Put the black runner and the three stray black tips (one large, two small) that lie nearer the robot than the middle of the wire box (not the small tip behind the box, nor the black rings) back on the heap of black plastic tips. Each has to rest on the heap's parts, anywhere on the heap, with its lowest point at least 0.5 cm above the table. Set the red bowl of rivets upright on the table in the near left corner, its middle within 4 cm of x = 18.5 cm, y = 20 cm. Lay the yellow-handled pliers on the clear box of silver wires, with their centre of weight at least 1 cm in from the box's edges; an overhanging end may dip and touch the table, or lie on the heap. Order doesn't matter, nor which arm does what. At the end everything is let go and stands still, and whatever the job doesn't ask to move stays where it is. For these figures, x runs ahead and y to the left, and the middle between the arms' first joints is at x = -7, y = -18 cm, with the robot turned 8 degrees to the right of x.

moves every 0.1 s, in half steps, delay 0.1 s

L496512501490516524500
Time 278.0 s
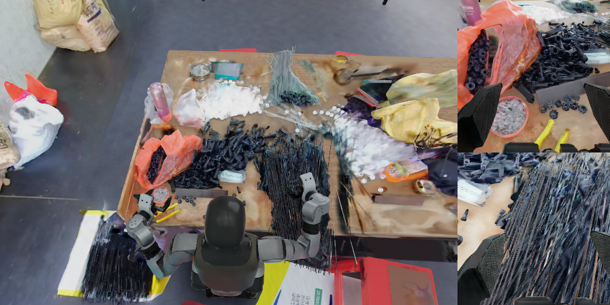C558 R571755371471561573594506533082e573747306 L433754361538529588592497461082e438759291

L492522502477530546500
L486536504469540562492
L484544502469542562492
L480548503469542562480e444432509
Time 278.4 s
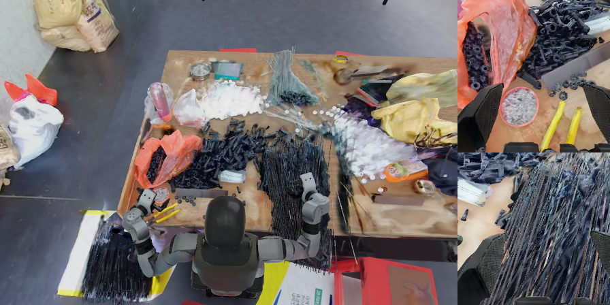C558 R571755371471561573594506533082e573747306 L432758362541551576582515445078e432753291

L478548504470542564484e448426516
L478548504470542564476
L477548506471542562483
L472546505472542564474
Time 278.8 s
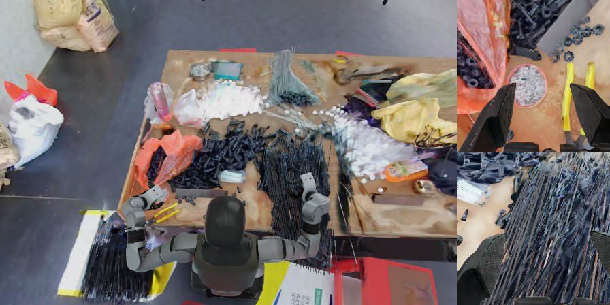C558 R571755371471561573594506533082e573747306 L429767362533579551555528421050e423741295

L472546505470542566482
L474546503470542566487e487440549
L474544503470540566495e492446554
L482528501481524543500
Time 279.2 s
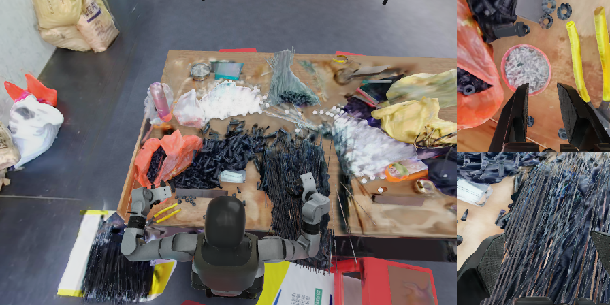C558 R571755371471561573594506533082e573747306 L425775362509595529519527406026e420732302

L487516499491510519500
L490502501
L492490508
L491488513507498502500
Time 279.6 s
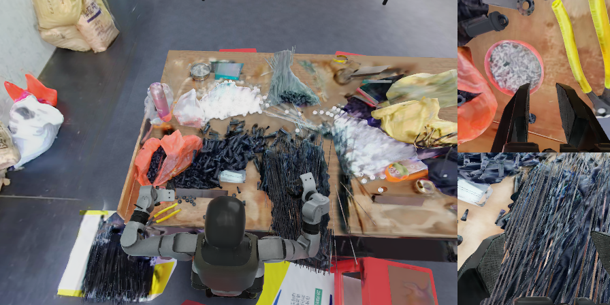C558 R571755371471561573594506533082e573747306 L424779361500598520508520402025e420729306

L491486513507498502500
L492488510504498501500
L496492507
L499494504
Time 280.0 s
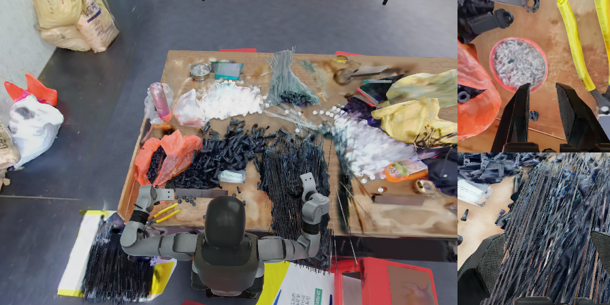C558 R571755371471561573594506533082e573747306 L423778362499597522508522403025e420729306

hold
hold
hold
hold
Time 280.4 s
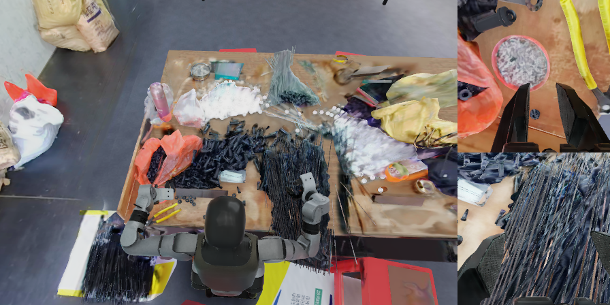C558 R571755371471561573594506533082e573747306 L423778362499597522508522403025e420729306

L502520499
L502540499
L500550500
L499548498
L499538498
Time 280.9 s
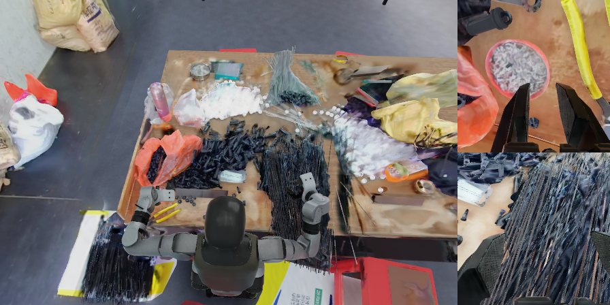C558 R571755371471561573594506533082e573747306 L423784363499597523509523403025e420732307

L500530500
L500520500
L501514498
L503510497500500500476
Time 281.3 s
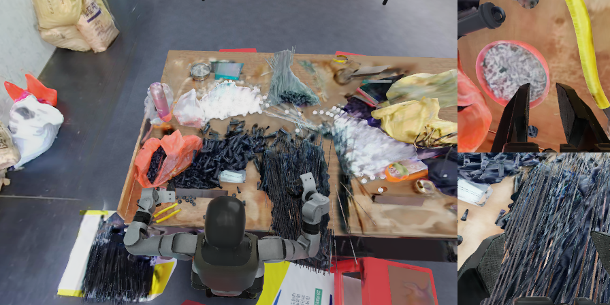C558 R571755371471561573594506533082e573747306 L423787363498597523508523403025e421734307

L503506497500500500476
L503506497500500500489
L503506497
L503506497
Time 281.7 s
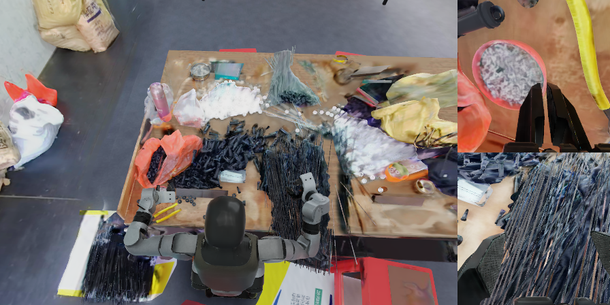C558 R571755371471561573594506533082e573747306 L423787363498597523509523403004e421734307

L503506497
L503506497
L503506497
L503504497
L503504497
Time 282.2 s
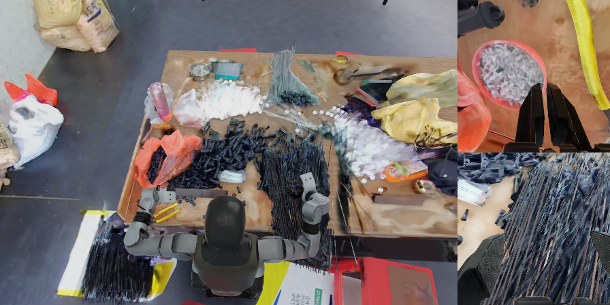C558 R571755371471561573594506533082e573747306 L423787363498597523508524403004e421734307

L503506497
L501504498
L501504498
L503504497
L501506498
L503504497
L501504498
L501504498
L501504498
L498474494
L498442492
L485416481
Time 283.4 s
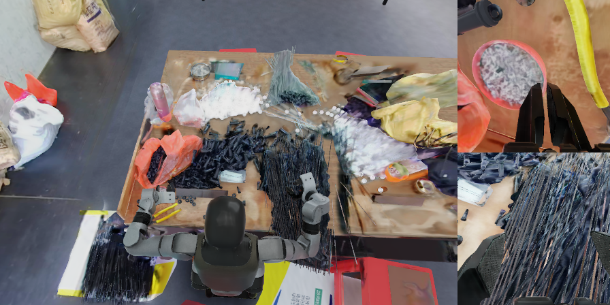C558 R571755371471561573594506533082e573747306 L422786362497598522508522403004e420733306

L472404483506500498497
L457434464505502496497
L451458464512504497497
L452500468512502497497
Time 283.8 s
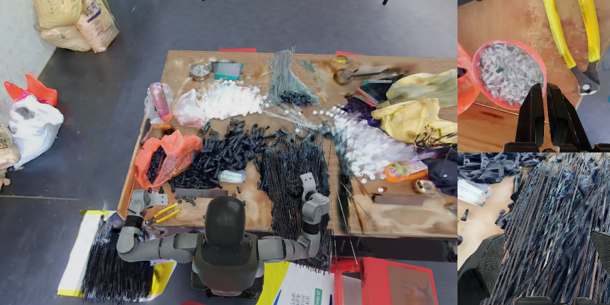C558 R571755371471561573594506533082e573747306 L416776352500598519509519402004e419726299

L452528476511500501497
L470544488507502502497
L481550491
L493542496
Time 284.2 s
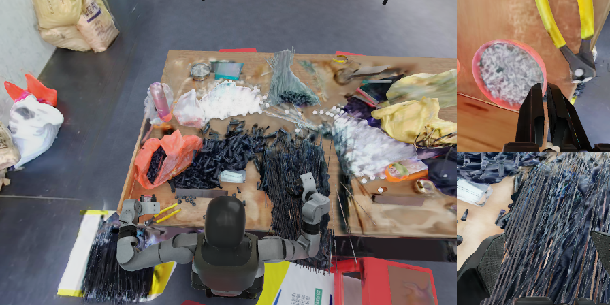C558 R571755371471561573594506533082e573747306 L410782348499597523509523403004e420729293

L496532499
L494516502
L492506500
L486498502
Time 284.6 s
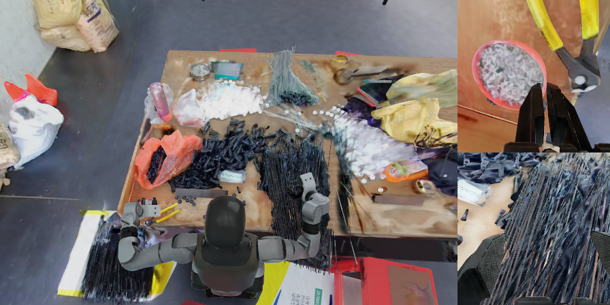C558 R571755371471561573594506533082e573747306 L409787348499597523508523403004e420731294

L482498501
L485498500
L492498500
L496498499
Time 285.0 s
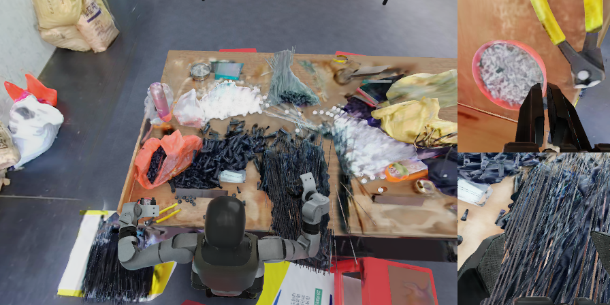C558 R571755371471561573594506533082e573747306 L408787348500597524507524403004e420731294

L496498499
L496498499
L494498500
L496498501
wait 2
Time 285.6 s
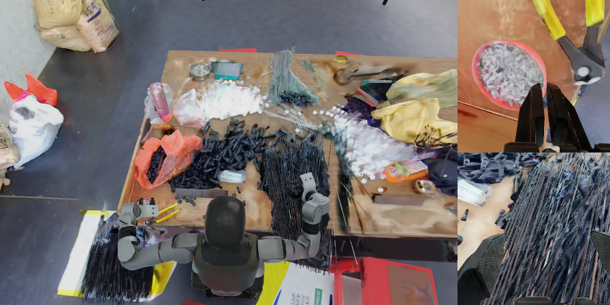C558 R571755371471561573594506533082e573747306 L407787348499597523508523403004e420731295

hold
hold
L501498502500500500515
L500498500500500500515
L502500499500500500511
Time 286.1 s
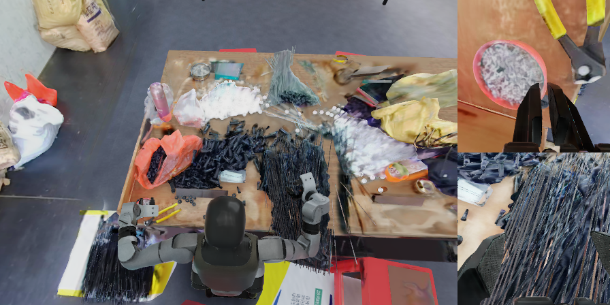C558 R571755371471561573594506533082e573747306 L407787348498597523508523403011e420731295

hold
hold
hold
hold
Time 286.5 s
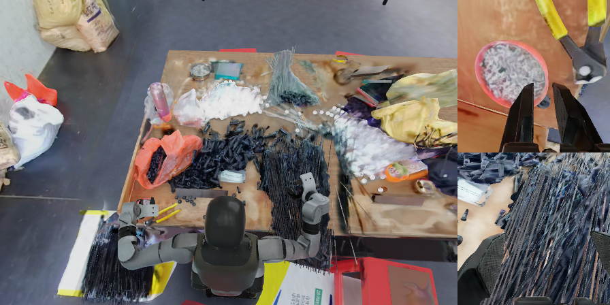C558 R571755371471561573594506533082e573747306 L407787348498597523508523403017e420731294

L537478498499500496500
L572454499498500494500
L619448509498502486500
L640456518499502480500
L652472517495502474505
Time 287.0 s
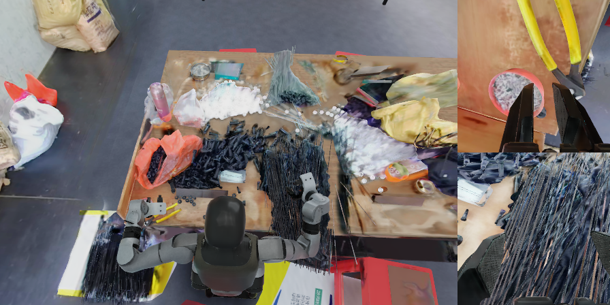C558 R571755371471561573594506533082e573747306 L423779349505597522508522403017e420730295

L653484512491504475505
L653494506489502474507
L651502500484502473500
L650510496482502474506e522526596
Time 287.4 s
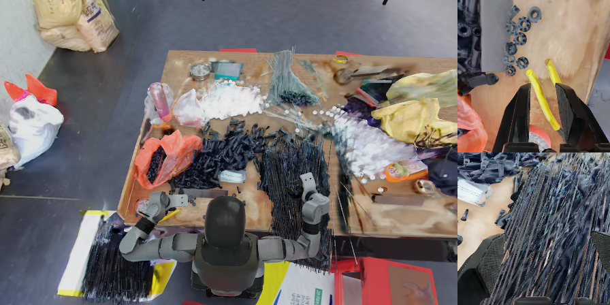C558 R571755371471561573594506533082e573747306 L448775354519596522509521403024e420731304

L647516493481502474500e539540603
L644524490479502475507
L642522495479504477505
L640518503484504478507
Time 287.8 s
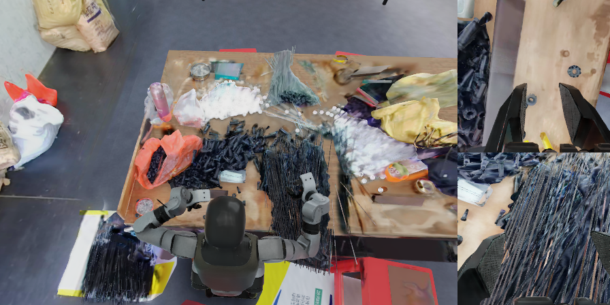C558 R571755371471561573594506533082e573747306 L476774356539591514509512401032e428739322

L637516515488502478505
L630514520492500477506
L627510523494500477500
L604510523496502478500
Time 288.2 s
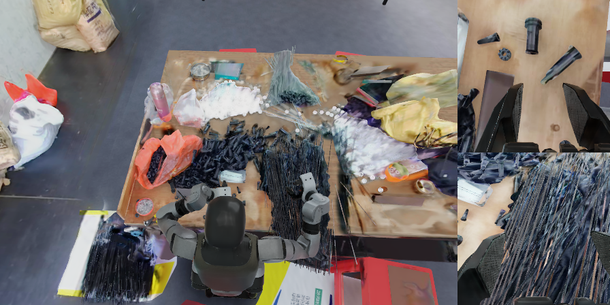C558 R571755371471561573594506533082e573747306 L501776357554584505507501400039e444748333

L587510524498504478500
L549506520505502486500
L524500512504502493500
L506494509506500498500
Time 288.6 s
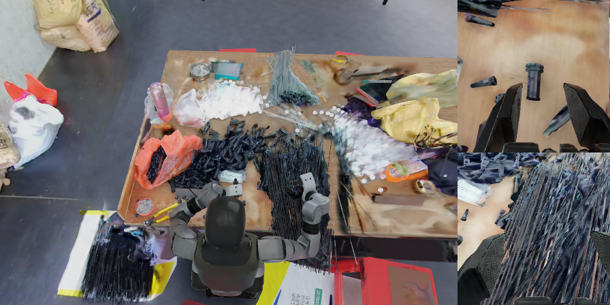C558 R571755371471561573594506533082e573747306 L514778359563577501507496400040e453752335

L508494506506502500500
L507494504506502500500
L507494504506502500500
L507494502
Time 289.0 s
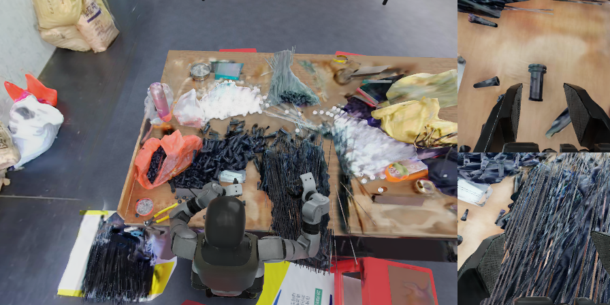C558 R571755371471561573594506533082e573747306 L514778360564577502507497400040e453752335

L504496501
L502496499
L502498499
hold
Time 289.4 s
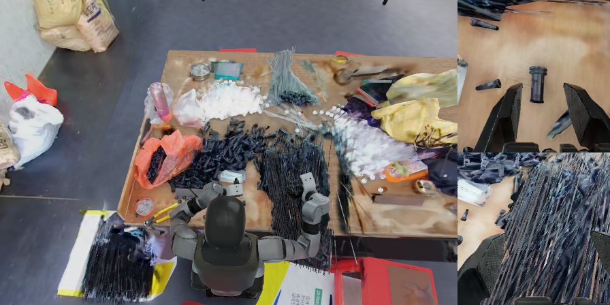C558 R571755371471561573594506533082e573747306 L515778360564577503507499400040e454752335

hold
hold
L503520503499504519500
L508538506498508540500
L506558507495506536500
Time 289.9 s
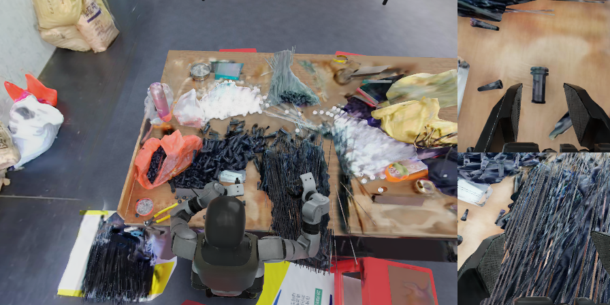C558 R571755371471561573594506533082e573747306 L516778361559580504505501400040e455751336

L500566500493500521500
L496554501496498507500
L501538502
L501522502
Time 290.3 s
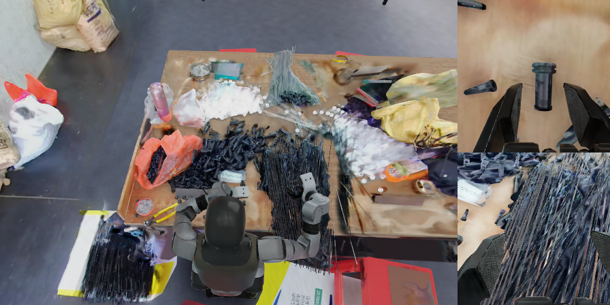C558 R571755371471561573594506533082e573747306 L516787361549587501503499400040e459750338

L500514500
L500508500500500500460
L498506499498498501460
L499506498498500501474
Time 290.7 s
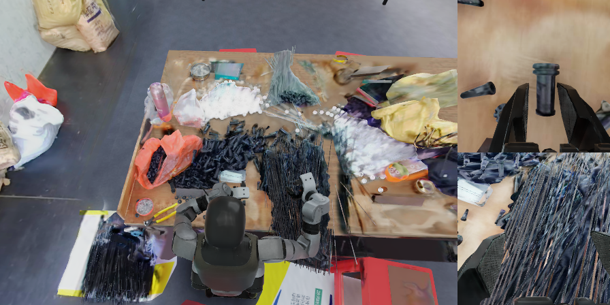C558 R571755371471561573594506533082e573747306 L517789362549587501503500400024e460751338

L498506499498498501478
L498506499498498501478
L498504499498498501478
L498504499
L498504499
L498504499
L498504499
L498504499
L499504498
L498504499
L498504499
L498504499
L498504499
L498504499
L498504499
L498504499
L476480513
L455454527500496500490
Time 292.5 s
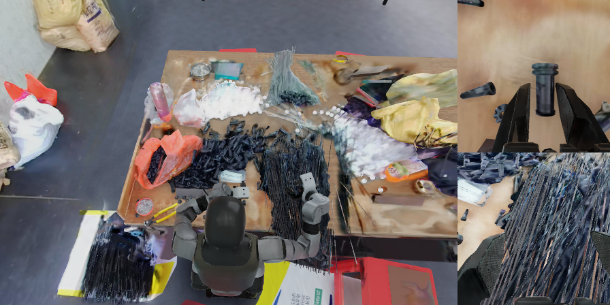C558 R571755371471561573594506533082e573747306 L517789362549587501503499400024e459750338

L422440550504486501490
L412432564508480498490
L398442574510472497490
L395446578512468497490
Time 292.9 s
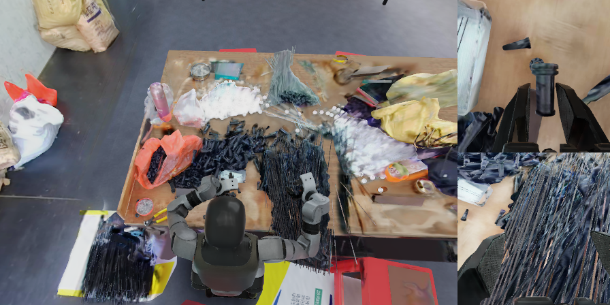C558 R571755371471561573594506533082e573747306 L499781373545589510517503402024e449745339

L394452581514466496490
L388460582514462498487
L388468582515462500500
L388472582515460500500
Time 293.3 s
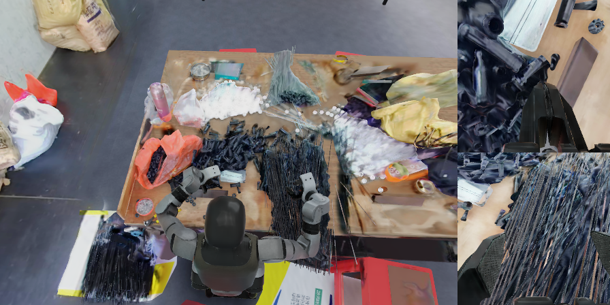C558 R571755371471561573594506533082e573747306 L482776384541588524536509407000e442741337

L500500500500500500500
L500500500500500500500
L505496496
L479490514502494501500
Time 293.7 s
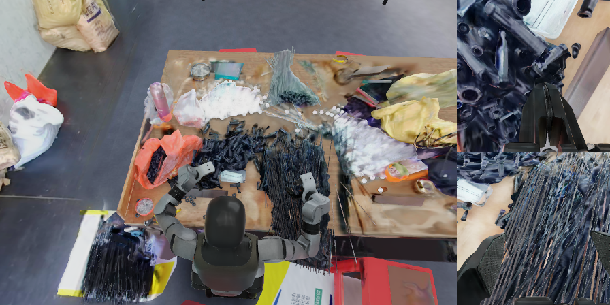C558 R571755371471561573594506533082e573747306 L477777387539588526542508410000e441741337

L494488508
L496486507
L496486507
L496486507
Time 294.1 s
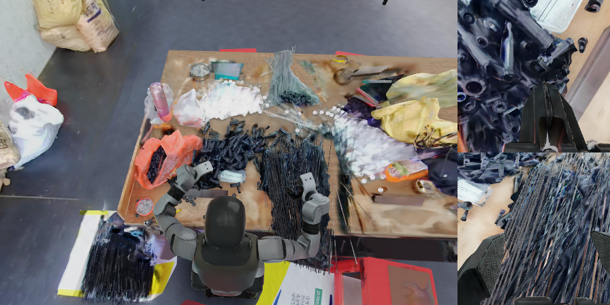C558 R571755371471561573594506533082e573747306 L475777388538588527543508410000e441740336

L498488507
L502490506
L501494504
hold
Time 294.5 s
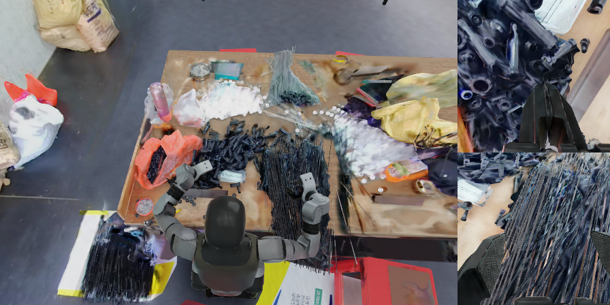C558 R571755371471561573594506533082e573747306 L475776389538588528544510411000e440740337

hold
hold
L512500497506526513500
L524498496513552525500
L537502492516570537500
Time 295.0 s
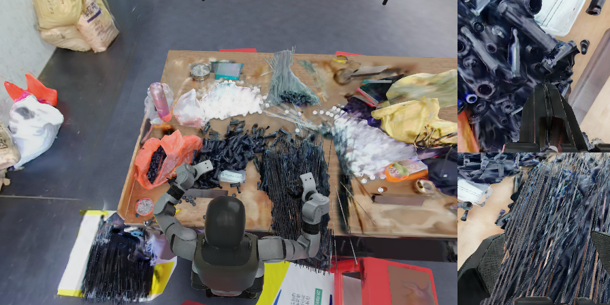C558 R571755371471561573594506533082e573747306 L476775389538588528536514408000e441739337

L544508486515574539500
L548508485515574539514
L553508483513574540513
L554508485514574542523
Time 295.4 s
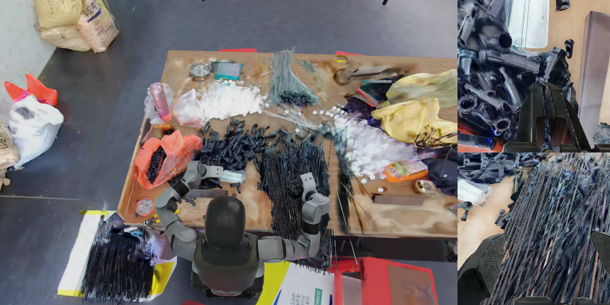C558 R571755371471561573594506533082e573747306 L484774388529593523489527404007e444734341

L555508487515574541514
L551510488515574541520
L551508488515572539514
L551508488515572539521
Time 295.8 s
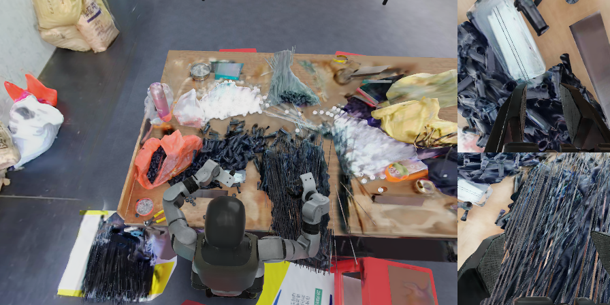C558 R571755371471561573594506533082e573747306 L495774386515596523437528427037e452730346

L549508489515572539515
L547508489515572541521
L545508490515572541514e559468513
L538512494515572541508e558470507
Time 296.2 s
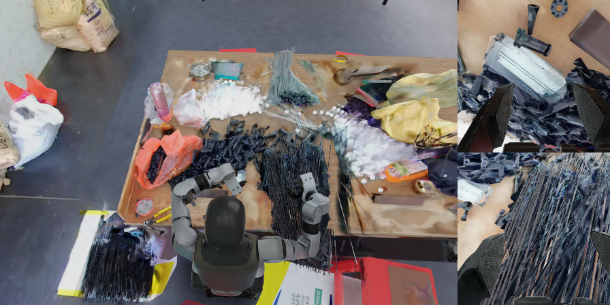C558 R571755371471561573594506533082e573747306 L504774384506596528410517460060e460727349

L531518494513572540500
L515518496507546527500
L502510499504520514500
L497504503
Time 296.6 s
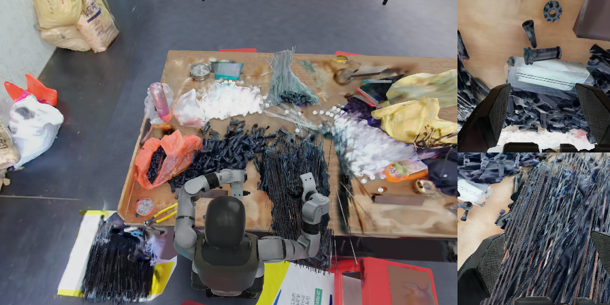C558 R571755371471561573594506533082e573747306 L509775383499594535400500496065e469723350

hold
hold
L504520499478506481500
L504538499458510462500
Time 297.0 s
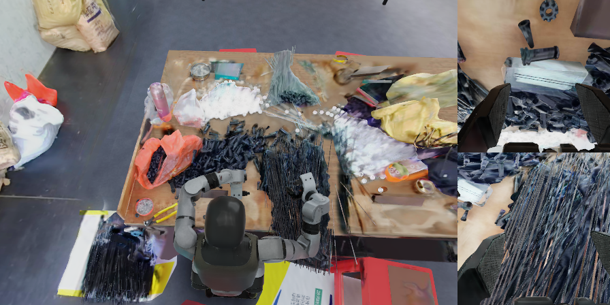C558 R571755371471561573594506533082e573747306 L509776384499594534400500498065e469723349

L503556497461508465500
L503560495478502481500
L505552496492502494500
L498542501
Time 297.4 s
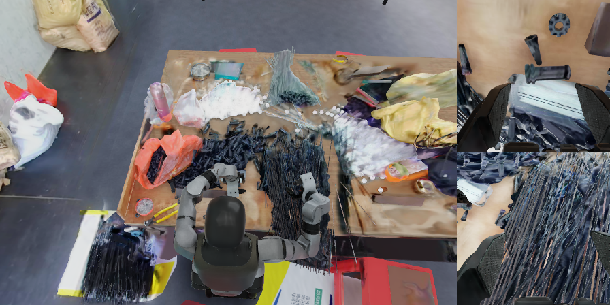C558 R571755371471561573594506533082e573747306 L510784383517597517401517500065e470726349

L495526504
L494516500
L495510497498498501460
L497508497498498501460
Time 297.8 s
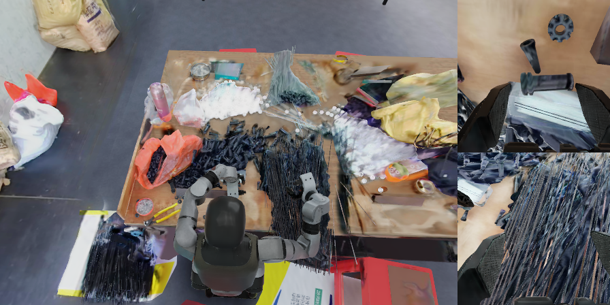C558 R571755371471561573594506533082e573747306 L510788384516597517401517501058e473728348

L496506499498498501460
L498506499498500501460
L499506496498500501460
L499506496498500501460
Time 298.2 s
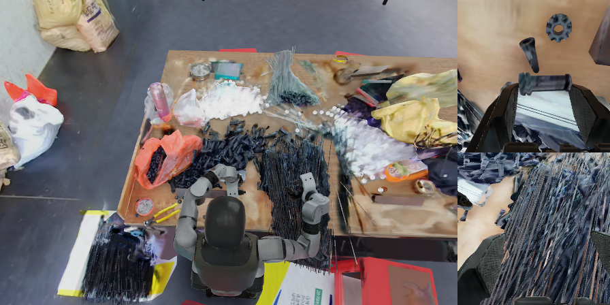C558 R571755371471561573594506533082e573747306 L509788384516597517401517500047e473728348

L499504496
L498504499
L499506496
L498504499
L499504496
L499504496
L499504496
L498504499
L498504499
L498504499
L499504496
L499504496
L499504496
L498504499
L469478502501498502490
L443452503501496502490
L406438505499492504490
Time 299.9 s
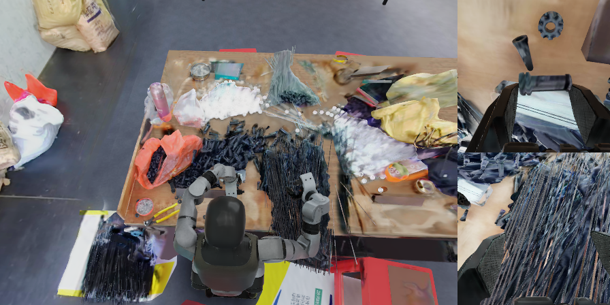C558 R571755371471561573594506533082e573747306 L505787385514597517401515498047e469727349

L396436506499488504490
L380442510502486506490
L378448510502486508490
L375458511503484510490
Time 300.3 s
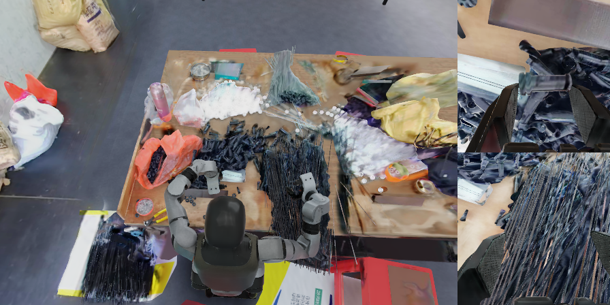C558 R571755371471561573594506533082e573747306 L482779386507598518401509487047e452722347

L373464514503482510490
L381476514503484510490
L386484517503484510490e478498487
L412496514505488509490e488504493
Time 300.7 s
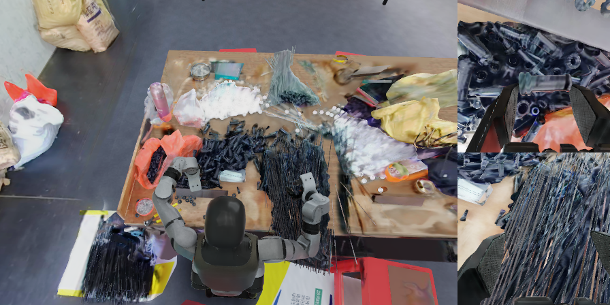C558 R571755371471561573594506533082e573747306 L460775387498598517403502477047e444719344

L431504513504488505490
L461510511503494503490
L481516507
L497512503
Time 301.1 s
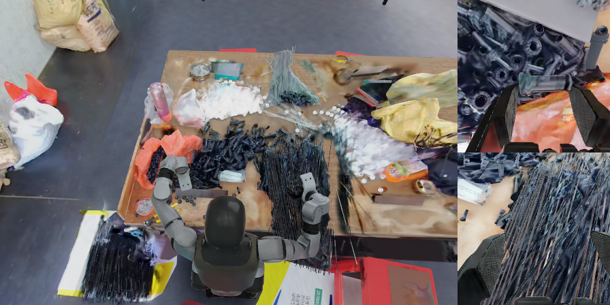C558 R571755371471561573594506533082e573747306 L450777389494598518404499471047e443720343

L499502502
L499496504
L499496504
L499496504
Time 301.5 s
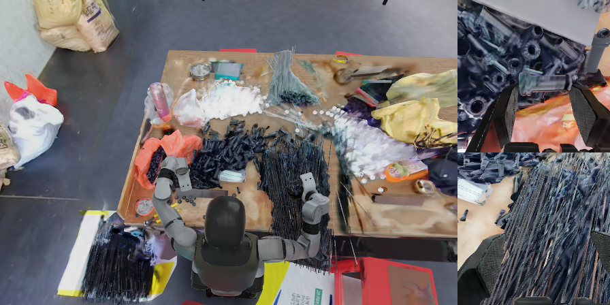C558 R571755371471561573594506533082e573747306 L449778389494598518404499471047e443721343

L501496504
L501496502
L501496502
L501496502
L499496502
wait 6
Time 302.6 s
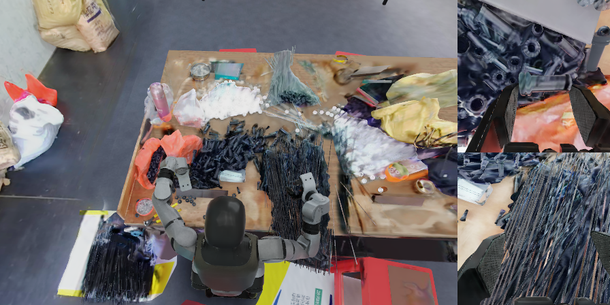C558 R571755371471561573594506533082e573747306 L449778389494598518404499471047e443721343

L500500500500500500516
L500500500500500500516
L500500500500500500514
hold
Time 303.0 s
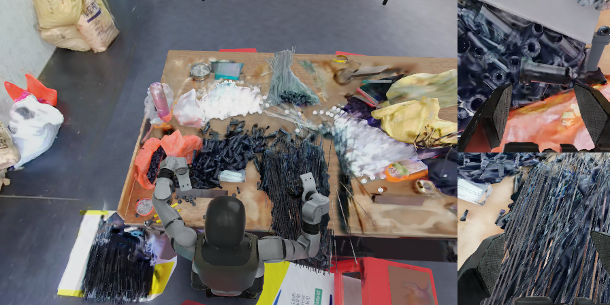C558 R571755371471561573594506533082e573747306 L449778389494598518404499471061e443721343

hold
hold
hold
L534476495
L565452488
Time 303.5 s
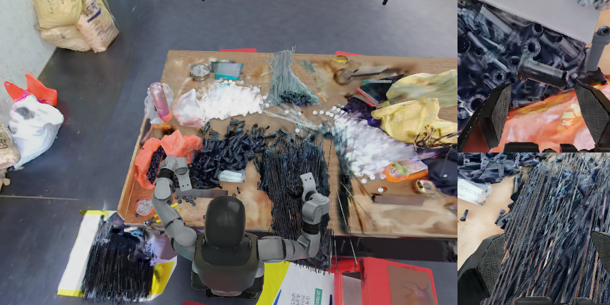C558 R571755371471561573594506533082e573747306 L449777389493598518404498471062e443721343

L617456481500500494494
L643474476499500490494
L654492470499498490487
L654500470497498490490
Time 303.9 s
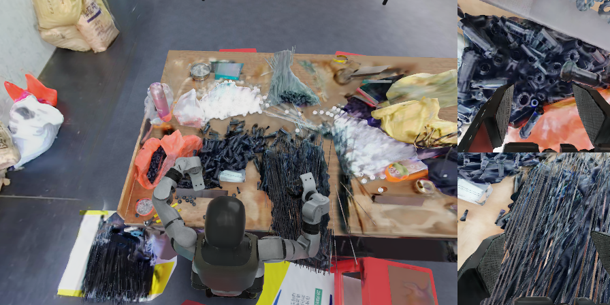C558 R571755371471561573594506533082e573747306 L467771387494598519404499472055e445720344

L652506473498496492484
L648512474498496492489
L639516477500496492484
L627520480500494494489
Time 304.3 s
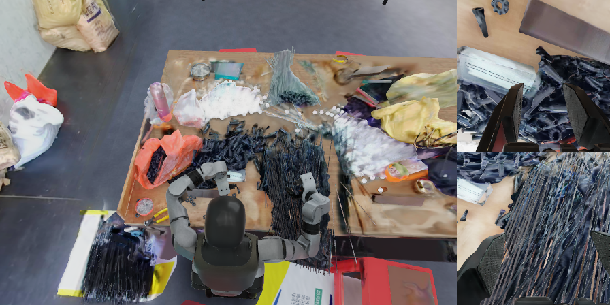C558 R571755371471561573594506533082e573747306 L495773381498598518404503473036e457723348

L598522488501494496494
L578522491501494496500
L539514500e539496498
L517506502e518492499
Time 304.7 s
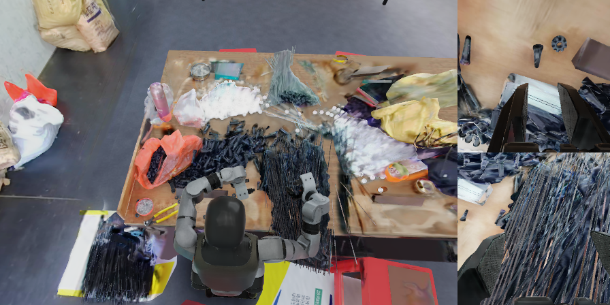C558 R571755371471561573594506533082e573747306 L512777378500598518404506472028e471726349

hold
L501504498
L503502497
L503502497
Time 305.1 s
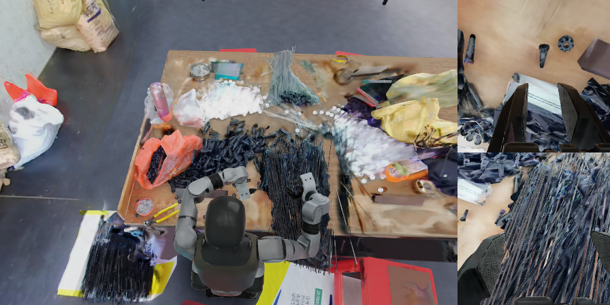C558 R571755371471561573594506533082e573747306 L513777379500598519405506471028e472725349

L503502497
hold
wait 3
L500522500509516502500
L500546500518532505500
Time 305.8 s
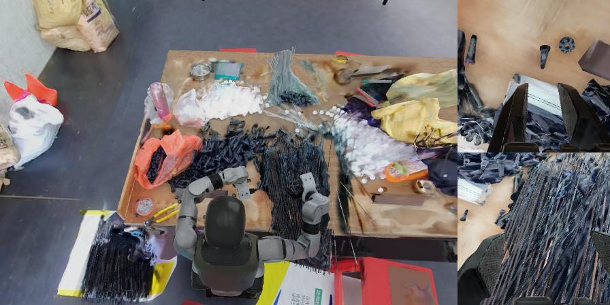C558 R571755371471561573594506533082e573747306 L513778378501598518405507471028e472725349

L496558501516530506500
L497556503510516506500
L497544505505504503500
L498534507
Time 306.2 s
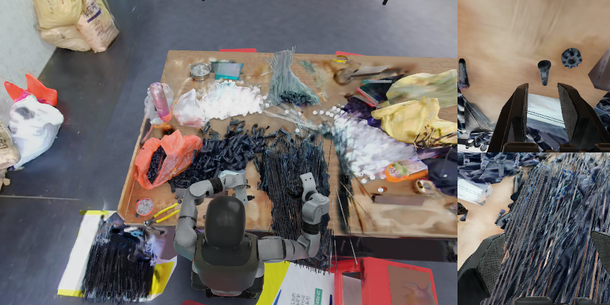C558 R571755371471561573594506533082e573747306 L513787378502597524401506484028e472729348

L494518508
L497510505
L497506503502502501473
L497504503501502502473
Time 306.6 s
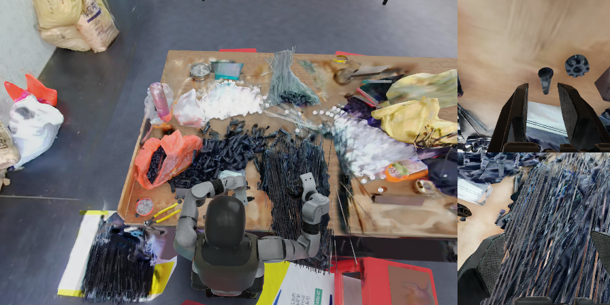C558 R571755371471561573594506533082e573747306 L513790378502597525402507484015e473730348

L496502501501502502486
L496502501501500502491
L496502501501500502491
L496502501501500502491
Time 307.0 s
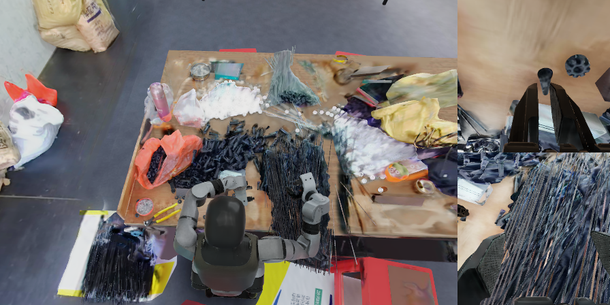C558 R571755371471561573594506533082e573747306 L513790378502597525401506484010e473730348

L496502501
hold
hold
hold
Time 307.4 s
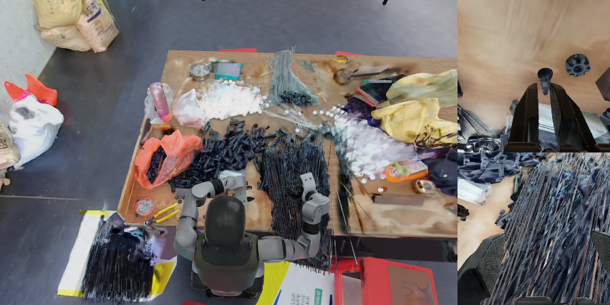C558 R571755371471561573594506533082e573747306 L513790379502597526401506485010e472730348

L474474509500496500491
L448446521499492498491
L413430532500478494491
L408428534501468487491
L389438541502456485491
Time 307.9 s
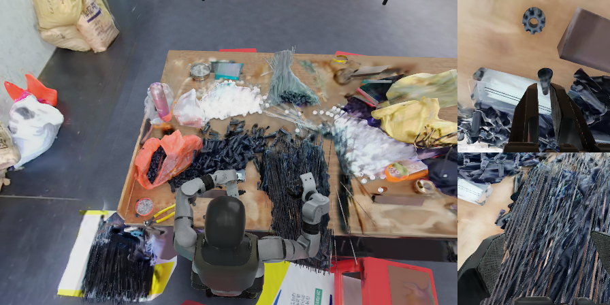C558 R571755371471561573594506533082e573747306 L499783384498596527404505474010e463726349

L386446546504450482491
L385458548504446482491
L381468549502444483491
L391480548502446483491
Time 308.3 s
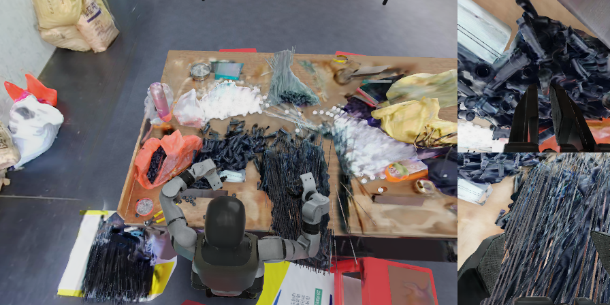C558 R571755371471561573594506533082e573747306 L476776392495596527417511446010e449723346

L399488546504448484491
L427504537505460486491
L445516527505470488491
L476522517504484491491
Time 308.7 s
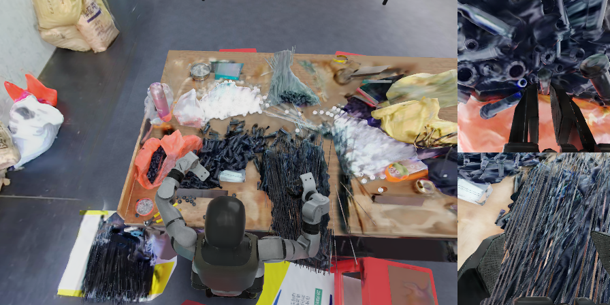C558 R571755371471561573594506533082e573747306 L459776398493596527436516425010e446723345

L496520509502494493491
L508508506
L505500505
L505496505
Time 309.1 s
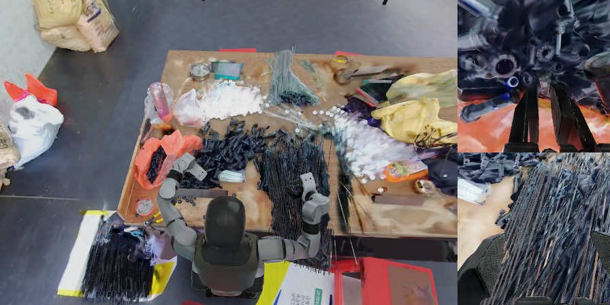C558 R571755371471561573594506533082e573747306 L456779399494596527440518422010e446725345

L505496505
L505496503
L505496503
L505496503
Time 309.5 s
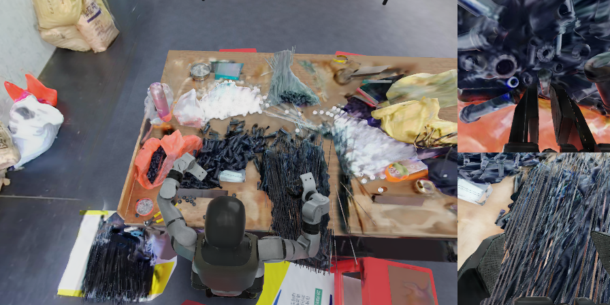C558 R571755371471561573594506533082e573747306 L456780400494596527440518422010e447725345

L503496503
L502496501
L502496501
L502496501
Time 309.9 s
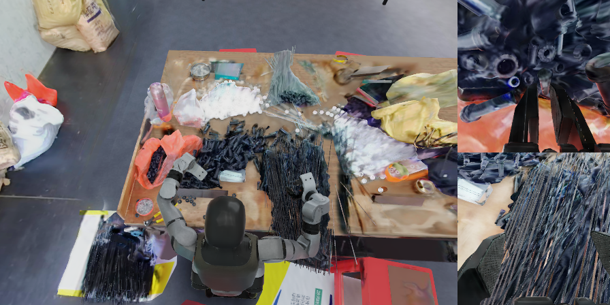C558 R571755371471561573594506533082e573747306 L457780400495596527440519422010e447725345

hold
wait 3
L500500500500500500514
L500500500500500500513
L500500500500500500510
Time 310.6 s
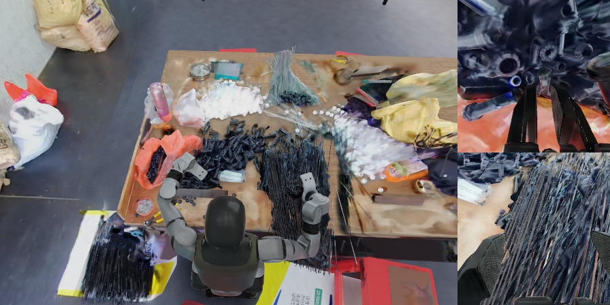C558 R571755371471561573594506533082e573747306 L457779400495596527441519422016e447725345

hold
hold
hold
L521476471496502499500
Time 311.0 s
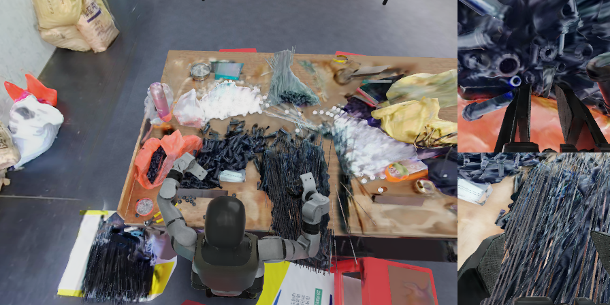C558 R571755371471561573594506533082e573747306 L457779400495596527441519422022e446724345

L544452440491504496500
L579454410483510490500
L610474393475516484500
L620492386470520481506
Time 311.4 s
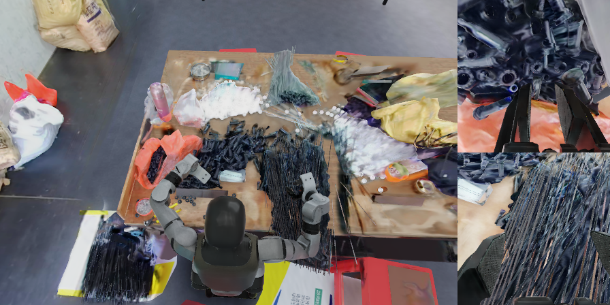C558 R571755371471561573594506533082e573747306 L464773390498598521439515422022e441722342

L615498383468518482506
L613506384466518482507
L615512382464518481500
L608516388464518481506
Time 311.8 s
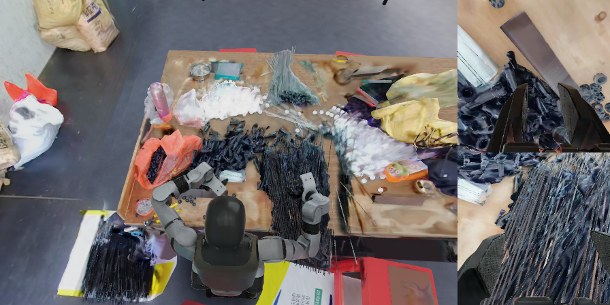C558 R571755371471561573594506533082e573747306 L485773370510600502431508428029e443723343

L603518393464518481500
L584520413466516482500e544518517
L570522429469516484500e539516512
L536516459479508491500
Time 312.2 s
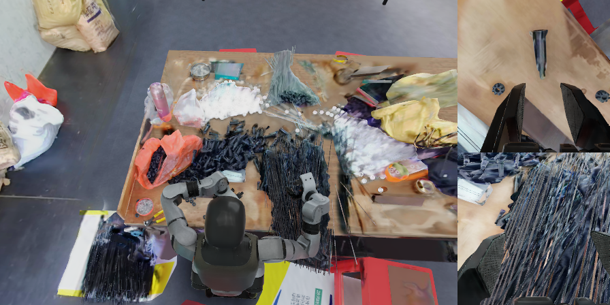C558 R571755371471561573594506533082e573747306 L502776352519596477423500436034e450727346

L519510480488504495500
L503504495
L503504497
L503504495
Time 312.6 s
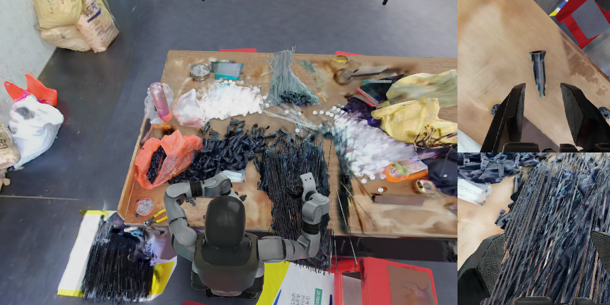C558 R571755371471561573594506533082e573747306 L504777350520594473423499437034e452727347

L503504495
L503502497
hold
hold
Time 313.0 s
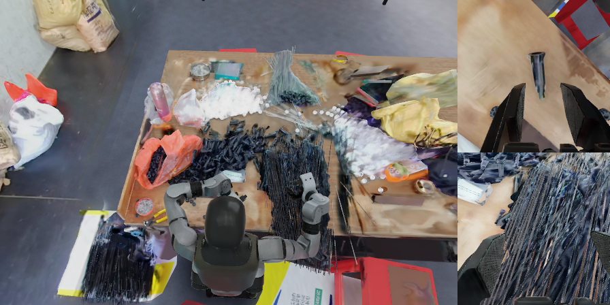C558 R571755371471561573594506533082e573747306 L504777350520594472422498437034e452728347

hold
hold
L504522499502484499500
L506546498502470499500
L505558496500476500500
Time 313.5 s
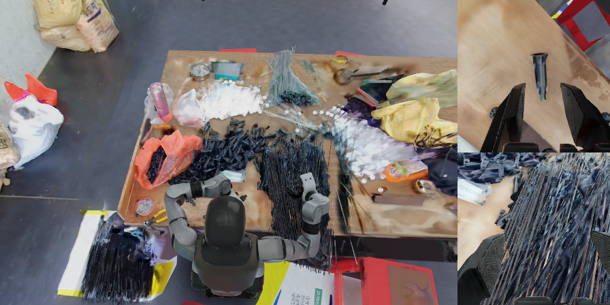C558 R571755371471561573594506533082e573747306 L505779349523594473426499433034e452729347

L503554497502488501500
L501542502
L499532502
L499520502
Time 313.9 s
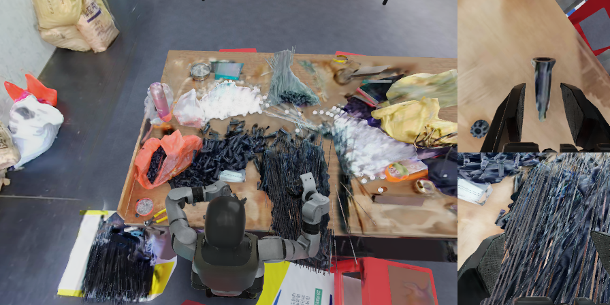C558 R571755371471561573594506533082e573747306 L506788349525593475432499426034e453734345

L498512501
L496506501501502502466
L496506499501502502466
L498504499501502502480
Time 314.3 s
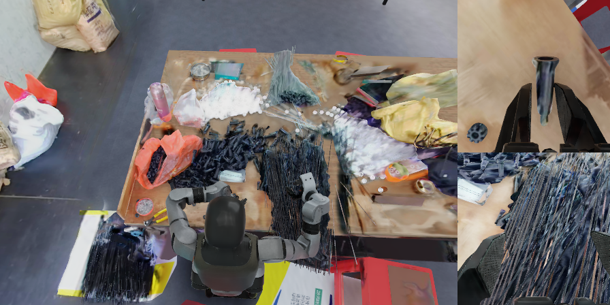C558 R571755371471561573594506533082e573747306 L506789349526593475432499427020e453735345

L498504499501502502481
L498504499501502502481
L498504499501500502481
L498504499
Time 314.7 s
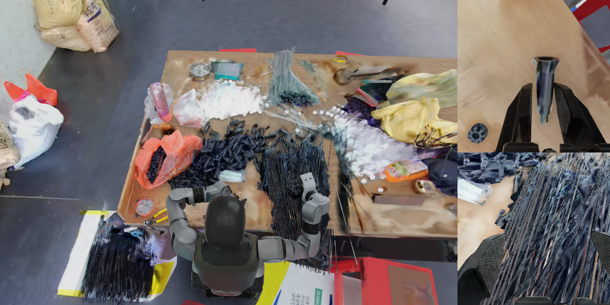C558 R571755371471561573594506533082e573747306 L506789349525594475432499427020e453735345

L498504499
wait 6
L498502499
hold
hold
hold
hold
L481476515500492500490
L466450534501484498490
L451440555501456487490
L453440563502436479490
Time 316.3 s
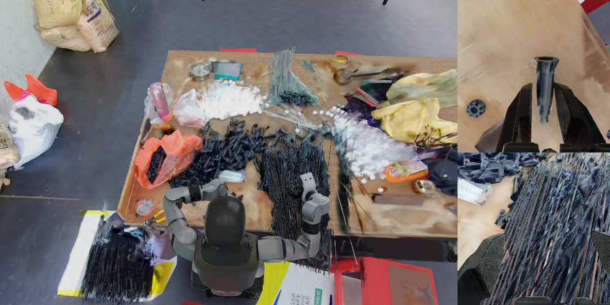C558 R571755371471561573594506533082e573747306 L501786353526594479438500421020e449733344

L451452565503422474490
L455456564505418474490
L456462566505418474490
L454464566505416474490
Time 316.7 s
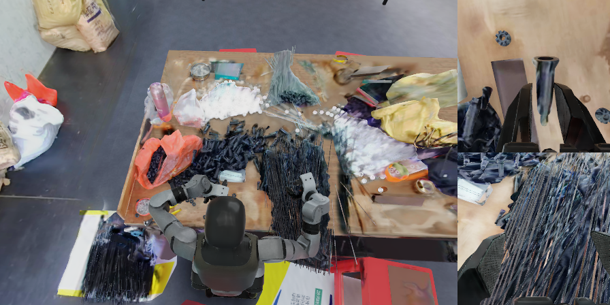C558 R571755371471561573594506533082e573747306 L491780363542591497480506402020e437731338

L454466566507416473490e471524462
L452468567508416475490e478530465
L453466571510416475490
L451466571510414475490
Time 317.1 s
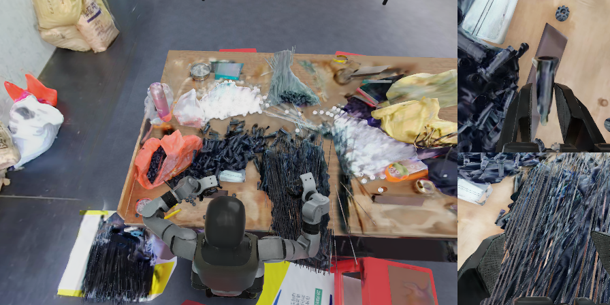C558 R571755371471561573594506533082e573747306 L482778373548585522532507405020e432736331

L450474568510414475490
L448478566508412477490
L449488557507422479490
L453498548505432482490
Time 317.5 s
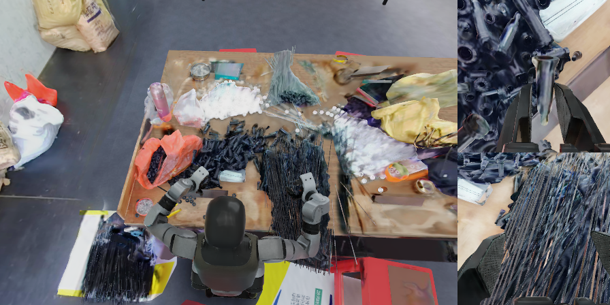C558 R571755371471561573594506533082e573747306 L475777384541577549574503433020e434744327

L465508530506460490490
L484512517505482495490
L490504509504494499490
L493500506
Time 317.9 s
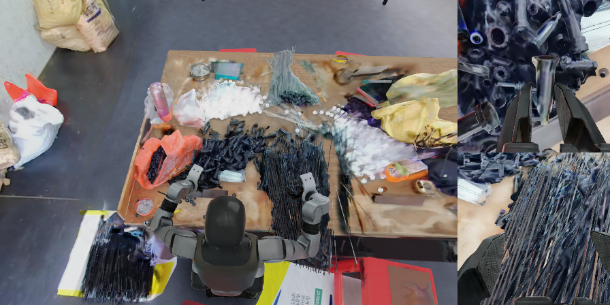C558 R571755371471561573594506533082e573747306 L471779388534575558587498451020e437750326

L493498504
L493498504
L493498504
L493498504
L493498504
L493498504
L495498504
L495498504
L495498504
L495498504
L497498503
L496498501
L496498501
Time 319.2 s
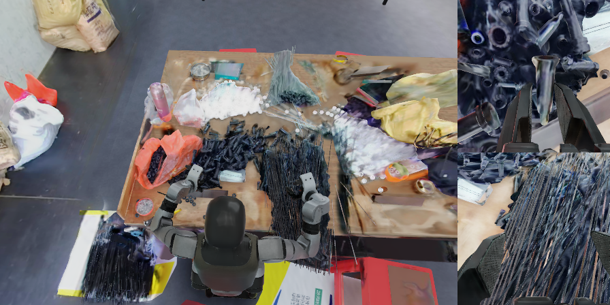C558 R571755371471561573594506533082e573747306 L471779389533574558588498452020e437750326

hold
L509502495
L514502492496506495490
L513502494497506497490
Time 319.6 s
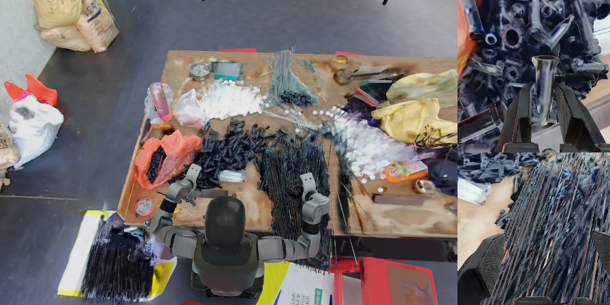C558 R571755371471561573594506533082e573747306 L468779390530574560589501455020e437750326

L511502495
L509502495
L506500498
L506500498
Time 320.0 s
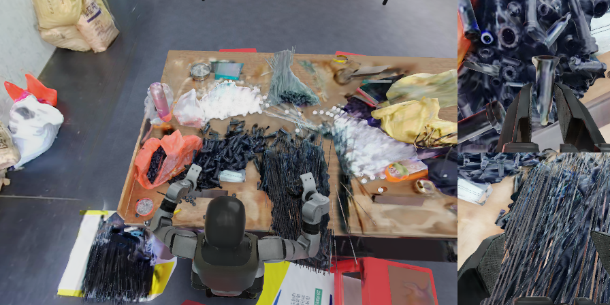C558 R571755371471561573594506533082e573747306 L469779389531574559588500453020e437750326

L504500499
L504500499
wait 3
R481512507486482481500 L502500499500500500518
R462522512473464462500 L502500499499500498518
R441536520463450448500 L480476479500504500515
R429550519458448445500 L452450461501506504500
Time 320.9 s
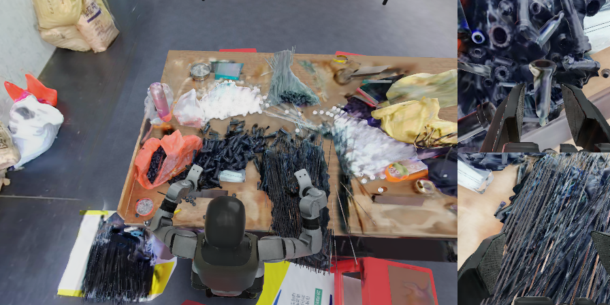C558 R567756373472571564589495545082e575742310 L470779388533575558587498452035e436749324

R424560519456450444490 L422450434498518507505
R428566518455452442490 L413462418495528505500
R434570516455454442488 L404478414496534507510
R436570515455454440493 L414478420499540504508
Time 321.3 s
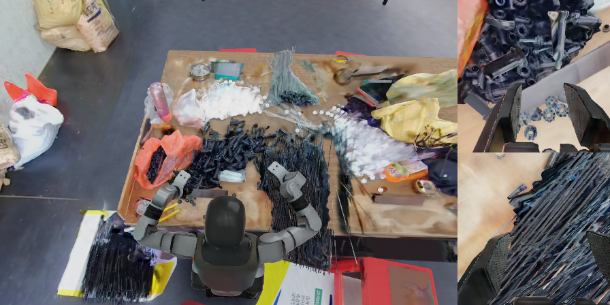C558 R552763378481591538565483574072e572732325 L455775374535580549582499443042e425739314

R438568517455452440489 L406480430504542507513
R445562519458452437492 L402482436506542509509
R460554519460454438495 L399486442508542512513
R468546519465454439500e370482548 L400492444506542515509
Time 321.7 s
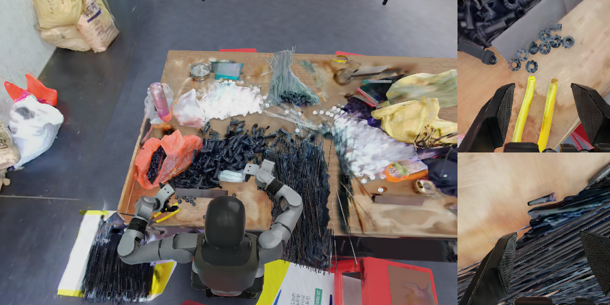C558 R538774381506599511532488594060e556726340 L440776357545583534566495425058e419728298

R490524517478472458500e414482526 L414504451502538516505
R506508509490490480500 L427514454498536515500
R514496506 L453512471497522511500
R502492508 L473508485498508507500
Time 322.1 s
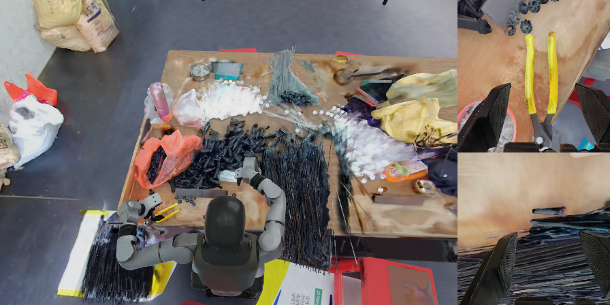C558 R535779382526597500514497599060e542725345 L428777349547585524547499412064e419728294

R500490508 L486502494
R498490509 L489500497
R500492506 L489500499
R500494506 L490498501
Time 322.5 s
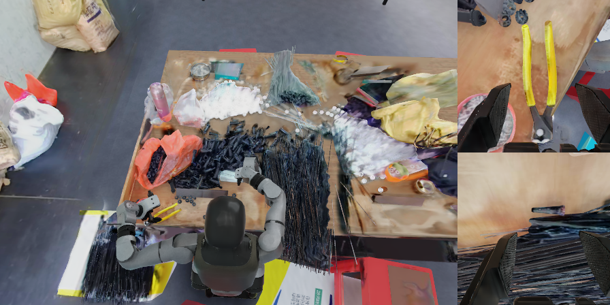C558 R535779383526596500514496599060e542724345 L427778347547586522545499411064e419728294

R499496502 L492498500
L494498500
L496500501
hold
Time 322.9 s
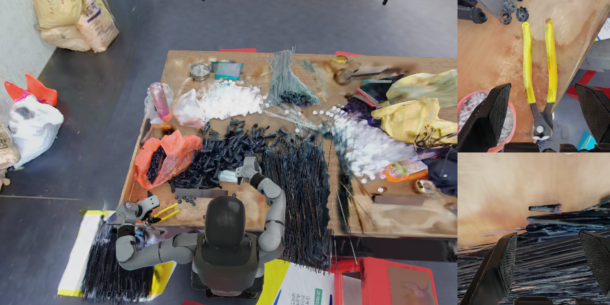C558 R535778383527596501514495599060e542724345 L426778347546586522545499411064e419728294

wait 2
R502526501
R505550503500502500500
R507560502
R509554504
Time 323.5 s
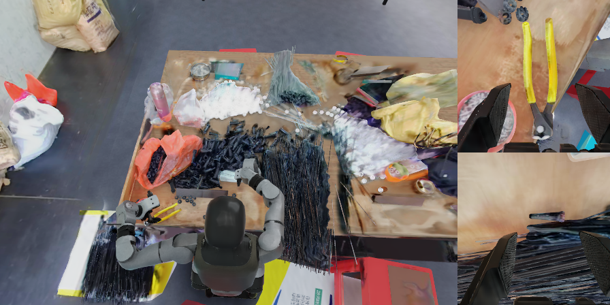C558 R535784383527596501514495599060e540727345 L426778347546586522545499411064e419728294

R507540504
R507532502
R504520501
R503512497
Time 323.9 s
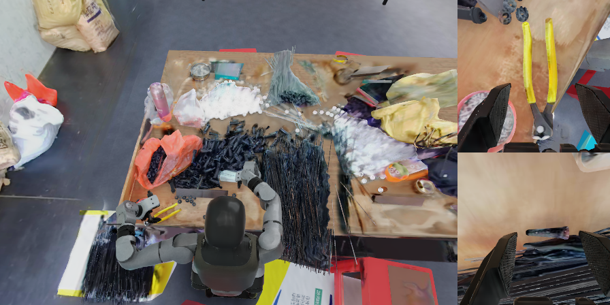C558 R536789384527596502515494599060e538731344 L426778347546586522545499411064e419728294

R501508498
R503506497
R503506497
R503506495
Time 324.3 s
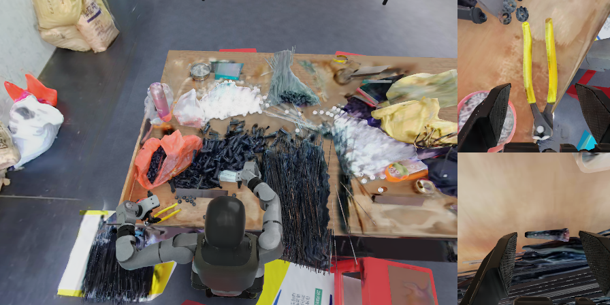C558 R536790384527596502515494599060e538731344 L426778347546586522545499411064e419728294

R503504497
hold
R504502499
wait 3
R499502498498500501460
R499502498500500500460
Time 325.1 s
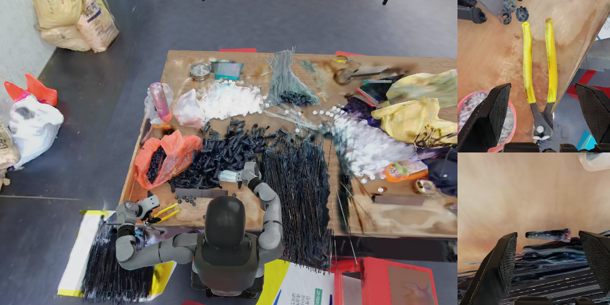C558 R536790384526596501515495599053e538731344 L426778347546586522545499411064e419728294

R500502500500500500460
R498500501500500500460
R498502501500500500460
R498500501500500500460
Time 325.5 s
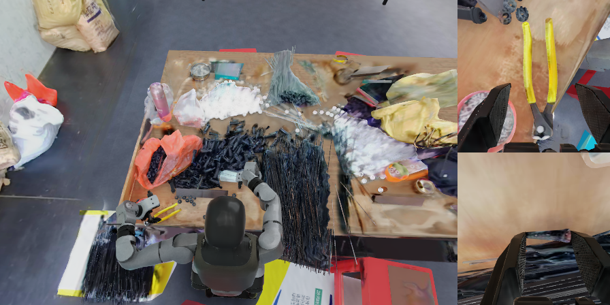C558 R537790384526596501516495599041e538731344 L426778347546586522545499411064e419728294

hold
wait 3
R475476507503500503490
R452450515504502505490
R412434528516516527490
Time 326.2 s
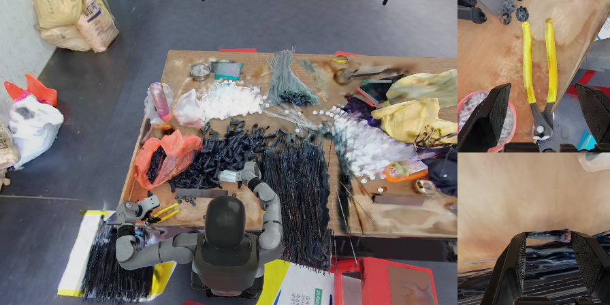C558 R535789384526597502515494599041e537731344 L426778347546586522545499411064e419728294

R388434539525528545490
R379444541531540560490
R369448544534542565490
R373454545535544567490
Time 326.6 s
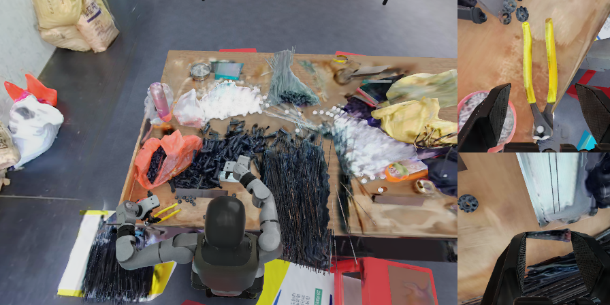C558 R516780391502599514533486593041e531727345 L426778347546586522545499411064e419728294

R373456545535542569490
R374460541537540569490
R376462540538540571490
R382460540537538569490
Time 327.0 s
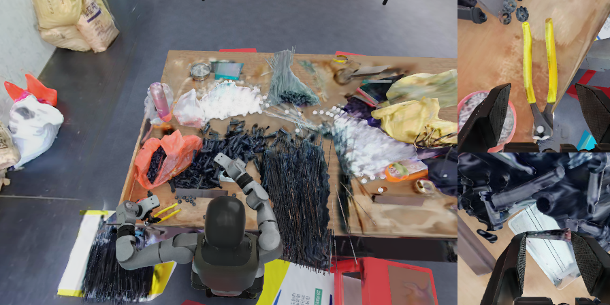C558 R494776398470587540565488575041e527731343 L426778347546586522545499411064e419728294

R390458545539536566490
R414466540535528553490
R433476535531522543490
R461488525519512526490
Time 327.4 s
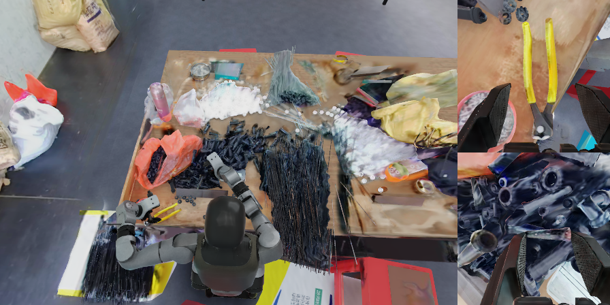C558 R480775403457568559579498561041e523739339 L426778347546586522545499411064e419728294

R479498514512504513490
R487494506507498504490
R486488504507496502490
R488488501504496501490
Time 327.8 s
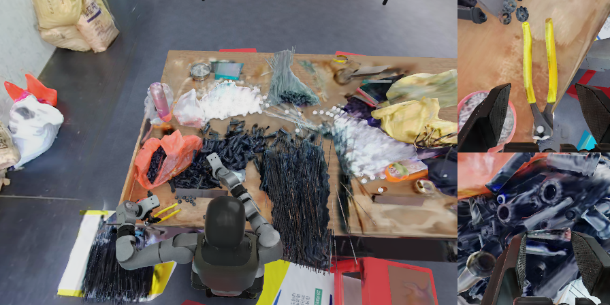C558 R478777405455562564583502556041e522741338 L426778347546586522545499411064e419728294

R487488499504496501490
R487488499504496501490
R487486499504496501490
R487488499504496501490
R487488499504496501490
R487486499504496501490
R487488499504496501490
R487488499504496501490
R487486499504496501490
R487488499504496501490
R487488499504496501514
R487488499504496501513
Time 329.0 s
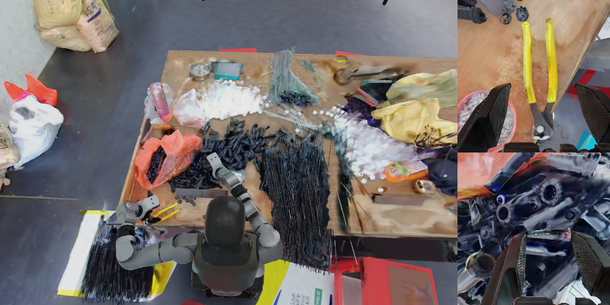C558 R478777405455562564583502556041e522741338 L426778347546586522545499411064e419728294

R487488499504496501511
R486490495502494501500
R486490495502494501500
R488490495
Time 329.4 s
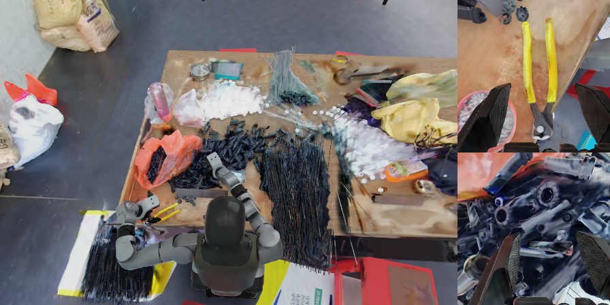C558 R478776406455561565583501556052e522741338 L426778347546586522545499411064e419728294

R495496497
R529468486503500503500 L499524498494494510494
R568440475505502505500 L501548498491488519494
R605428461510500506500 L503558497490490515500
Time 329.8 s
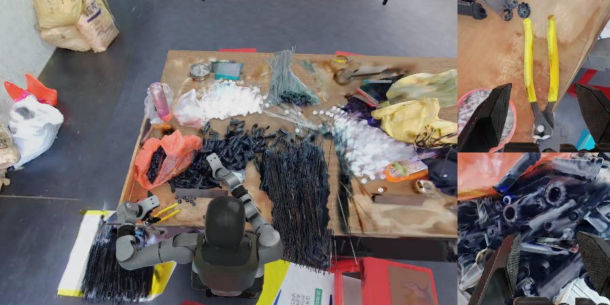C558 R479774403453561564582502558052e524744337 L426780347542588522548499412061e419728294

R617428451512498505500 L505556496494496508500
R628446444512498507500 L503544497
R629452442510498508500 L502538493
R634460445511498509500 L503522495
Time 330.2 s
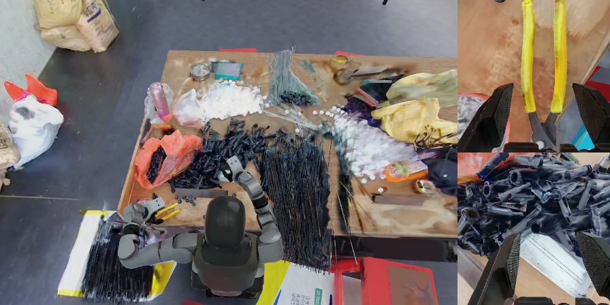C558 R502766395453557568582500557052e542753330 L427788347537590521550499413059e420730296

R637464446511498509500 L503514495
R640468449513500509500 L501508498500500500460
R638466452515500510500 L502504499500498500460
R622466462517500510500 L501504498500500500460
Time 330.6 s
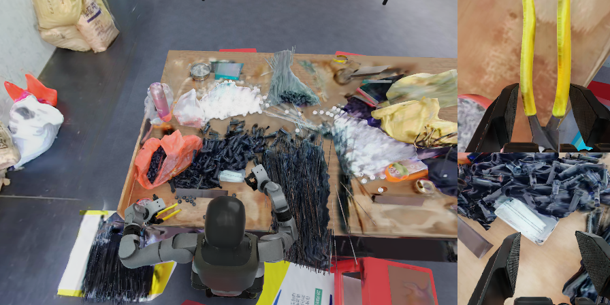C558 R527763385451553569582502557052e559754318 L427790347537591520550499414048e420731296

R608468471517502510500 L501504498499500498460
R567472488514502506500 L501502498499500498460
R539480500509504504500 L501504498
R518486504504504501500
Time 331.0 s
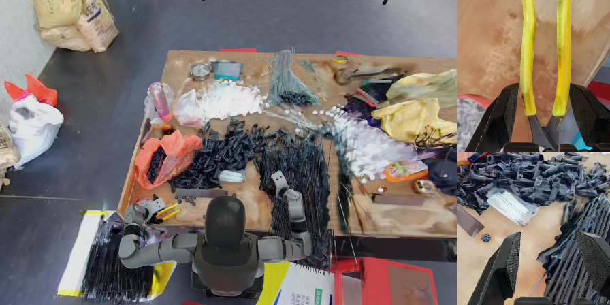C558 R541760379447546571581502558052e568753306 L427790347537591520550499413048e420731296

R517492502
R515494502
R515494502
R511496503
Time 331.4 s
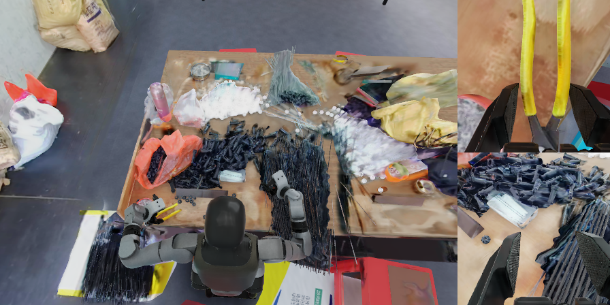C558 R542759380448545572581502558052e568753306 L427790347537591520550499413048e420731296

R508498500
R506500500
hold
hold
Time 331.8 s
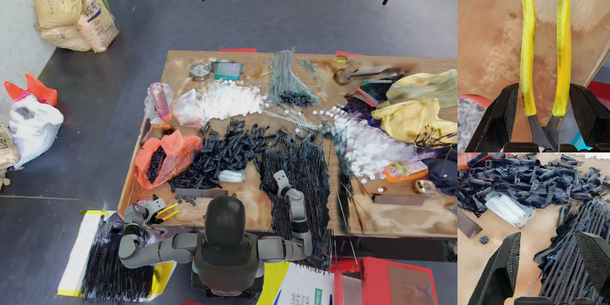C558 R543759380448545573582502557052e569752306 L427790347537591520550499413048e420731296

hold
hold
L512466505
L524432510
L559404536504504499490
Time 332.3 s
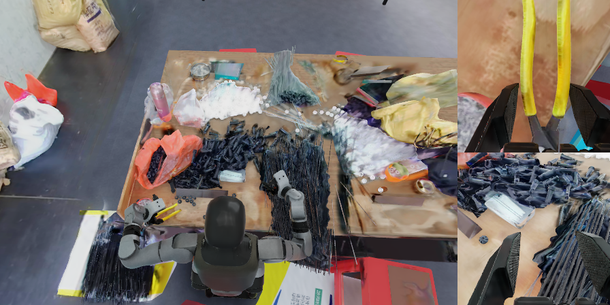C558 R543759380448545573582502557052e569752306 L427788346536591519551498414048e420730296

L592394564512508499490
L615412570512512499490
L622432568510514499490
L626460561506518500490
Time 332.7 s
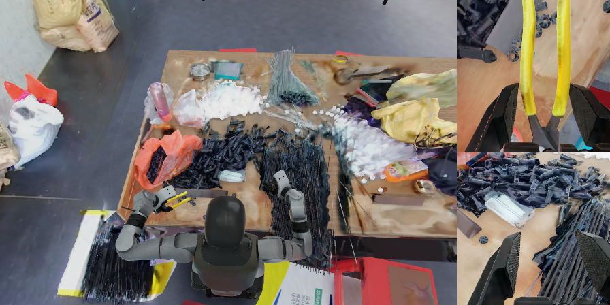C558 R543759380448545573582502557052e569752306 L442771358536590524545505411048e419723303

L622488545498516501490
L618518536491516505490
L605520544495516514490
L605514556504516514490
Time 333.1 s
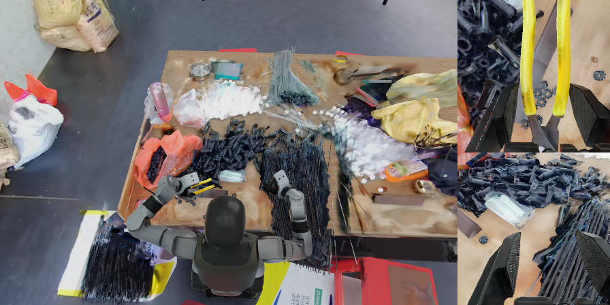C558 R543759380448545573582502557052e569752306 L467765370542587524533510406048e425726322

L607510566508516512490
L607512572511516511490
L611512580515518510490
L609520580519520507490
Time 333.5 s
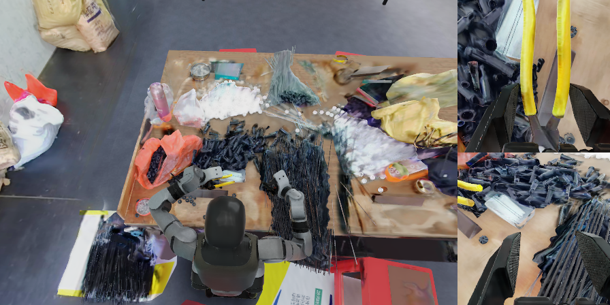C558 R543759380448545573582502557052e569752306 L489768379541589520520513403048e441731340

L609522582519520507490
L593528574518518505490
L579530568518518505490
L546534554516512504490
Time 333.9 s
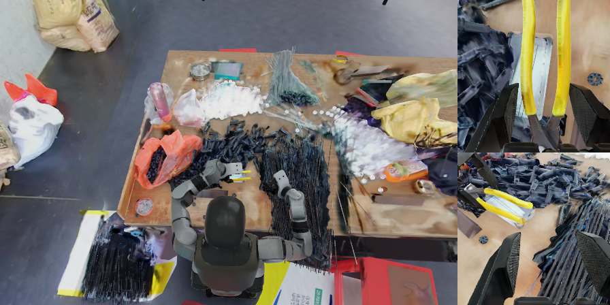C558 R543759380448545573582502557052e569752306 L508775390541589521507519402048e459732347

L533532539513508503490
L512520528511504501490
L509512516508504500490
L503500512508502500490
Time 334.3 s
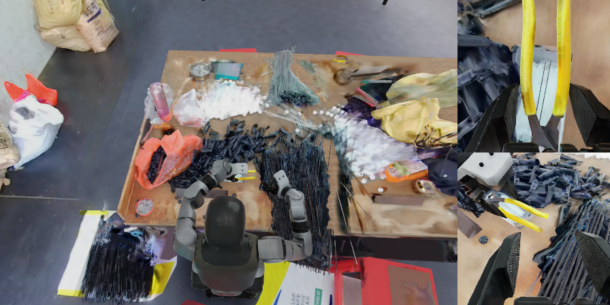C558 R543759380448545573582502557052e569752306 L513783395541588522504523403048e469734347

L503496510507502502490
L502496508507500502490
L502496506505500503490
L502496506
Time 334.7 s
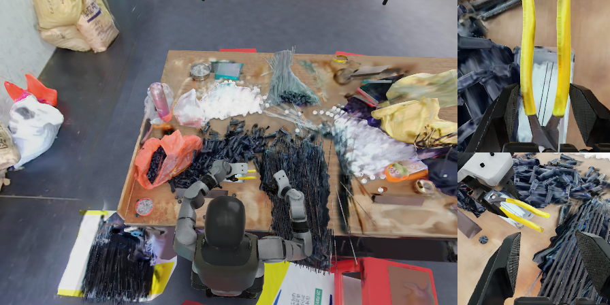C558 R543759380448545573582502557052e569752306 L513783395542588523503524403048e469734347

L500496506
L500496506
L500496506
L500496506
L502496506
L502496506
L502496506
L502496506
L502496506505502503514
L502496506505502503511
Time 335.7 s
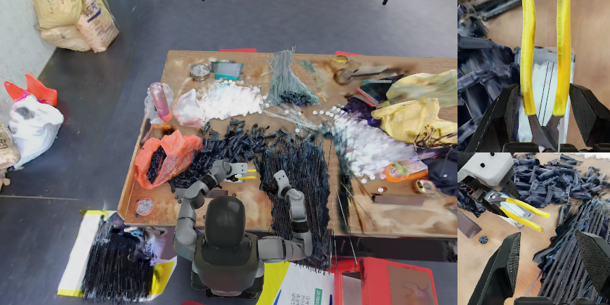C558 R543759380448545573582502557052e569752306 L513783395542588523503524403048e469734347

L502496506505502503509
hold
hold
hold
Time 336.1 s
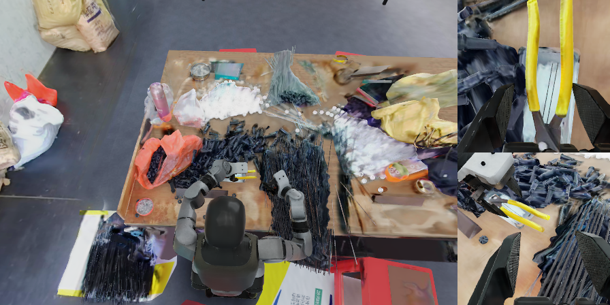C558 R543759380448545573582502557052e569752306 L513782396542587525504526404057e467734347

L472470483500500500500
L446440469499500498500
L416422452500504492500
L419414445503508487500
L402424444503508487500
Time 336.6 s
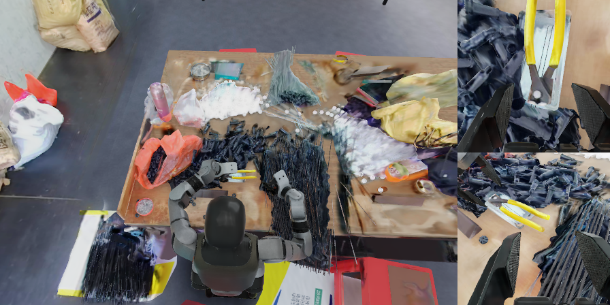C558 R543759380448545573582502557052e569752306 L495775391541587526508525403057e450732343

L404428445502510485500
L398434451502510485500
L395436456504508482500
L394440461505508482500e434476417
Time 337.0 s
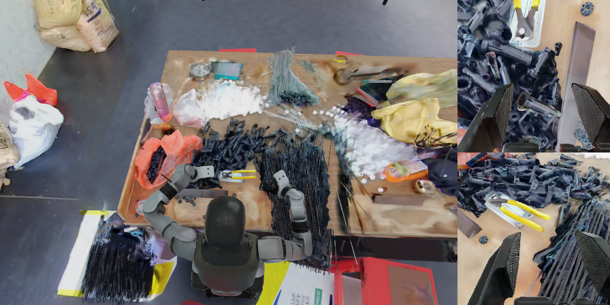C558 R543759380448545573582502557052e569752306 L476768383545586523508522403057e432729333

L394440462507508481500e449474421
L406440476510508483500
L413442484512504484500
L455458496511504489500
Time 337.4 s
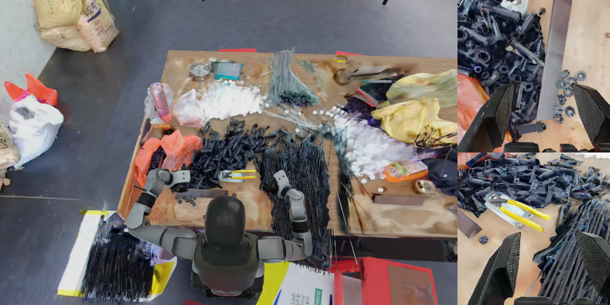C558 R543759380448545573582502557052e569752306 L456763374552583521508520402057e423725320

L482470503509502494500
L502476508507502496500
L502482506
L502482506
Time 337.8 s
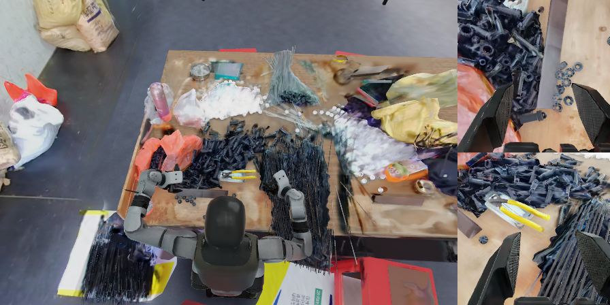C558 R543759380448545573582502557052e569752306 L452761373555581522507522403057e422723317

L502484506
L502488506
L501492504
L501494502
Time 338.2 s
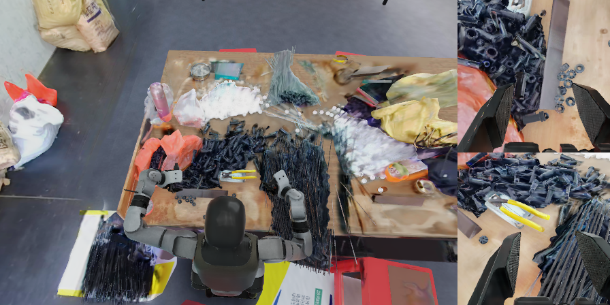C558 R543759380448545573582502557052e569752306 L452759374556580524507524403057e422723317

hold
hold
hold
hold
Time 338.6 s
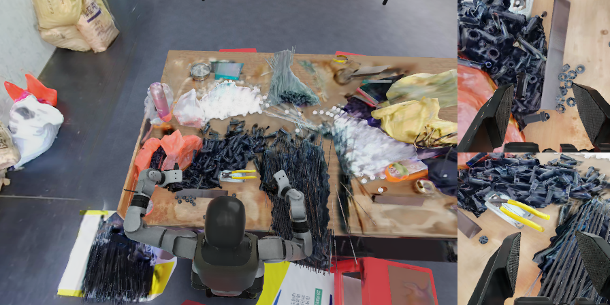C558 R543759380448545573582502557052e569752306 L452759374556579524507524403057e422723317

hold
hold
hold
hold
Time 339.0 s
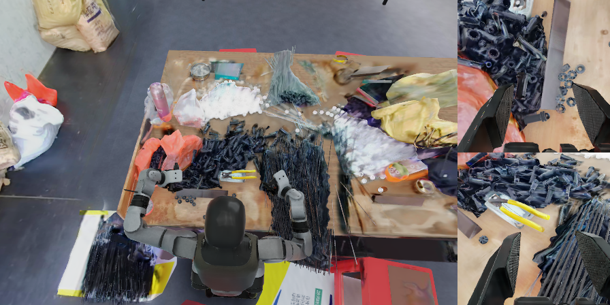C558 R543759380448545573582502557052e569752306 L452759374556579524507524403057e422722317

hold
hold
hold
hold
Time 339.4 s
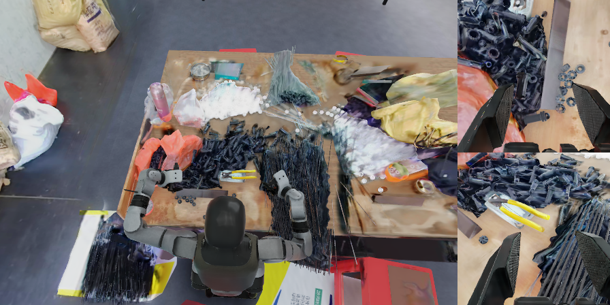C558 R543759380448545573582502557052e569752306 L452759374556579524508524403057e422722317

hold
hold
hold
hold
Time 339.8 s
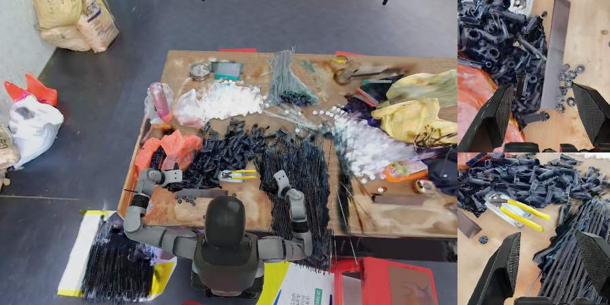C558 R543759380448545573582502557052e569752306 L452759374556579524508524403057e422722317

done
